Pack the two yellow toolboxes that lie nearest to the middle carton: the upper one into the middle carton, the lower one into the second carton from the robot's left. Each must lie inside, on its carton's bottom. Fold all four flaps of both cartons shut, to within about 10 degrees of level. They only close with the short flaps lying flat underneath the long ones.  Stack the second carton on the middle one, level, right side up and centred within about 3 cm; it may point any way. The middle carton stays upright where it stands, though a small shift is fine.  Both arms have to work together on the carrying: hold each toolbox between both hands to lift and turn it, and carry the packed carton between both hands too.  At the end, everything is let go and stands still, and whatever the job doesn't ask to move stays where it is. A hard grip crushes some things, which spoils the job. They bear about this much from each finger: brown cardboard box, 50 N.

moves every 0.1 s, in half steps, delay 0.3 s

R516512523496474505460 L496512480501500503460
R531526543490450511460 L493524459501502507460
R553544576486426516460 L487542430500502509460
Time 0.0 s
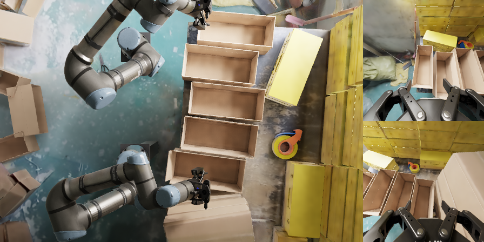C592 R512890181548588500499500400087 L514889361550586499498500400088

R570556599483412518490 L484556406502502510490
R586568622480392524460 L479568384501504512460
R596578638476378526460 L477576370502504514460
R600582644475370530460 L475580365502504514460
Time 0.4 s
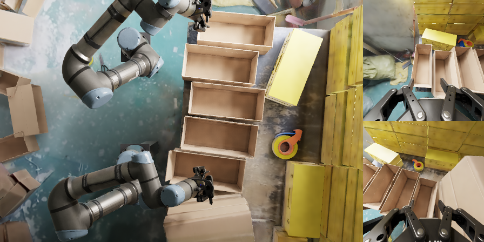C592 R515893186544590504516497401064 L514891357548588499497500400070

R600582644475366530460 L476580363502504514460
R599582642475368530466 L477580365502504514461
R597580641475368530481 L479580366501504516474
R596580638476368526492 L478580368501504516488
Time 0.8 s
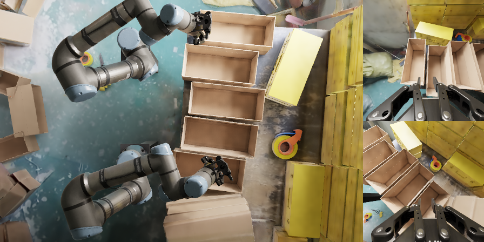C592 R525900199532594512554493416034 L512899345544590499496500400039

R596580638481368522493 L478580368501504516492
R596580638485366517500 L478580368501504516500
R599578637491364514500 L478580368501504516500
R599578637496362509500 L478580368501504516500
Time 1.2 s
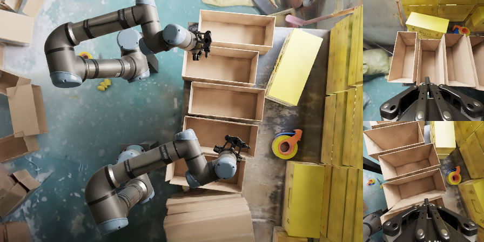C592 R538911218510599513593496465001 L509909327537593499494501400001

R599578637501360507500 L476580367502504514500
R599578637506360505500 L476582367502504514500
R599580637508360506500 L476582367502504514500
R600580640508358506500 L477582365501504516500
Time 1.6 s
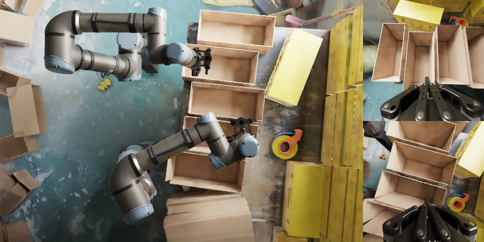C592 R550920234497599510598501520000 L506919311531595498492501400001

R600582640508358506500 L477582365501504516500
R596576634506368505500 L481578372499504515500
R591572625506380505500 L482572379500502513500
R576558602505400504500 L487558401499502511500
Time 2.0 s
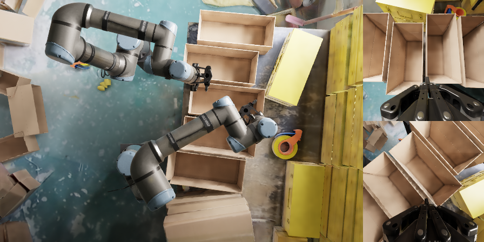C592 R562930250489599508570502571000 L504929295525597498491501400001

R561546582504416502500 L489546420500502509500
R537526548502448501500 L495526454
R517510521502474501500 L499510479
R504502506500490500500 L501500494
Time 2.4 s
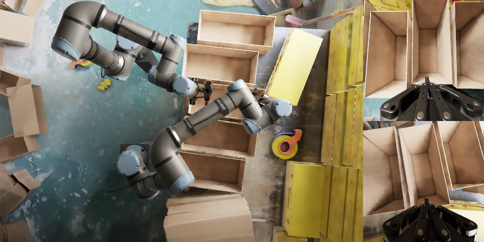C592 R573938265483599504527501596000 L501937281519598498490500401001

hold
hold
hold
hold
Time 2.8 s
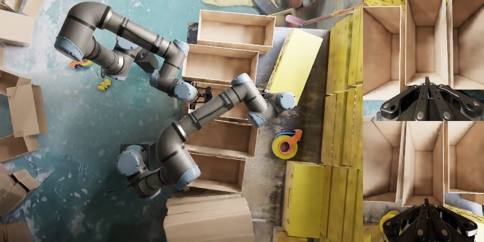C592 R576940269483598502511500599000 L501940277517599498489500401001

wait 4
R498536471 L504538524
R493572439 L507578550
R491598407 L511602580499502497500
R488612384500502500500 L514614602
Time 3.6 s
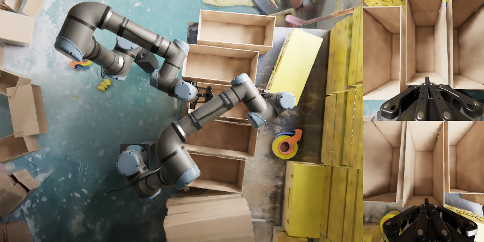C592 R575940269483598502511500599000 L501939277517599498489500401001

R489584387 L513582603
R490552394 L511546598
R493522426 L507518565
R497500454 L503500532
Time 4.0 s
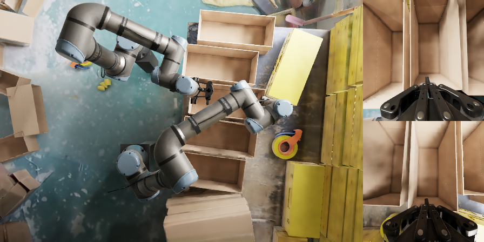C592 R574950260483598502511500599000 L503949285517598498488500401001

R507498519 L490500464
R516502574 L479506408
R533510617 L462512378
R549518645 L449518363
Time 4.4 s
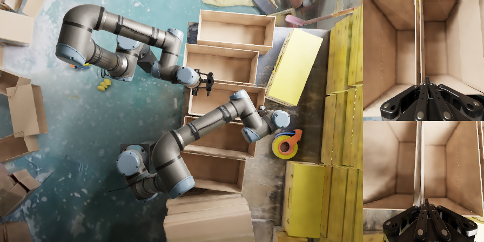C592 R573954250483598502512500599000 L504953294518598498488500401001

R560520612 L429522402
R566518571 L413526446
R553516529 L415528482
R539514501 L422530505
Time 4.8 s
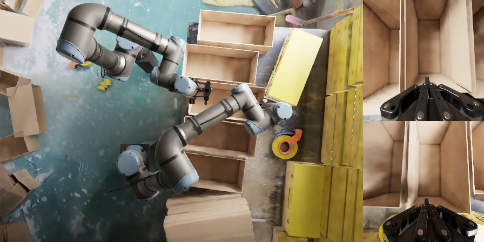C592 R577955261483599502512500599000 L500954282518598498488500401001

R519492491 L456500510
R503470493 L484470506
R494430495 L503420504
R487396499 L511378501
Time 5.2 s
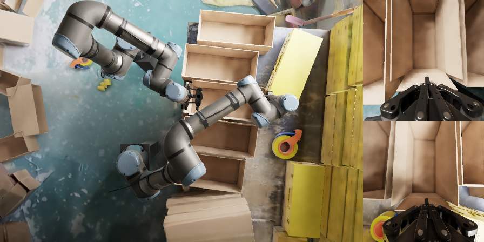C592 R583956267483599502512500599000 L490957277518598498488500401001

R493416501 L511406501
R497452501 L506448501
R499480502 L503480499
R502496501
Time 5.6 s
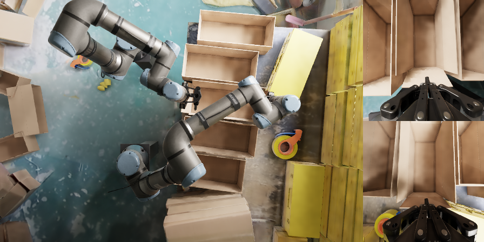C592 R583952267483598502512501599000 L489952278518598498488500401001

hold
hold
R506500501503514499500 L536502522503514499500
R513500501503530499500 L574500546504528495500
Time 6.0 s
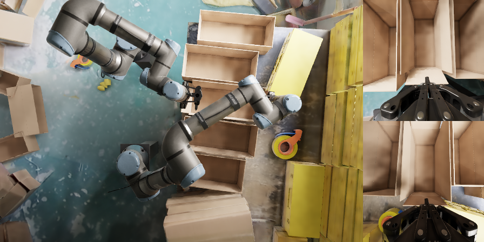C592 R583946267483598502512501599000 L490945278518598498488500401001

R520500500503544499500 L625498577505544494500
R524500500503554499500 L667496601507554490500
R529502500502564496500 L698494620508564488500
R531502499502572496500 L717494631509572486500
R531504499502576496500 L720494630509574486500
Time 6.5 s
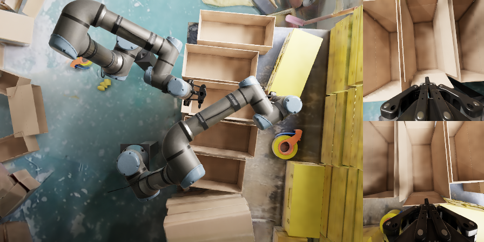C592 R584946267483599504521500598000 L498945282519598497478501402001

R531504499504576497500 L719494627508574488500
R531502499504576497500 L715496626508574488500
R531500499504574497500 L714496623508572488500
R531500499504574497500 L714496623508572488500
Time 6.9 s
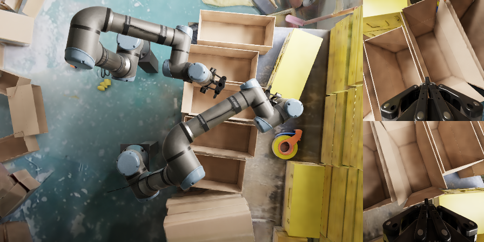C592 R587946267487599509548499588000 L522944296522597494452506412001

R531500499502574496500 L714496623506572487500
R531500499502574496500 L714498623506572487500
R531500499502574496500 L712500622506572487500
R532500497502572496500 L710506621508572488500
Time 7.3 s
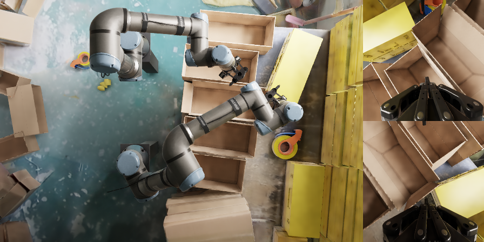C592 R591946267492599513572497569000 L548943310525596490428511431001

R532500497504572497500 L710508621508572488500
R532500497504572497500 L709510620508572488500
R532500497504574497500 L709512620508572488500
R532502497502574496500 L707512620508572488500
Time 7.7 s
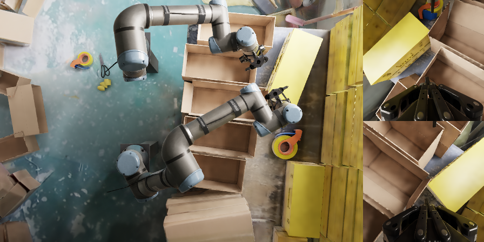C592 R595946267498599516590495544000 L574943325526595485412517456001

R530502497502574496500 L707512620508572488500
R529502498502574496500 L707514620508574488500
R531500499502574496500 L706514621508574488500
R529500500502570496500 L701514617505570489500
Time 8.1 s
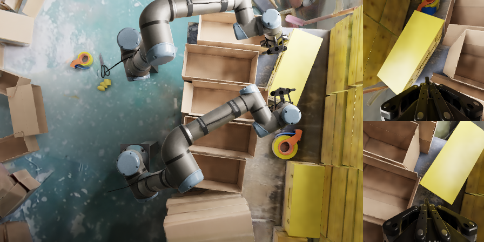C592 R599946267504599517599494515000 L599944339525595480404523484001

R529500498502566496500 L694514614505566489500
R525502499502556496500 L665510595504556491500
R521502499501548498500 L636508577505548494500
R513504500501530498500 L582504547504530495500
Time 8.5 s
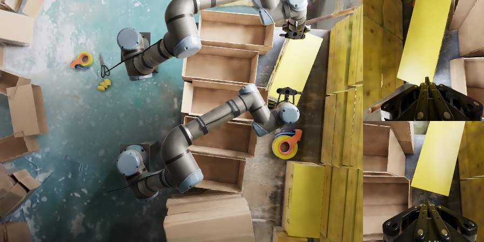C592 R602946267510598515598492484000 L624945353523594476405527514001

R504506500500514500500 L538500522501514498500
R502504501 L510500507
R500504500
R500504500
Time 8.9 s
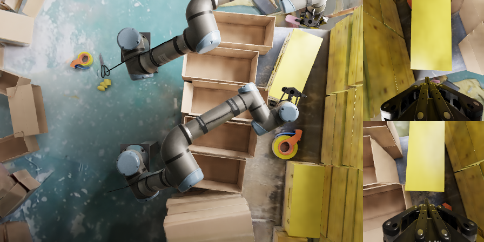C592 R605946267514598513593491465000 L642946363521594473411530534001

R500504500
R500504500
R500504500 L500496500
hold
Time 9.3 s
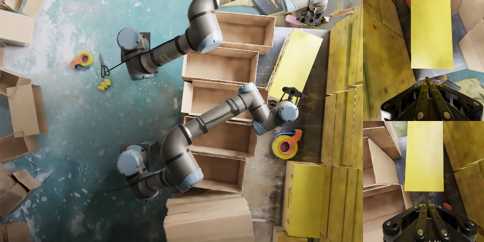C592 R605946267515598513593491464000 L642946363521594472411530535001

hold
hold
hold
hold
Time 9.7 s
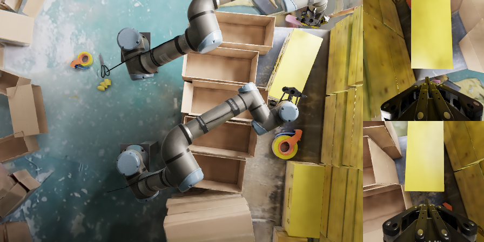C592 R605946267514598513593491464000 L642946363521594472411530534001

R506542507 L495542491503500504500
R510586511 L489584481504500506500
R510620516 L486620478504500506500
R509642518 L488638474502502505500
R507614519 L489610477
R507582519 L492580479
R505540522 L492540474
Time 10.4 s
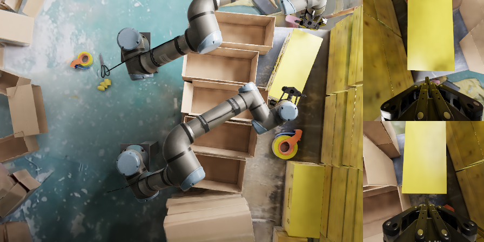C592 R606952268514598513593491464000 L642951362520594473411529535001

R506508525 L492512470
R504494524 L495500469
R502486523 L497496470
R504476520 L494486475500498500500
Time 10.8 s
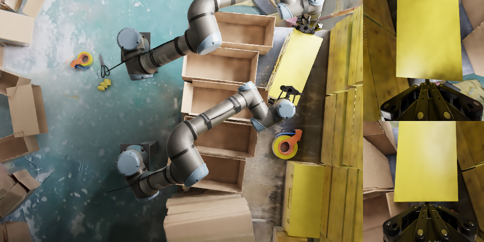C592 R607965270514598513593491464000 L640964359518595473411527535001

R508466517503496499500 L491476478500496500500
R515432511503490499500 L482442483497490501500
R521402508503484499500 L472412485497486501500
R526358506504478497500 L465368486497482501500
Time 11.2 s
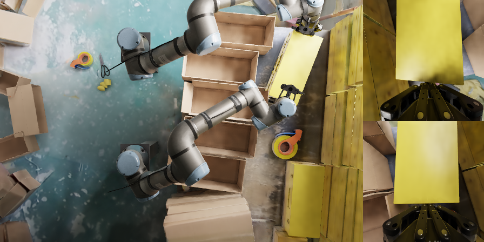C592 R607965271514598512593492463000 L640964359519595475410527535001

R531322506504476497500 L459334489497480501500
R532316508504476497500 L461326488497480501500
R531322510503478499500 L463328489497482501500
R520386514503486499500 L476390484497490501500
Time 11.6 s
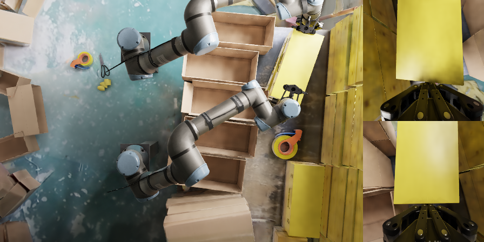C592 R609958270513598512594492467000 L639956359520595476409527531001

R510446520503492499500 L488448483
R503480521 L495484482
R501498525 L499502484
R500500524 L499504484
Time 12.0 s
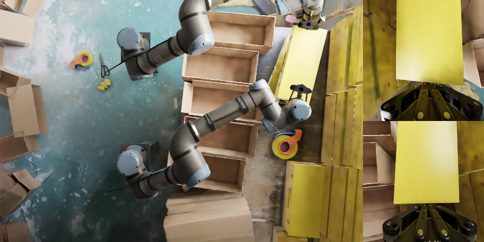C592 R613936268512598513597491476000 L634935360523595477406527522001

R500498524 L500504482
R500498524 L498502481
R499496522 L498502481
R499496522 L498502481
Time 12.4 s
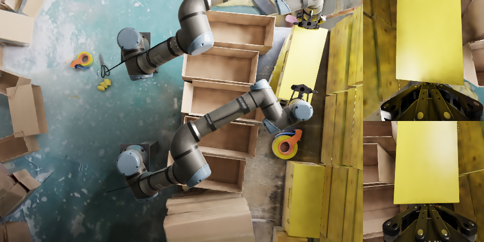C592 R613935268512598513597492477000 L634934360523595478406528521001

R499496522 L498502481
R499496522 L498502481
R499496522 L499502479
R499496522 L499502479
R499496522 L498502481
R499496522 L498502481
R499492517503496499500 L491498478
R498488514504494502500 L484494477498498504500
R495488502504484502500 L446496470498488504500
R492488489504474502500 L407496463498476504500
R489492473504458502500 L349502449497460501500
R484494459503446499500 L301508435498448499500
R481494456503436499500 L269508422498438499500
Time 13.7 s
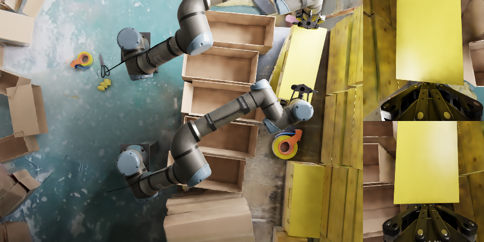C592 R613934268511598514597492479000 L632933360522595478406527520001

R479494455503430499500 L254508413496434498500
R479494461503428499500 L251506405496432498500
R477494469504428500500 L255504400496432498500
R475496477504428500500 L260504394498432499500
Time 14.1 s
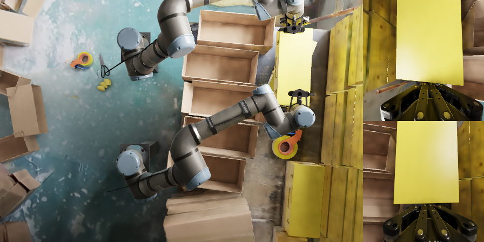C592 R612934263508598516600492498000 L612933357526595483404527500001

R472496485504428502500 L265502389498432499500
R470494493502428501500 L272502384498432499500
R467494500502428501500 L275500381498432499500
R463496509502430501500 L281500375499432497500
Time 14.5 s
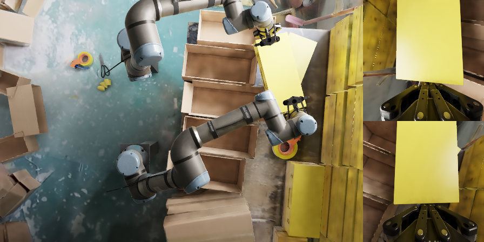C592 R610935258503598518597493524000 L587933349530595490407527476001

R458498514502430501500 L285498370499432497500
R453498520502430501500 L290496364499432497500
R448498526502430501500 L295496362499432497500
R441496532502430501500 L300496357499432497500
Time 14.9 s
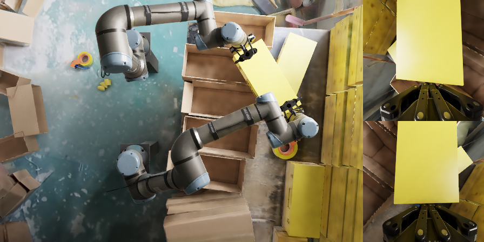C592 R607934255497598518584493554000 L556933334531595500420527447001

R432496536504428502500 L304496352499434497500
R426498540504428502500 L311496347500432496500
R418498543501428503500 L317496343500432496500
R409498548501430503500 L326498339500432496500
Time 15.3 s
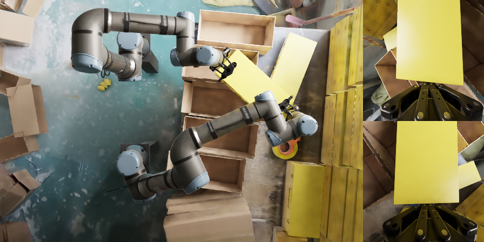C592 R602934257493598516565493575000 L531933318530595509438527426001

R402498549501430503500 L332498337499432497500
R403500547501436503500 L352498344499438497500
R404500545501440503500 L370502353500442500500
R419504535500454500500 L406504385500456500500
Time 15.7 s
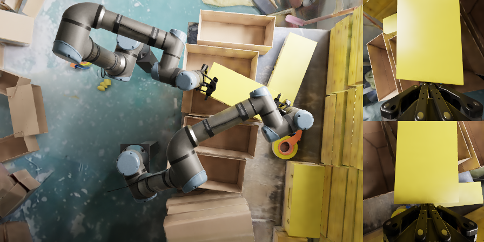C592 R594934261488598514540492591000 L508933299527595518461527412001

R436506527500466500500 L438508416500466500500
R458514518500480500500 L469514452500480500500
R475522510500492500500 L494522480501492498500
R486538507 L505538494
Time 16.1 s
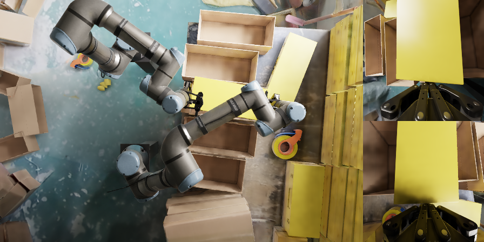C592 R584935265485598510517492598000 L492933281521595523483527405001

R489552504 L511552501
R489580504 L513580501
R488604503 L510602502
R496620503 L517618501
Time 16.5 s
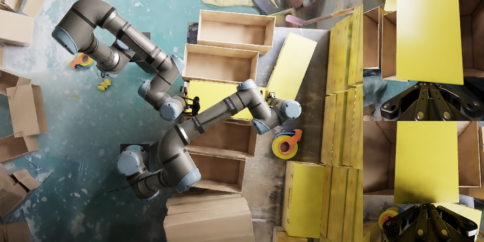C592 R581937267485598510512492599000 L489935277519595524489527404001

R504628500 L527624499
R515622501 L537616497
R523610498 L546606497
R513600500 L537594497
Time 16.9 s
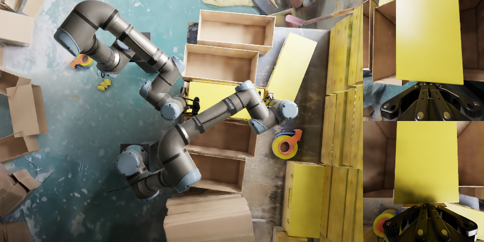C592 R581946267485598510512492599000 L489945278520595524488527404001

R502592501 L525584499
R493572501 L516564499
R488552503 L512546499
R486530502 L509522500
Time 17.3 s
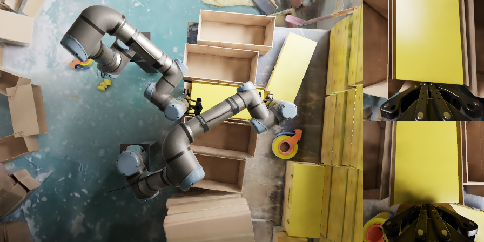C592 R585961266485598510512492599000 L492960277520595525488527404001

R486512502 L509506500
R486504502 L509498500
R486502502 L509496500
R486502502 L509496500
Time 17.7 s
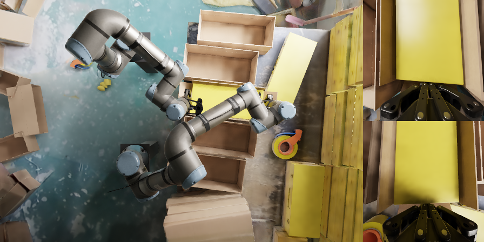C592 R585968266486598510512492599000 L493967277520595525488527404001

R486502502 L509496500
R486502502 L509496500
R486502502 L509496500
R486502502 L509496500
R486502502 L509496500
R485502504 L509496500
R485502504 L509496500
R485504504 L509496500
R486502502 L509496500
R487502505 L509496500
R487502505 L509496500
R487502505 L510496498
R487502505 L510496498
R492500503 L507496499
R496498503 L503498499
R499496502 L501498498
R500496500 L500498500
R499500502
hold
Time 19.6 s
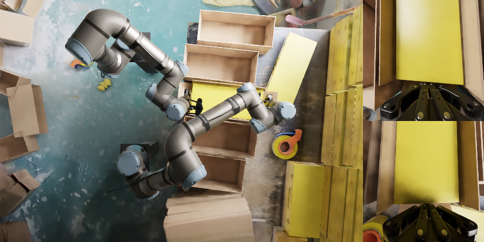C592 R585968266485598510512492599000 L492967277520595525488527404001

hold
hold
R500500500
hold
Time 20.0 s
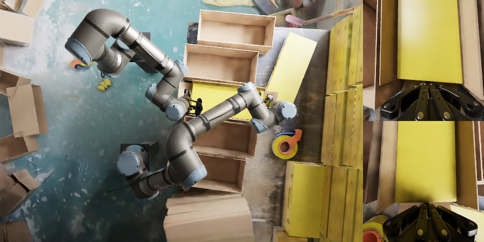C592 R585968266484598510512492599000 L492966277520595524489527404001

hold
hold
hold
hold
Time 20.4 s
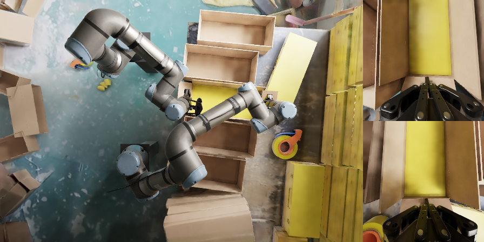C592 R585968266484598510512492599000 L492966277521595524489527404001

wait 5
R505472498497500501500 L492474503486500502500
R511444496492500503500 L482450505471502502500
R480430500486500502500 L517434501447502504500
R445426505479500503500 L552426498429502504500
R422488510483500503500 L576486494445502505500
R411546511488500501500 L586548492467500504500
R439596507496500500500 L555594495488500503500
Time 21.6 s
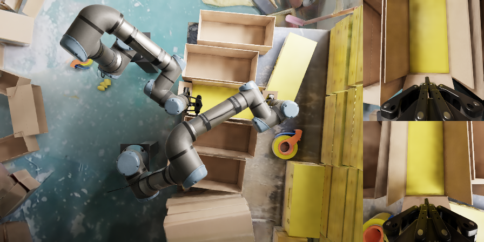C592 R585963266483598507512495599000 L492962277519597514488516402001

R472622502 L521624499504500502500
R493598501 L502604501505500503500
R504570502 L493574501
R503518499 L493522501
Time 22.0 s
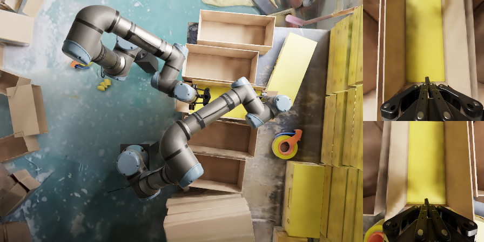C592 R576966267482598501512501599000 L501963276518598496488498401001

R501472498 L493478501
R520408494 L471414504
R540352490 L449362509
R596350483 L393364516
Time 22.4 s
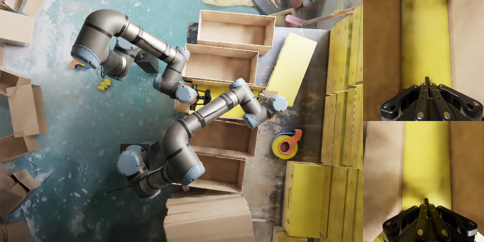C592 R576974267483599502512500599000 L501973276518598498488500401001

R646370476 L344382522
R684440472 L308446527
R705504468 L288504528
R666574476 L328574523
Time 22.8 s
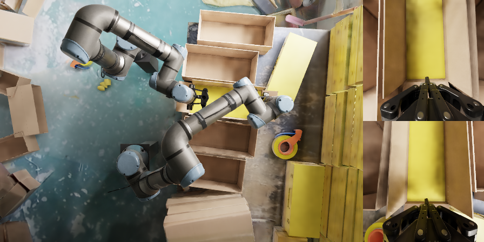C592 R581961266483598502512500599000 L496960277517598498488500401001

R623628487 L375626516
R548638496 L447638508
R492632503 L504634502
R471568506 L528572498
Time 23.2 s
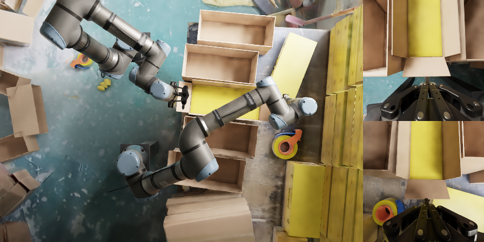C592 R604959264483598502512500599000 L473957280517598498488500401001

R463508504 L535512497
R461440508 L537448497
R459398507 L539404496
R432380508 L564384495
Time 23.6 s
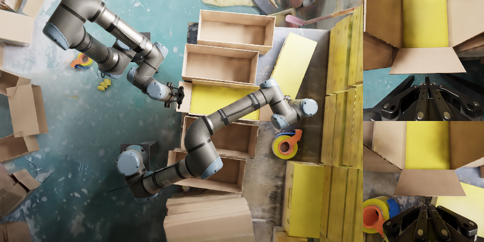C592 R607973263482598501512501599000 L470971280517598498488500401001

R405374508 L589376493
R371398512 L622402489
R343424514 L651430485
R333484516 L661490483
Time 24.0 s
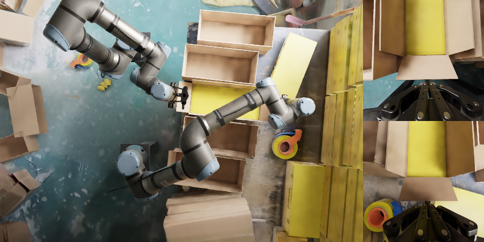C592 R601964264483598501512501599000 L476963279517598498488501401001

R328534518 L665542483
R364584516 L628590485
R404618512 L591624490
R450612507 L546616495
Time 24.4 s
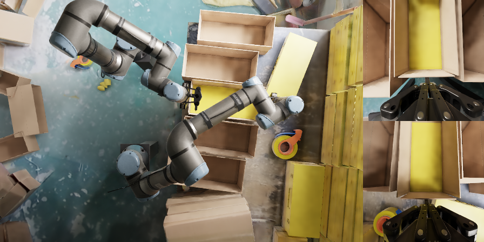C592 R587955265483598501512501599000 L490953278517598498488501401001

R487594505 L512600499
R501536503 L495544502
R506488501 L488492501
R517408497 L473412505
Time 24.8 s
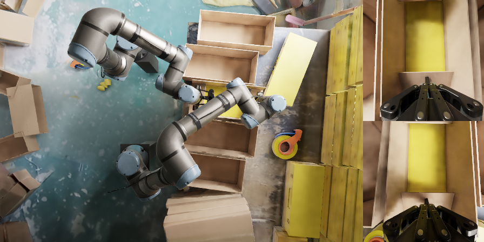C592 R572966267483598501512501599000 L505965276518598498488500401001

R527342495 L459346507
R553318492 L438324509
R573314490 L420322511
R557378492 L439386507
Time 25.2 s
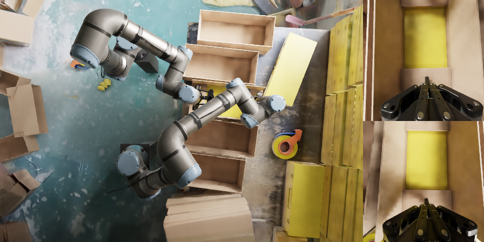C592 R572969267483598501512501599000 L504967276517598499488501401001

R535446497 L465448503
R516486499 L487486500
R504504500 L498506499
R500506500 L500508500
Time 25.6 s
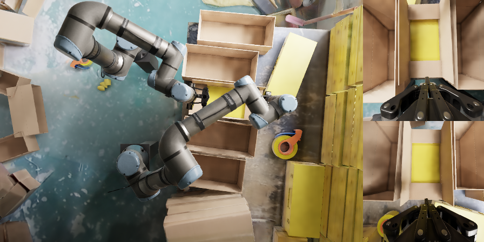C592 R580947267483598502512500599000 L497946277517598498488500401001

R500504500 L500508500
R500504500 L500508500
L498506499
L498504499
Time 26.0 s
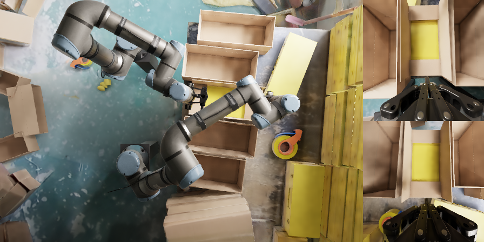C592 R581945267483598502512500599000 L496944277517598498488500401001

L497504501
L498502499
L500500500
hold
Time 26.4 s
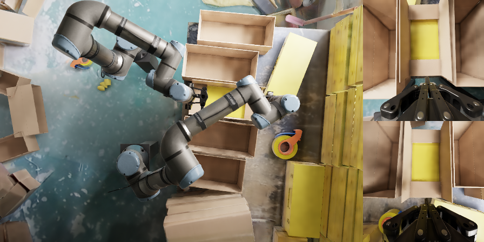C592 R581946267483599502512500599000 L496945277517598498488501401001

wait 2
R501500441511500490500
R503500380522500477500
R507500326527500471500
R509500292531500468500
R502528326522500477500
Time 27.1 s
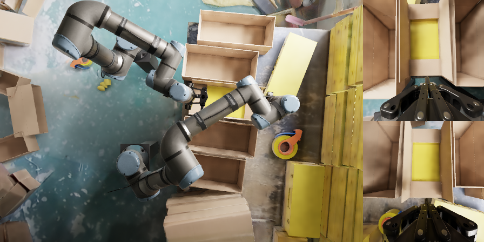C592 R581946265484599503512499599000 L496945277517599499488501401001

R495556369513500486500
R493568450505500494500
R492570516
R488544583500498504500
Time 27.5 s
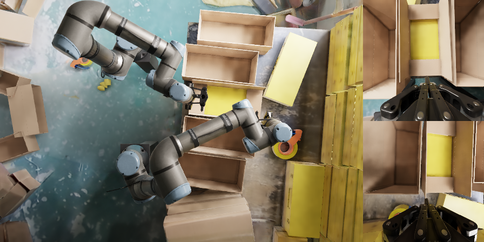C592 R582948244495599514511487599000 L496945277517599499488501401001

R481520630499498511500
R459530644501496522500
R441544645502496529500
R445576611503496526500
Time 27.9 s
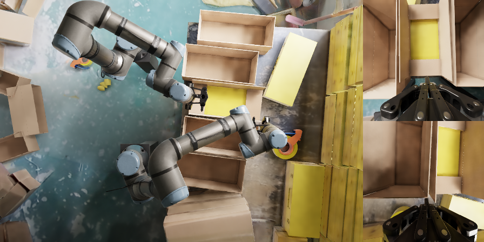C592 R581955242496599515511486598000 L496945277517599499488501401001

R459600578502498519500
R479590539502500510500
R495574511501500503500
R504518502
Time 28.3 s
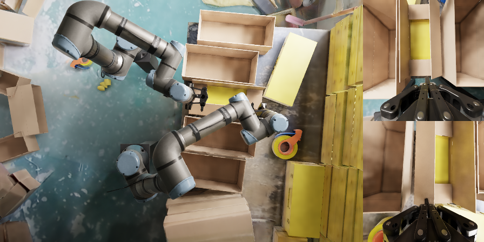C592 R576961258486598515510486598000 L496945277517599499488501401001

R507466499
R514402531
R519350562
R524334613
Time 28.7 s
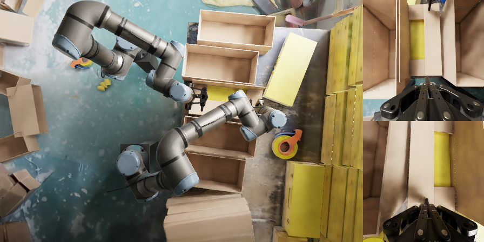C592 R574969262484597516511486598000 L496945277517599499488501401001

R525340653
R529392682
R532444701
R526506669
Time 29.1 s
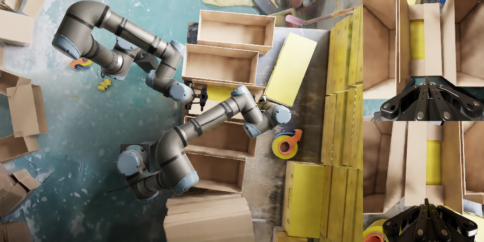C592 R577955268484597516511486598000 L496945277517599499488501401001

R520554636
R508572544
R497574463
R481564394
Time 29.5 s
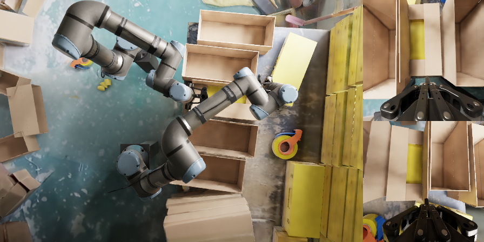C592 R581947290484597516510486598000 L496945277517599499488501401001

R468554348
R461566362
R455588388
R469592435
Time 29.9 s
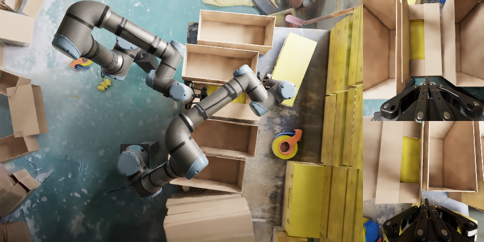C592 R581956289484597515511486598000 L496945277517599499488501401001

R484588473
R496548494
R503508504
R503432499
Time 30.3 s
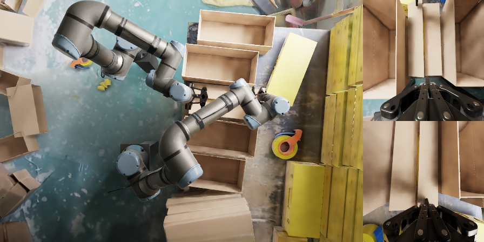C592 R576965275484597516511486598000 L496945277517599499488501401001

R500364491
R498324486
R496298480
R498364486
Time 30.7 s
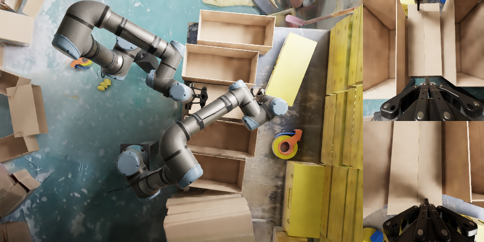C592 R576967275484597516511486598000 L496945277517599499488501401001

R501432494
R501474498
R502496501
hold
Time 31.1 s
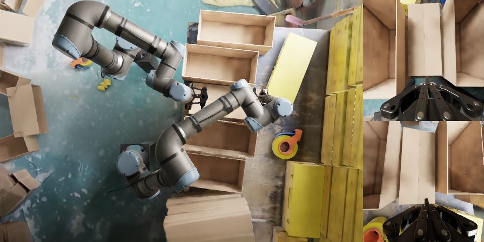C592 R576948273484597516511486598000 L496945277517599499488501401001

hold
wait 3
R493494528496500500500 L496496531
R486488558493500501500 L494492564
R476480597490502502500 L488488609498500499500
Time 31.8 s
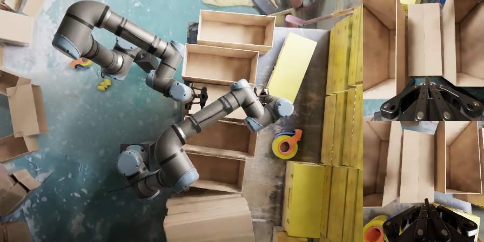C592 R576946273484597516511486598000 L496945277517599499488501401001

R470474630488502501500 L485484645
R463472664486502502500 L481480681
R457472690482502500500 L479480709
R459478686482502500500 L482480708
R461482676484500501500 L484482698
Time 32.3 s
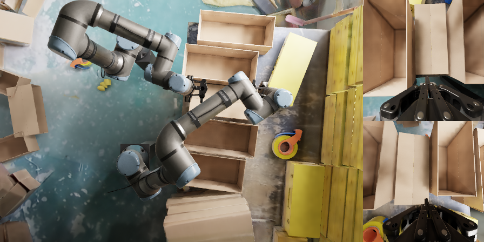C592 R574944283483598512511489599000 L495943288517598498488500401001

R469488640487500500500 L489488660
R477492611490500502500 L493490627
R487496565493500501500 L496496573
R496498527 L498498532
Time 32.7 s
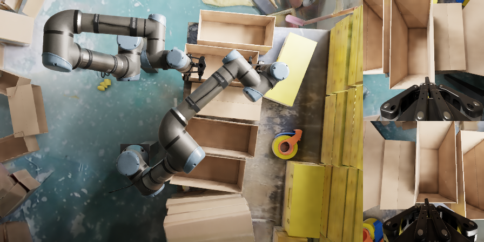C592 R569941305483598506512496599000 L494941313518598498488500401001

R498500508 L498500508
hold
hold
hold
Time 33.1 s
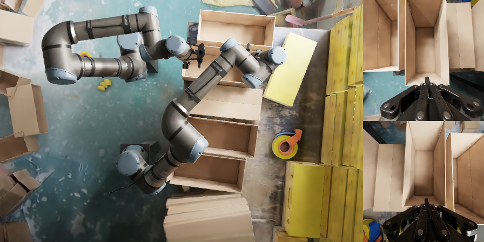C592 R567941314483598502512500599000 L493940324518598498488500401001

hold
hold
hold
hold
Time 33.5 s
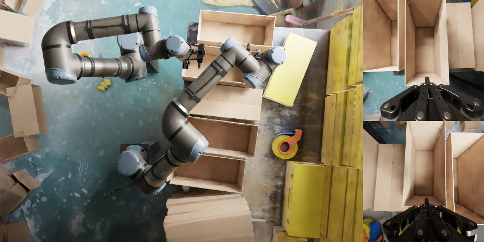C592 R567941314483598502512500599000 L493940323518598498488500401001

R496536471 L502538528
R490572442 L504576553
R487596410 L507600583
R484606389 L510610604
R488576390 L513578603
R490544400 L513544599
R494514433 L509516566
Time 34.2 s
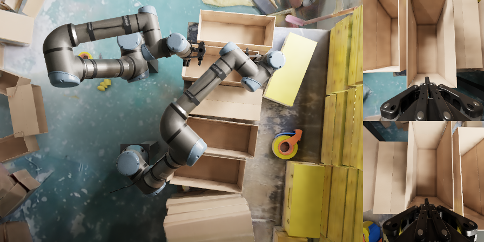C592 R567948309482598501512501599000 L494947329517598498488500401001

R497496463 L505498536
R508496526 L492498470
R515500580 L481502414
R536506616 L461506382
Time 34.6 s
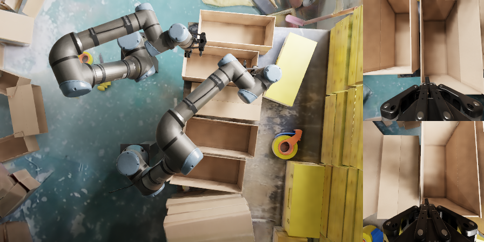C592 R565955297482598502512501599000 L495954340517598498488500401001

R552516637 L441512366
R580524602 L417524404
R602534559 L398534443
R601540521 L401540480
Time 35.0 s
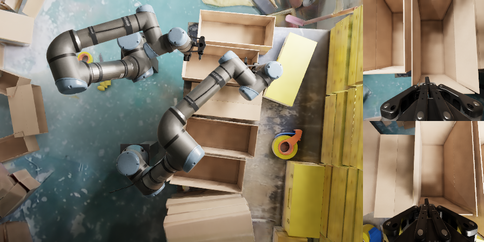C592 R567955303483598502512500599000 L493954333517598498488500401001

R594544493 L410544504
R556502489 L449500509
R519458493 L484452506
R490404498 L513402501
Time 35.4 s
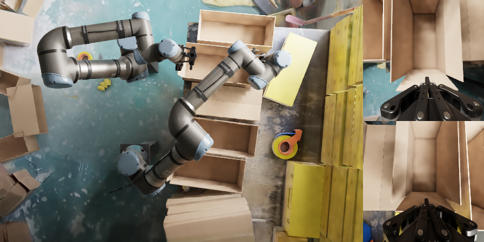C592 R578958313483598502512500599000 L483957324517598498488500401001

R471364502 L529362498
R477396502 L523400498
R488438503 L513446500
R495474502 L504480500
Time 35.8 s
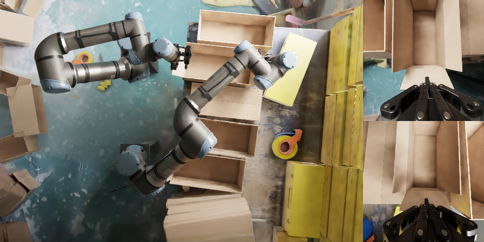C592 R582956312482598501512501599000 L479954325517598498488500401001

R499494502
hold
hold
R507498490503516499500 L541502511502516496500
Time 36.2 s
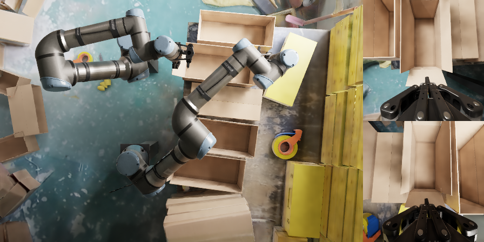C592 R580946312482598501512501599000 L481945324517598498488500401001

R513498477503532499500 L585502522503532495500
R521498459504548497500 L647502536504548491500
R530498446504560497500 L696500548505558489500
R534498437504570497500 L730500555506568487500
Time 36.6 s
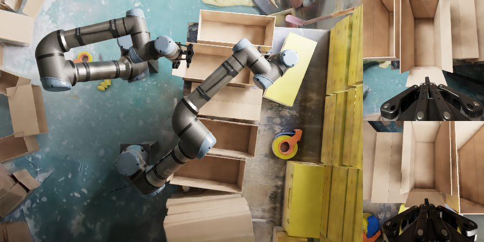C592 R580946312483598502513500599000 L482945325518598498486500401001

R538498429504578497500 L750500560509576486500
R538498429502580496500 L754498562509578486500
R538500429502580496500 L750496560509580486500
R538500429502580496500 L747496559509578486500
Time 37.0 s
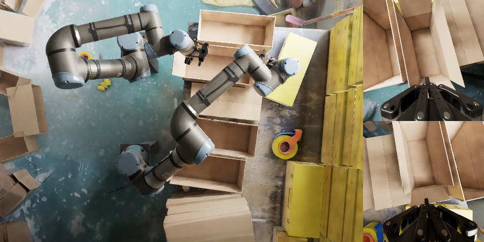C592 R583946306485599507536499593000 L502945330521598495464503407001

R537500431502578496500 L745494558509578486500
R537500431502578496500 L745496558507578486500
R537498431504578497500 L743496557507578486500
R538498429503578495500 L743500557507576486500
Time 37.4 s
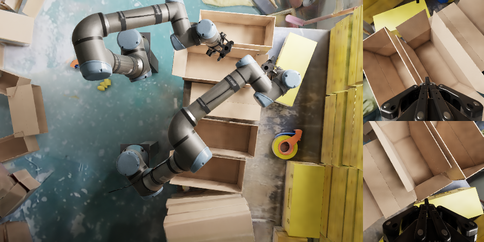C592 R588946298489599512564498577000 L532945337524597491436509423001

R538498429503578495500 L743502557509576486500
R538498429503578495500 L743506557508576488500
R538500429502578496500 L740510558508576488500
R540500430504578497500 L738512557508578488500
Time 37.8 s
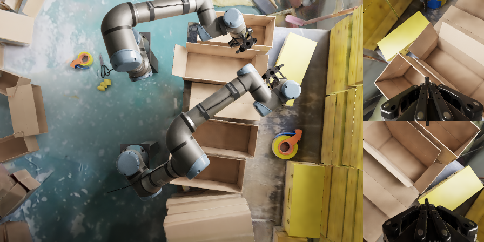C592 R592946290495599515585496552000 L561944343526596486416515448001

R540500430504578497500 L737512556508578488500
R540500430504578497500 L735512555506578487500
R539498428502578496500 L735512555507578486500
R539498428502578496500 L733512554506576487500
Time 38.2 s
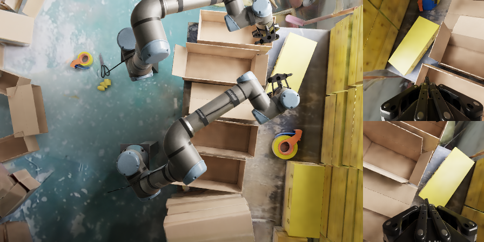C592 R596946283502599517596494526000 L586944349525595482406520473001

R539498428502576496500 L733512554508574488500
R534524437502566496500 L705536548507564490500
R528550445502556496500 L677560541505554494500
R518596462501540498500 L622602527504540497500
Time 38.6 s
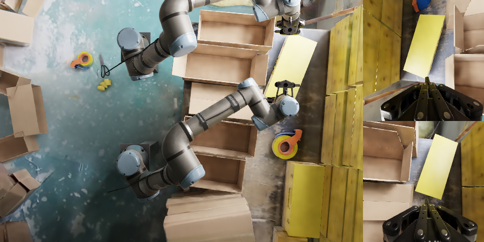C592 R601947274509598516599493490000 L618945357523594476404526509001

R511632476501526498500 L577634514504526500500
R504640491500512500500 L533638505503512504500
R501638498500502500500 L504632497503502504500
R500588500 L495584497
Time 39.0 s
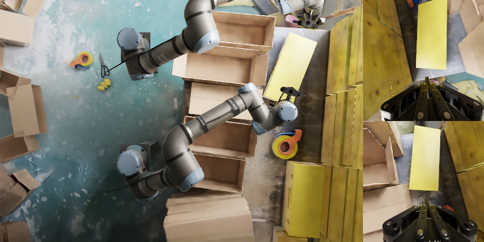C592 R605952267514598514594491466000 L640952363520594473410529532001

R500542500 L495542497
R500516500 L497514496
L501496498
L501492498
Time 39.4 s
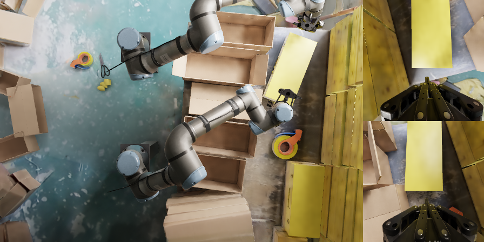C592 R605966266515598513593491463000 L643967363518595474410527535001

L501492498
L501492498
L501494498
hold
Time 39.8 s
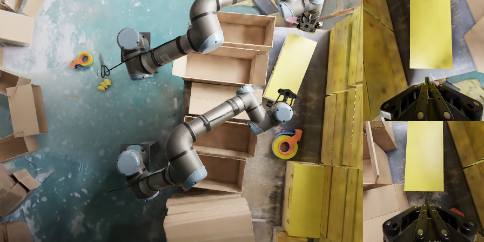C592 R605967266515598513593491464000 L642968363518595474410527535001

hold
hold
hold
hold
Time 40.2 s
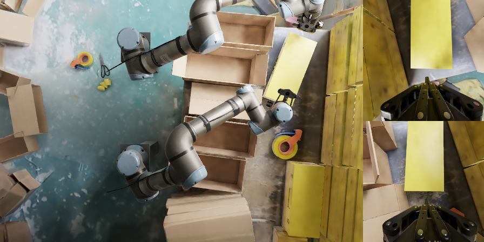C592 R605968266514598513593491464000 L642967363518595474410527535001

R503542508 L494542493
R507584514 L488584483
R509618519 L487616481
R506642520 L488638479
R506616520 L490612480
R507584519 L493586481
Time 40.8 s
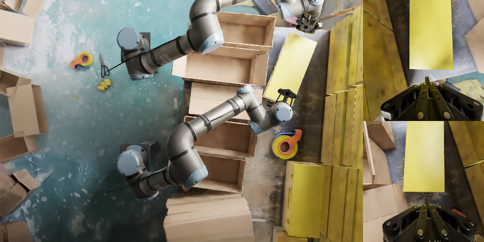C592 R606971267515598513593491464000 L642971362518595474410527535001

R505540522 L491552478
R506508525 L490522473
R505492527 L491510472
R503486526 L494504471
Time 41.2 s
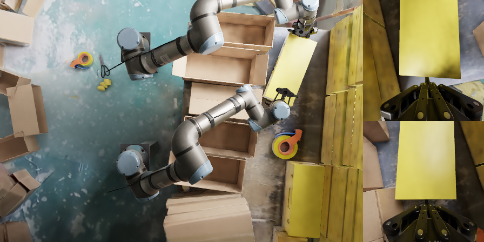C592 R607985269514598513593491464000 L641983360519595474410527535001

R503476521 L496490476
R503466521 L498478477
R507430519501496498500 L492442479497498501500
R508398515503492499500 L489410481497496501500
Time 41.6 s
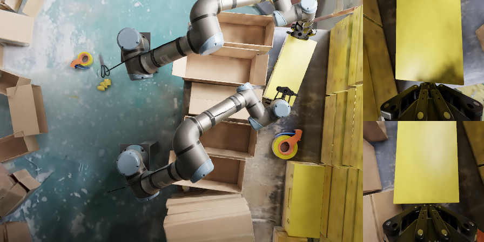C592 R607986271514598512593491464000 L640985358519595475410527534001

R514352513504488497500 L481366484497492501500
R519320511504484497500 L476336486497490501500
R520308514504484497500 L473322487497488501500
R522304515504484497500 L472316489497486501500
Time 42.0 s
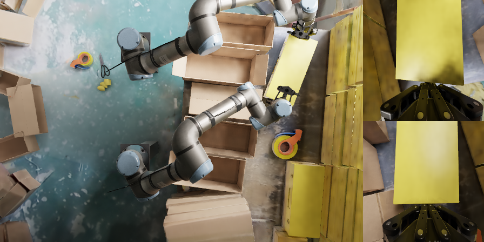C592 R607981270513598512593492464000 L640979358519595476410527533001

R522304515504484497500 L472314489497486501500
R522304515504484497500 L472314489497486501500
R519314516504484497500 L475324488497488501500
R518326517503484499500 L476334489497488501500
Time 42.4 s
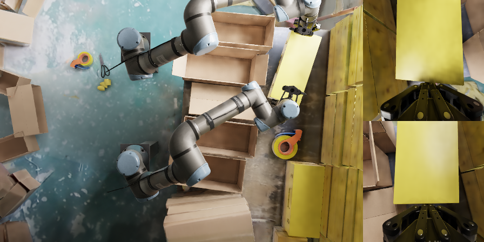C592 R610961269513598512595492470000 L637959359520595476408527528001

R513386524503490499500 L485394489497494501500
R510446527503494499500 L494450489
R503482526 L498486486
R501498527 L501502485
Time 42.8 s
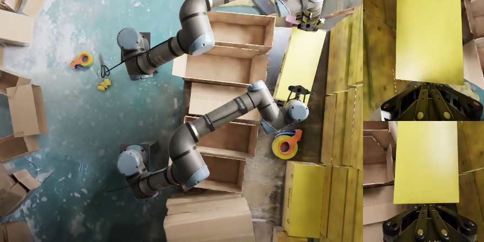C592 R612939268513598513596491475000 L634938359522595477406527523001

R499500526 L501506485
R500500524 L501506483
R500498524 L500506482
R500496524 L500506482
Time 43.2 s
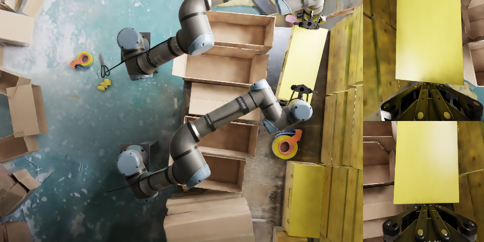C592 R613935268512598513597491477000 L634933360522595478406527522001

R500496524 L500506482
R498494523 L500506482
R498494523 L500506482
R498494523 L500506482
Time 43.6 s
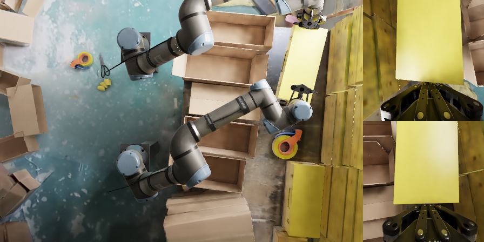C592 R613935268512598513597491476000 L634933360522595478406527522001

R498494523 L500506482
R498494523 L500506482
R498494523 L500506482
R497490521502496501500 L491504482495500502500
R498486519500494500500 L484502482495496502500
R492486516499482502500 L441504485495486502500
R489488515500470500500 L400500488495474502500
R482492516502454501500 L335502489496458500500
R476496518503440499500 L284508489496444500500
R472496522504430500500 L249510484496434498500
R469494528504424500500 L229510479498428499500
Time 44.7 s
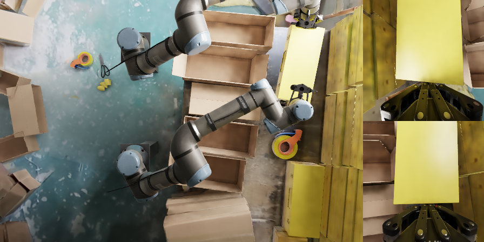C592 R613934268511599513598492482000 L629934361522595478405526516001

R467494537504422500500 L229508470498426499500
R464494547504422500500 L233506465498426499500
R463492560504424500500 L240504460498426499500
R460496570502424501500 L246504458498426499500
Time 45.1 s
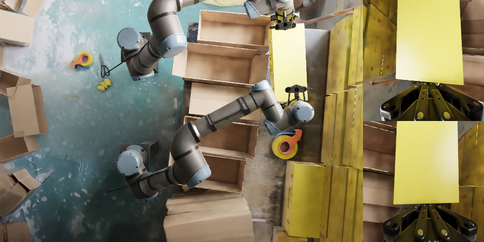C592 R611935268507599515600492504000 L606934362527595483404526495001

R455498582502424501500 L251504451499426497500
R450498587502424501500 L255504447499426497500
R444498595502424501500 L261502438499426497500
R438498599502424501500 L267502432499426497500
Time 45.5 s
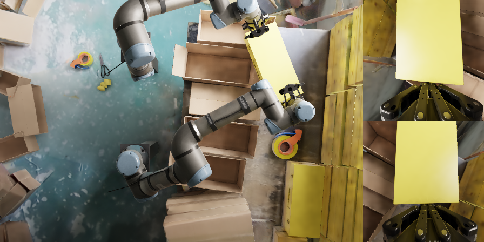C592 R607934272502598517592492538000 L570934358531595494411526462001

R430498606502424501500 L274500427499426497500
R424498610502424501500 L279500420499428497500
R416498617501424503500 L285500416499428497500
R408500620501424503500 L289498412499428497500
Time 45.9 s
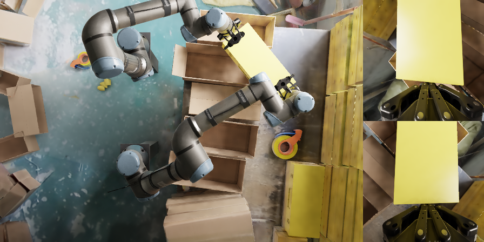C592 R603934279497599517578492562000 L544934353532595503425527439001

R399500625501424503500 L299496405499426497500
R391500628501424503500 L305496402500426496500
R387500623501428503500 L325496402499430497500
R386500619501432503500 L340498403499434497500
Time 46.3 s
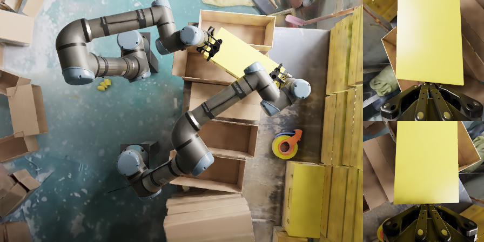C592 R594934292491599515552492585000 L514933342529595513450527418001

R401504597501444503500 L378500421499448497500
R417504578501456503500 L412504434498460499500
R444510549501474503500 L451510459500476500500
R465516528502486501500 L482516478500488500500
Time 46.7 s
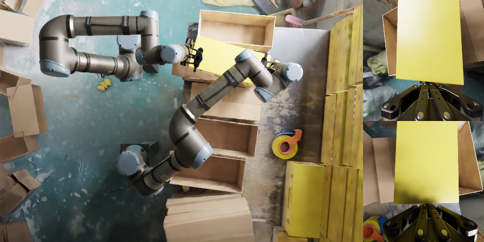C592 R583935306487598512525492596000 L492933330524595521477527407001

R478530514 L500530491
R486544507502500501500 L509544500
R489568504 L511570501
R489590504 L511590501
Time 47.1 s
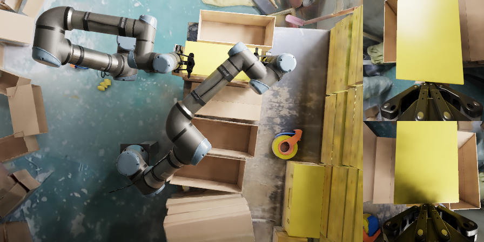C592 R576936312485598510512492599000 L484935324521595524488527404001

R488614503 L511612501
R488630503 L509626500
R487628505 L511626501
R489620506 L511618501
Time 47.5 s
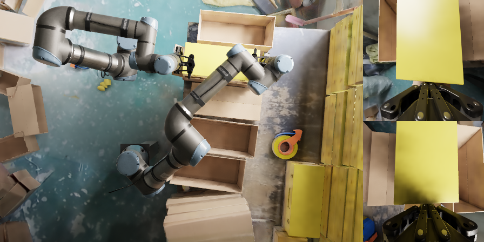C592 R576944313486598510512491599000 L483942324521595524489527404001

R489604506 L511602501
R489594506 L512586499
R489570506 L512562499
R489550506 L513542500
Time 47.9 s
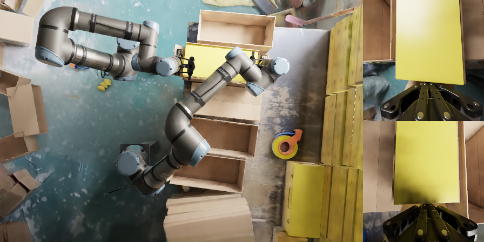C592 R576958312486598511513491599000 L483957324520595524488527404001

R489528506 L512520499
R489512506 L512504499
R489504506 L512496499
R487500505 L512494499
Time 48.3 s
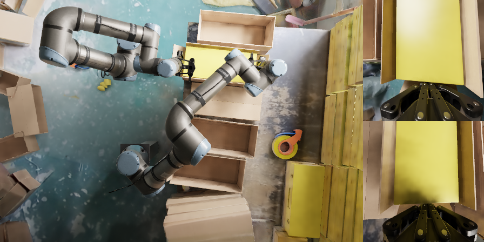C592 R577967313486598511513491599000 L484966324520595524488527404001

R487500505 L512492499
R487500505 L512494499
R487500505 L512492499
R487500505 L512494499
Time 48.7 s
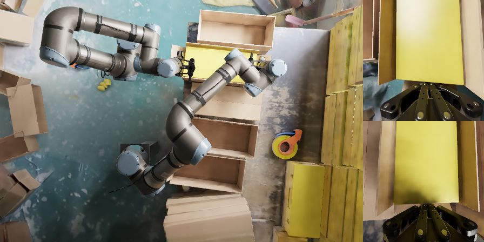C592 R577968312486598511513491599000 L484967324520595524488527404001

R486500507 L512494499
R486500507 L512494499
R488500507 L512494499
R488502507 L512494499
R488502507 L512494499
R488502507 L512494499
R488502507 L512492499
R488502507 L512492499
R486502507 L512492499
R486502507 L512492499
R486502507 L512494499
R491500505 L507494499
R495498502 L502498501
R497498501
R497496501 L500500500
hold
R497498501 L502500501
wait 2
R499500502
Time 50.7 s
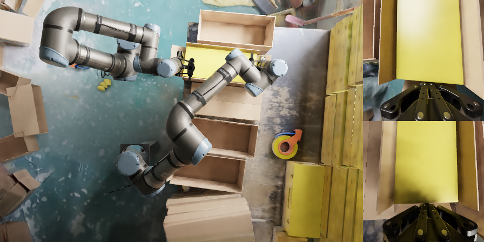C592 R577968312485598511513491599000 L484967324521595524489527404001

L500500500
L500502500
L500504500
R503500499 L496502500501500498500
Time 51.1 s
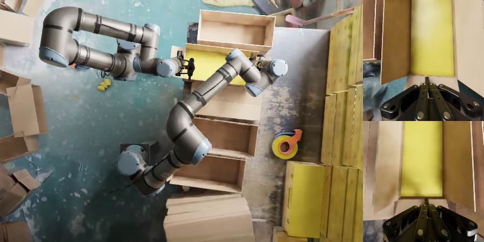C592 R576968312485598511513491599000 L484967324522595524489527404001

R507498499499498502500 L491500500503500499500
R510472498504498502500 L488470501486500502500
R512446497507498503500 L487442500467502504500
R482434500511500501500 L521426499446502506500
R448430502515500501500 L556416498429502504500
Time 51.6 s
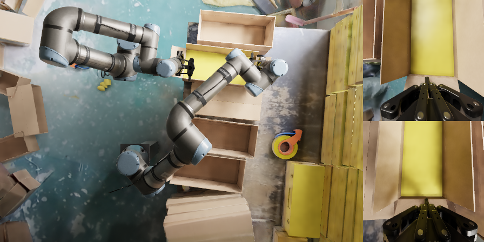C592 R577968313485598511512491599000 L484967324522595524489527404001

R427482505512500499500 L574480493445500505500
R412542507507500499500 L584542491464500505500
R440588505 L554590492488500503500
R471618502 L525618494501500503500
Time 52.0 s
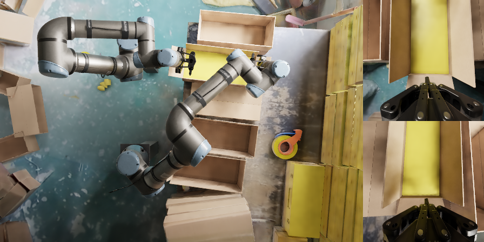C592 R575961313484598514512488599000 L485960324519598506488509401001

R491596500 L504602497
R504570500 L495574497
R503526499 L494526499
R501486498 L496486500
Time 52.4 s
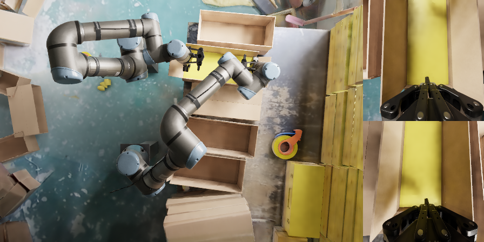C592 R568967314484597516511485598000 L493966323518598496488498401001

R516424494 L476424500
R531370490 L458372500
R579354482 L409366486
R620362475 L365374472
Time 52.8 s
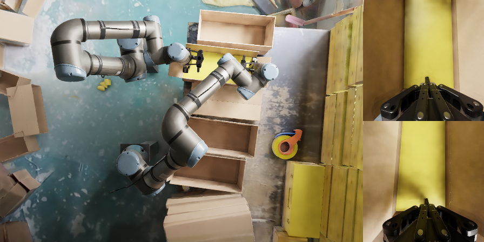C592 R568974314484597516511485598000 L492973323517598498488500401001

R660418469 L328426457
R686474466 L302474446
R675536472 L318536454
R652586477 L342586465
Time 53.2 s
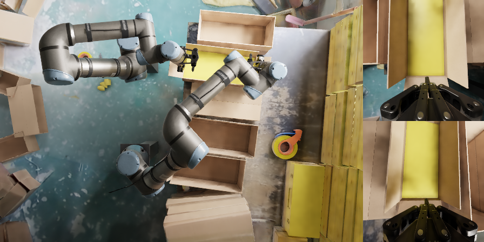C592 R576959313484597516511485598000 L484958322517598498488500401001

R588624486 L407622481
R533646496 L464646492
R493610501 L508608497
R468566503 L533564500
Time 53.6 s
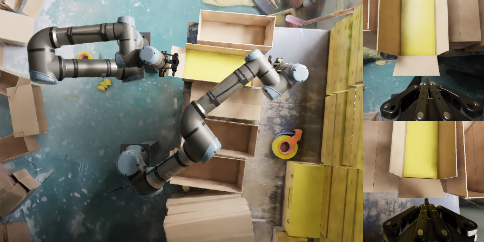C592 R596960310484597517511485598000 L462959316518598498488500401001

R465496503 L535498505
R470438503 L532444508
R458404505 L544408519
R445384505 L558388527
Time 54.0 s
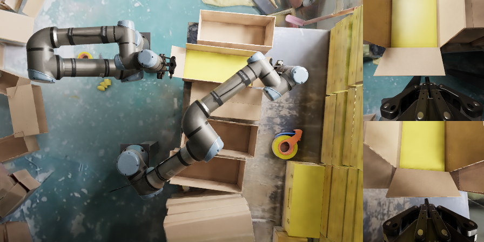C592 R598974310484597516511485598000 L461972316518598498488500401001

R418386506 L587392541
R396396509 L610400552
R371426510 L634432550
R355454511 L651460545
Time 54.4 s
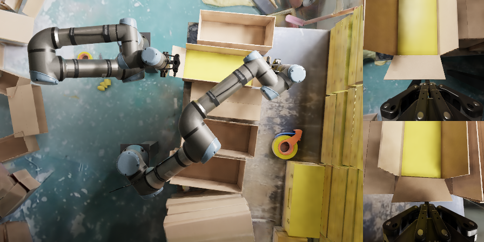C592 R593965311484597516511485598000 L466963318518598498488500401001

R348508513 L653514521
R347552514 L649558497
R384590512 L612596488
R421616509 L573618486
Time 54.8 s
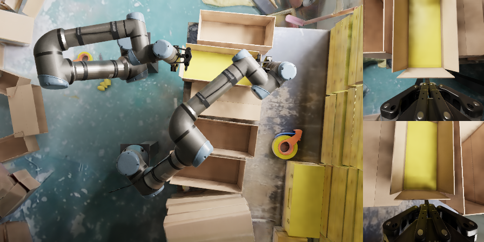C592 R579955312484597516511486598000 L481954323517598498488500401001

R463602504 L533606491
R492582503 L508584497
R504524500 L494526499
R508478497 L489476499
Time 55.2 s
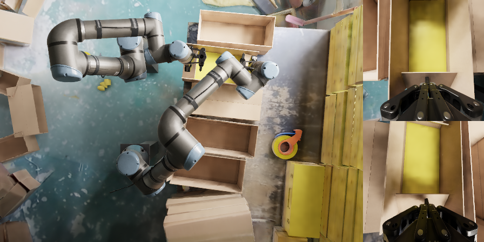C592 R565964314484597516511485598000 L496963323518598498488500401001

R519402493 L473402501
R531340490 L457340502
R554320488 L438324506
R573322486 L420328506
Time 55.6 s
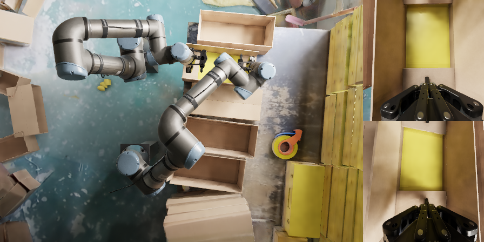C592 R564969314484597516511485598000 L496968323517598498488500401001

R556384489 L442390506
R534450494 L470450503
R517488497 L488486501
R504504500
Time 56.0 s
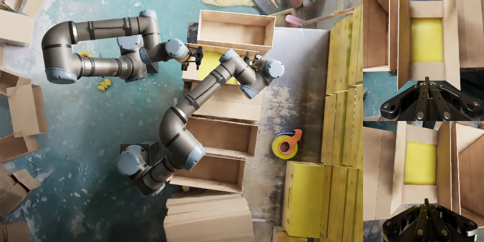C592 R568952314484597516511485598000 L491952323517598498488500401001

R503506499 L502504501
R503504499 L500504500
hold
hold
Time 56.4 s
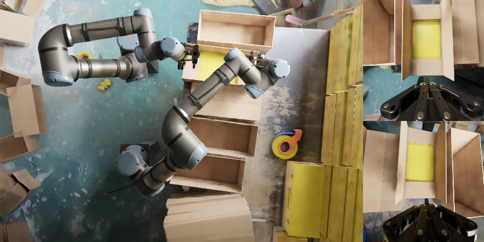C592 R573946313484597516511485598000 L487945324517598498488500401001

hold
hold
hold
hold
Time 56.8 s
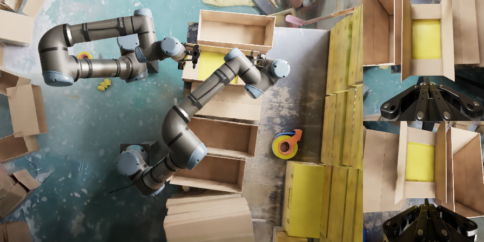C592 R573946313484597516511485598000 L487945324517598498488500401001

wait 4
R483498441488500501500 L514496560
R469498382477502502500 L526496618498502499500
R456500327470502503500 L535502669
R449500290467502504500 L540510700
R460528322477500502500 L530540658
R474554364486500502500 L520568607
R492566461 L502574510
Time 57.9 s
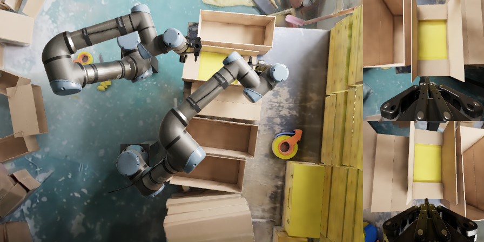C592 R570947302483598509512493599000 L490945335517598498488500401001

R508568544500500500500 L488570428
R508560610 L490564371
R505554655 L492558339
R494572643 L502580364
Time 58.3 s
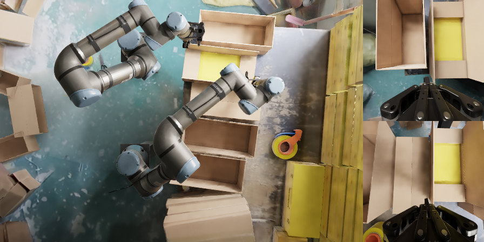C592 R567951285482598502513501599000 L493950349518598497487500401001

R485594617 L511602397
R485596568 L512600446
R489590528 L510588483
R492550507 L502540496
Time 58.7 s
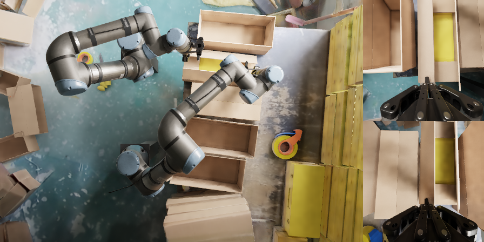C592 R567959299482598502513500599000 L493958333518598497487499401001

R496508498 L496496498
R531456514 L454450481
R562418532 L415418460
R604424538 L386434460
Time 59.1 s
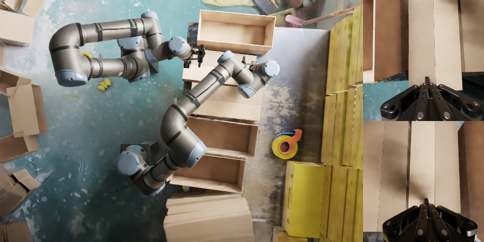C592 R566969305483598502513500599000 L494968328518598497487499401001

R633446536 L369462463
R597474524 L410486480
R552494511 L457500493
R521500503 L487506500
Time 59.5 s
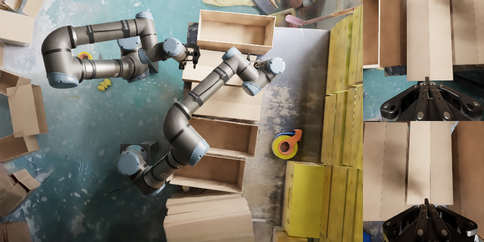C592 R573963308482598502513500599000 L486961325518598497487499401001

L501504503
L504504502
L502504501
hold
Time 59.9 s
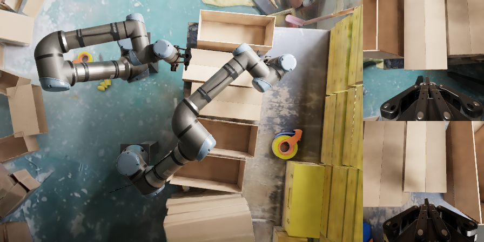C592 R581961310482598502513500599000 L478960323518598497487499401001

hold
hold
hold
hold
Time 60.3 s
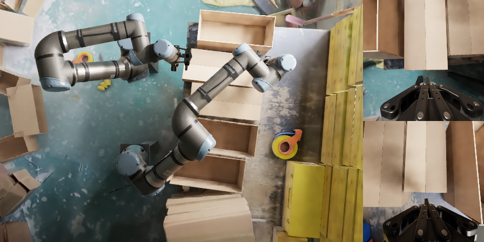C592 R581961310482598502513500599000 L479960324518598497487499401001

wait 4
R500546500 L500544500
R501590498 L497590501
R496626498 L500622500
R492646498 L503640499
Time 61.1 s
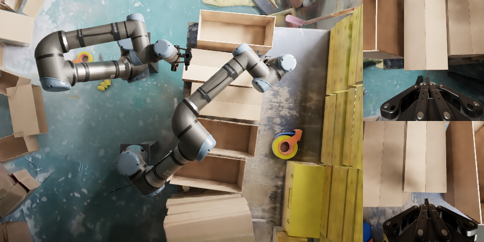C592 R581961310482598502513500599000 L479960323517598497487499401001

R485620499 L512612497
R479584501 L520578496
R476544504 L524534496
R472516507 L526502497
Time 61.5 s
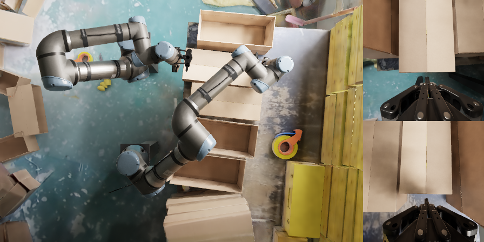C592 R581972310483598503513500599000 L479973324518598497487499401001

R476502509 L522490499
R480500510 L520484500
R485484508 L512472503
R486468511 L511456505
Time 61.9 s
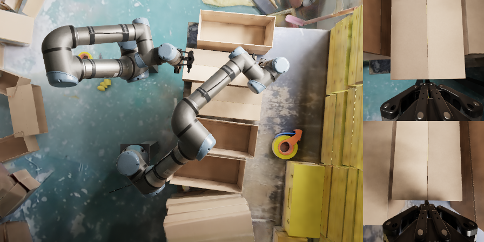C592 R579980310483598502512500599000 L481979323517598497487499401001

R486424511 L507412503
R487382509 L503372504
R486340507 L504332502
R487312505 L503304499
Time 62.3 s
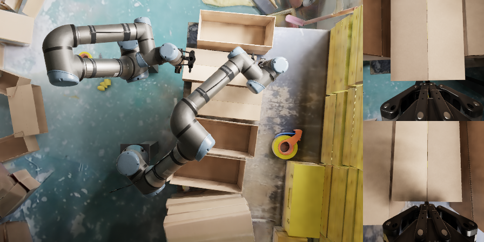C592 R579978310484599502513500599000 L482977323516599497487499401001

R489312504 L507306499
R489322504 L510316498
R489386504 L512380499
R490448506 L512440499
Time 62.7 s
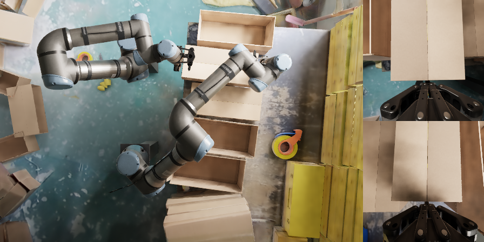C592 R578964311483599502513500599000 L481963324516599497487499401001

R490490506 L512478499
R490508506 L511494501
R490510506 L511498501
R490510506 L511498501
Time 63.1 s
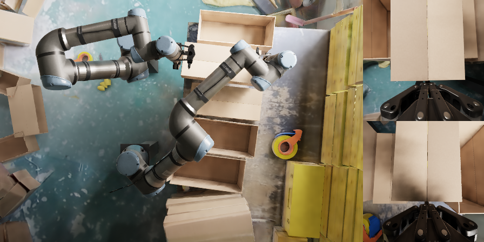C592 R579945311484599503513499599000 L482945324516599497487499401001

R490508506 L511496501
R490508506 L511494501
R490508506 L511494501
R489508506 L511494501
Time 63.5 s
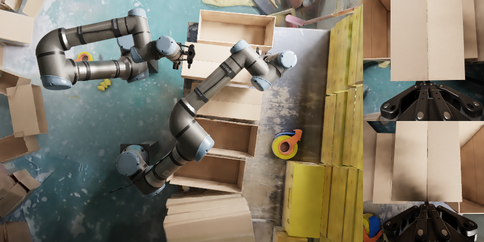C592 R579945311484599503513500599000 L482945324516599497487499401001

R489508506 L511494501
R489506506 L511494501
R489506506 L511494501
R489506506 L511494501
R489504506 L509492500
R489498504 L509492495
R490492502 L506490492
R496494471 L512490459
R502496439 L519490427
R511500388 L526492375
R518504349 L533494332500498496500
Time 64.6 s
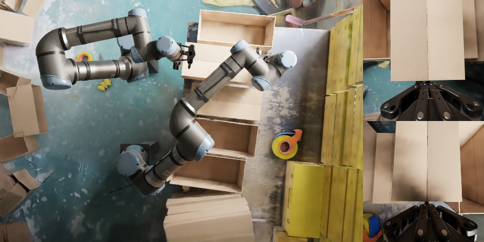C592 R579945311484599502513500599000 L482945324516599497487499401001

R523504321501498503500 L539494304
R528504305 L542496288
R528504310501496503500 L543494297
R527504320 L542494308500498496500
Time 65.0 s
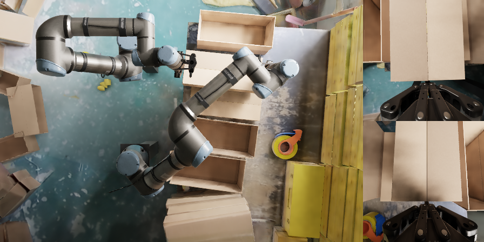C592 R581945299483599502513500599000 L484945311516599497487499401001

R520506359 L538494350
R515508394 L532496389
R507518439 L524506436
R499528475 L517514473
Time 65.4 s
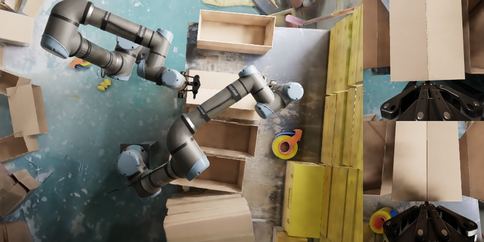C592 R585945277483599503512499599000 L488945287516599497488499401001

R495542496 L511528494
R492552507 L509538504
R489546508 L508536506
R490540506 L509528504
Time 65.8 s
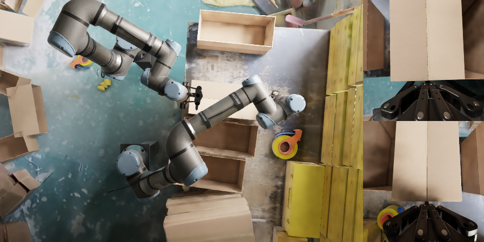C592 R587946267483599503511499599000 L490946278516599498488500401001

R493526506 L505516503
R496516503 L504506502
R500508500 L499504502
R504502497 L496504500
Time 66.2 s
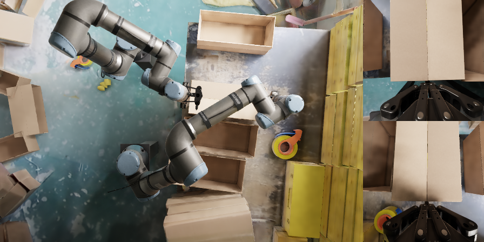C592 R587951267484599503511499599000 L490951278517599498488500401001

R503502499 L496502500
R500502500 L498500499
hold
R500504500
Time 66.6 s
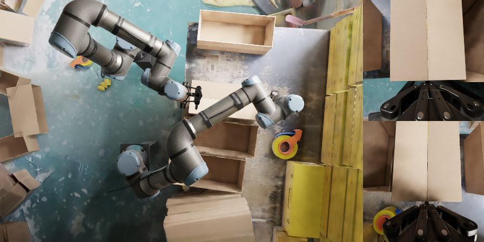C592 R587952267483599503511499599000 L490952278517598497488499401001

R500504500
R500504500
R500504500
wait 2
R514488498500500500540 L486484502500498500540
R529474494500500500540 L471472504500498500540
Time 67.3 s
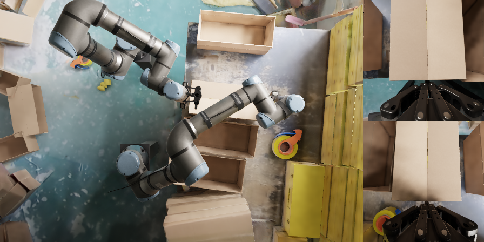C592 R587952267482598502511499599000 L490952278518598498489500401001

R539428492500500500540 L457428506500498500540
R544386492500500500540 L450388507500500500540
R539372492498500499540 L455370507500500500540
R531370495498500499540 L460364505499500502540
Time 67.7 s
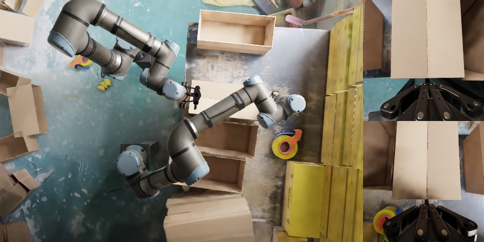C592 R589951267482598502511499599007 L489951278518598498489499401006

R520416496499500497540 L476410504501500503540
R509462500501500498540 L491458500501500503540
R503490499500500500534 L498488499502500501539
R500502500500500500519 L501504498500500500526
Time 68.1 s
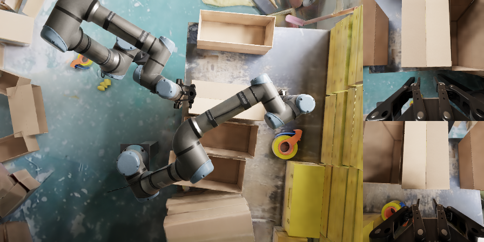C592 R594937267482598502511500599047 L483937279518598497489499401045

R500504500500500500508 L500506500500500500512
R500504500500500500507 L500506500500500500508
L500506500
hold
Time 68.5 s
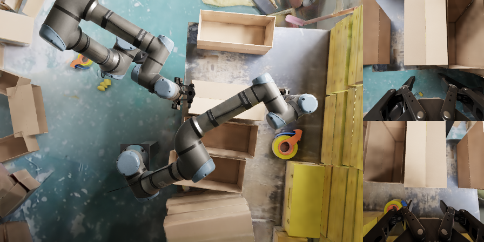C592 R594934266482598502511500599083 L483933279518598498489500401083

hold
hold
hold
hold
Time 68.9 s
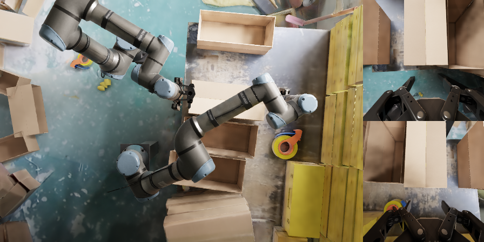C592 R594934266482598502511500599087 L483933279518598498489500401088

hold
hold
hold
hold
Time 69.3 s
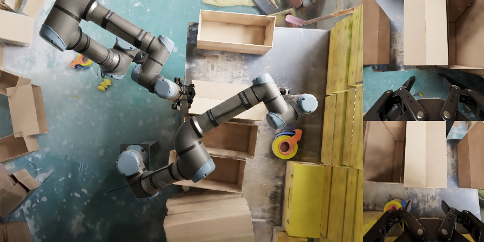C592 R594935266482598502511500599087 L483933279518598498489500401088

hold
hold
hold
hold
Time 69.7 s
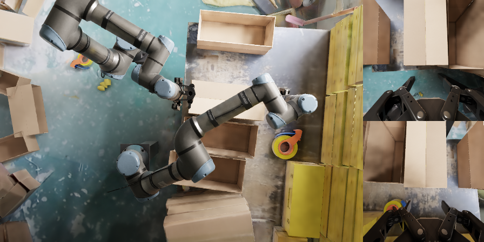C592 R594934266482598502511500599087 L483933279518598498489500401088

hold
hold
hold
hold
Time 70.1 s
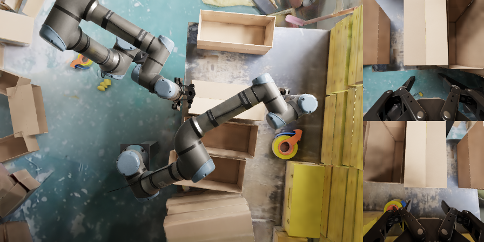C592 R594934266482598502511500599087 L483933279518598498489500401088

done
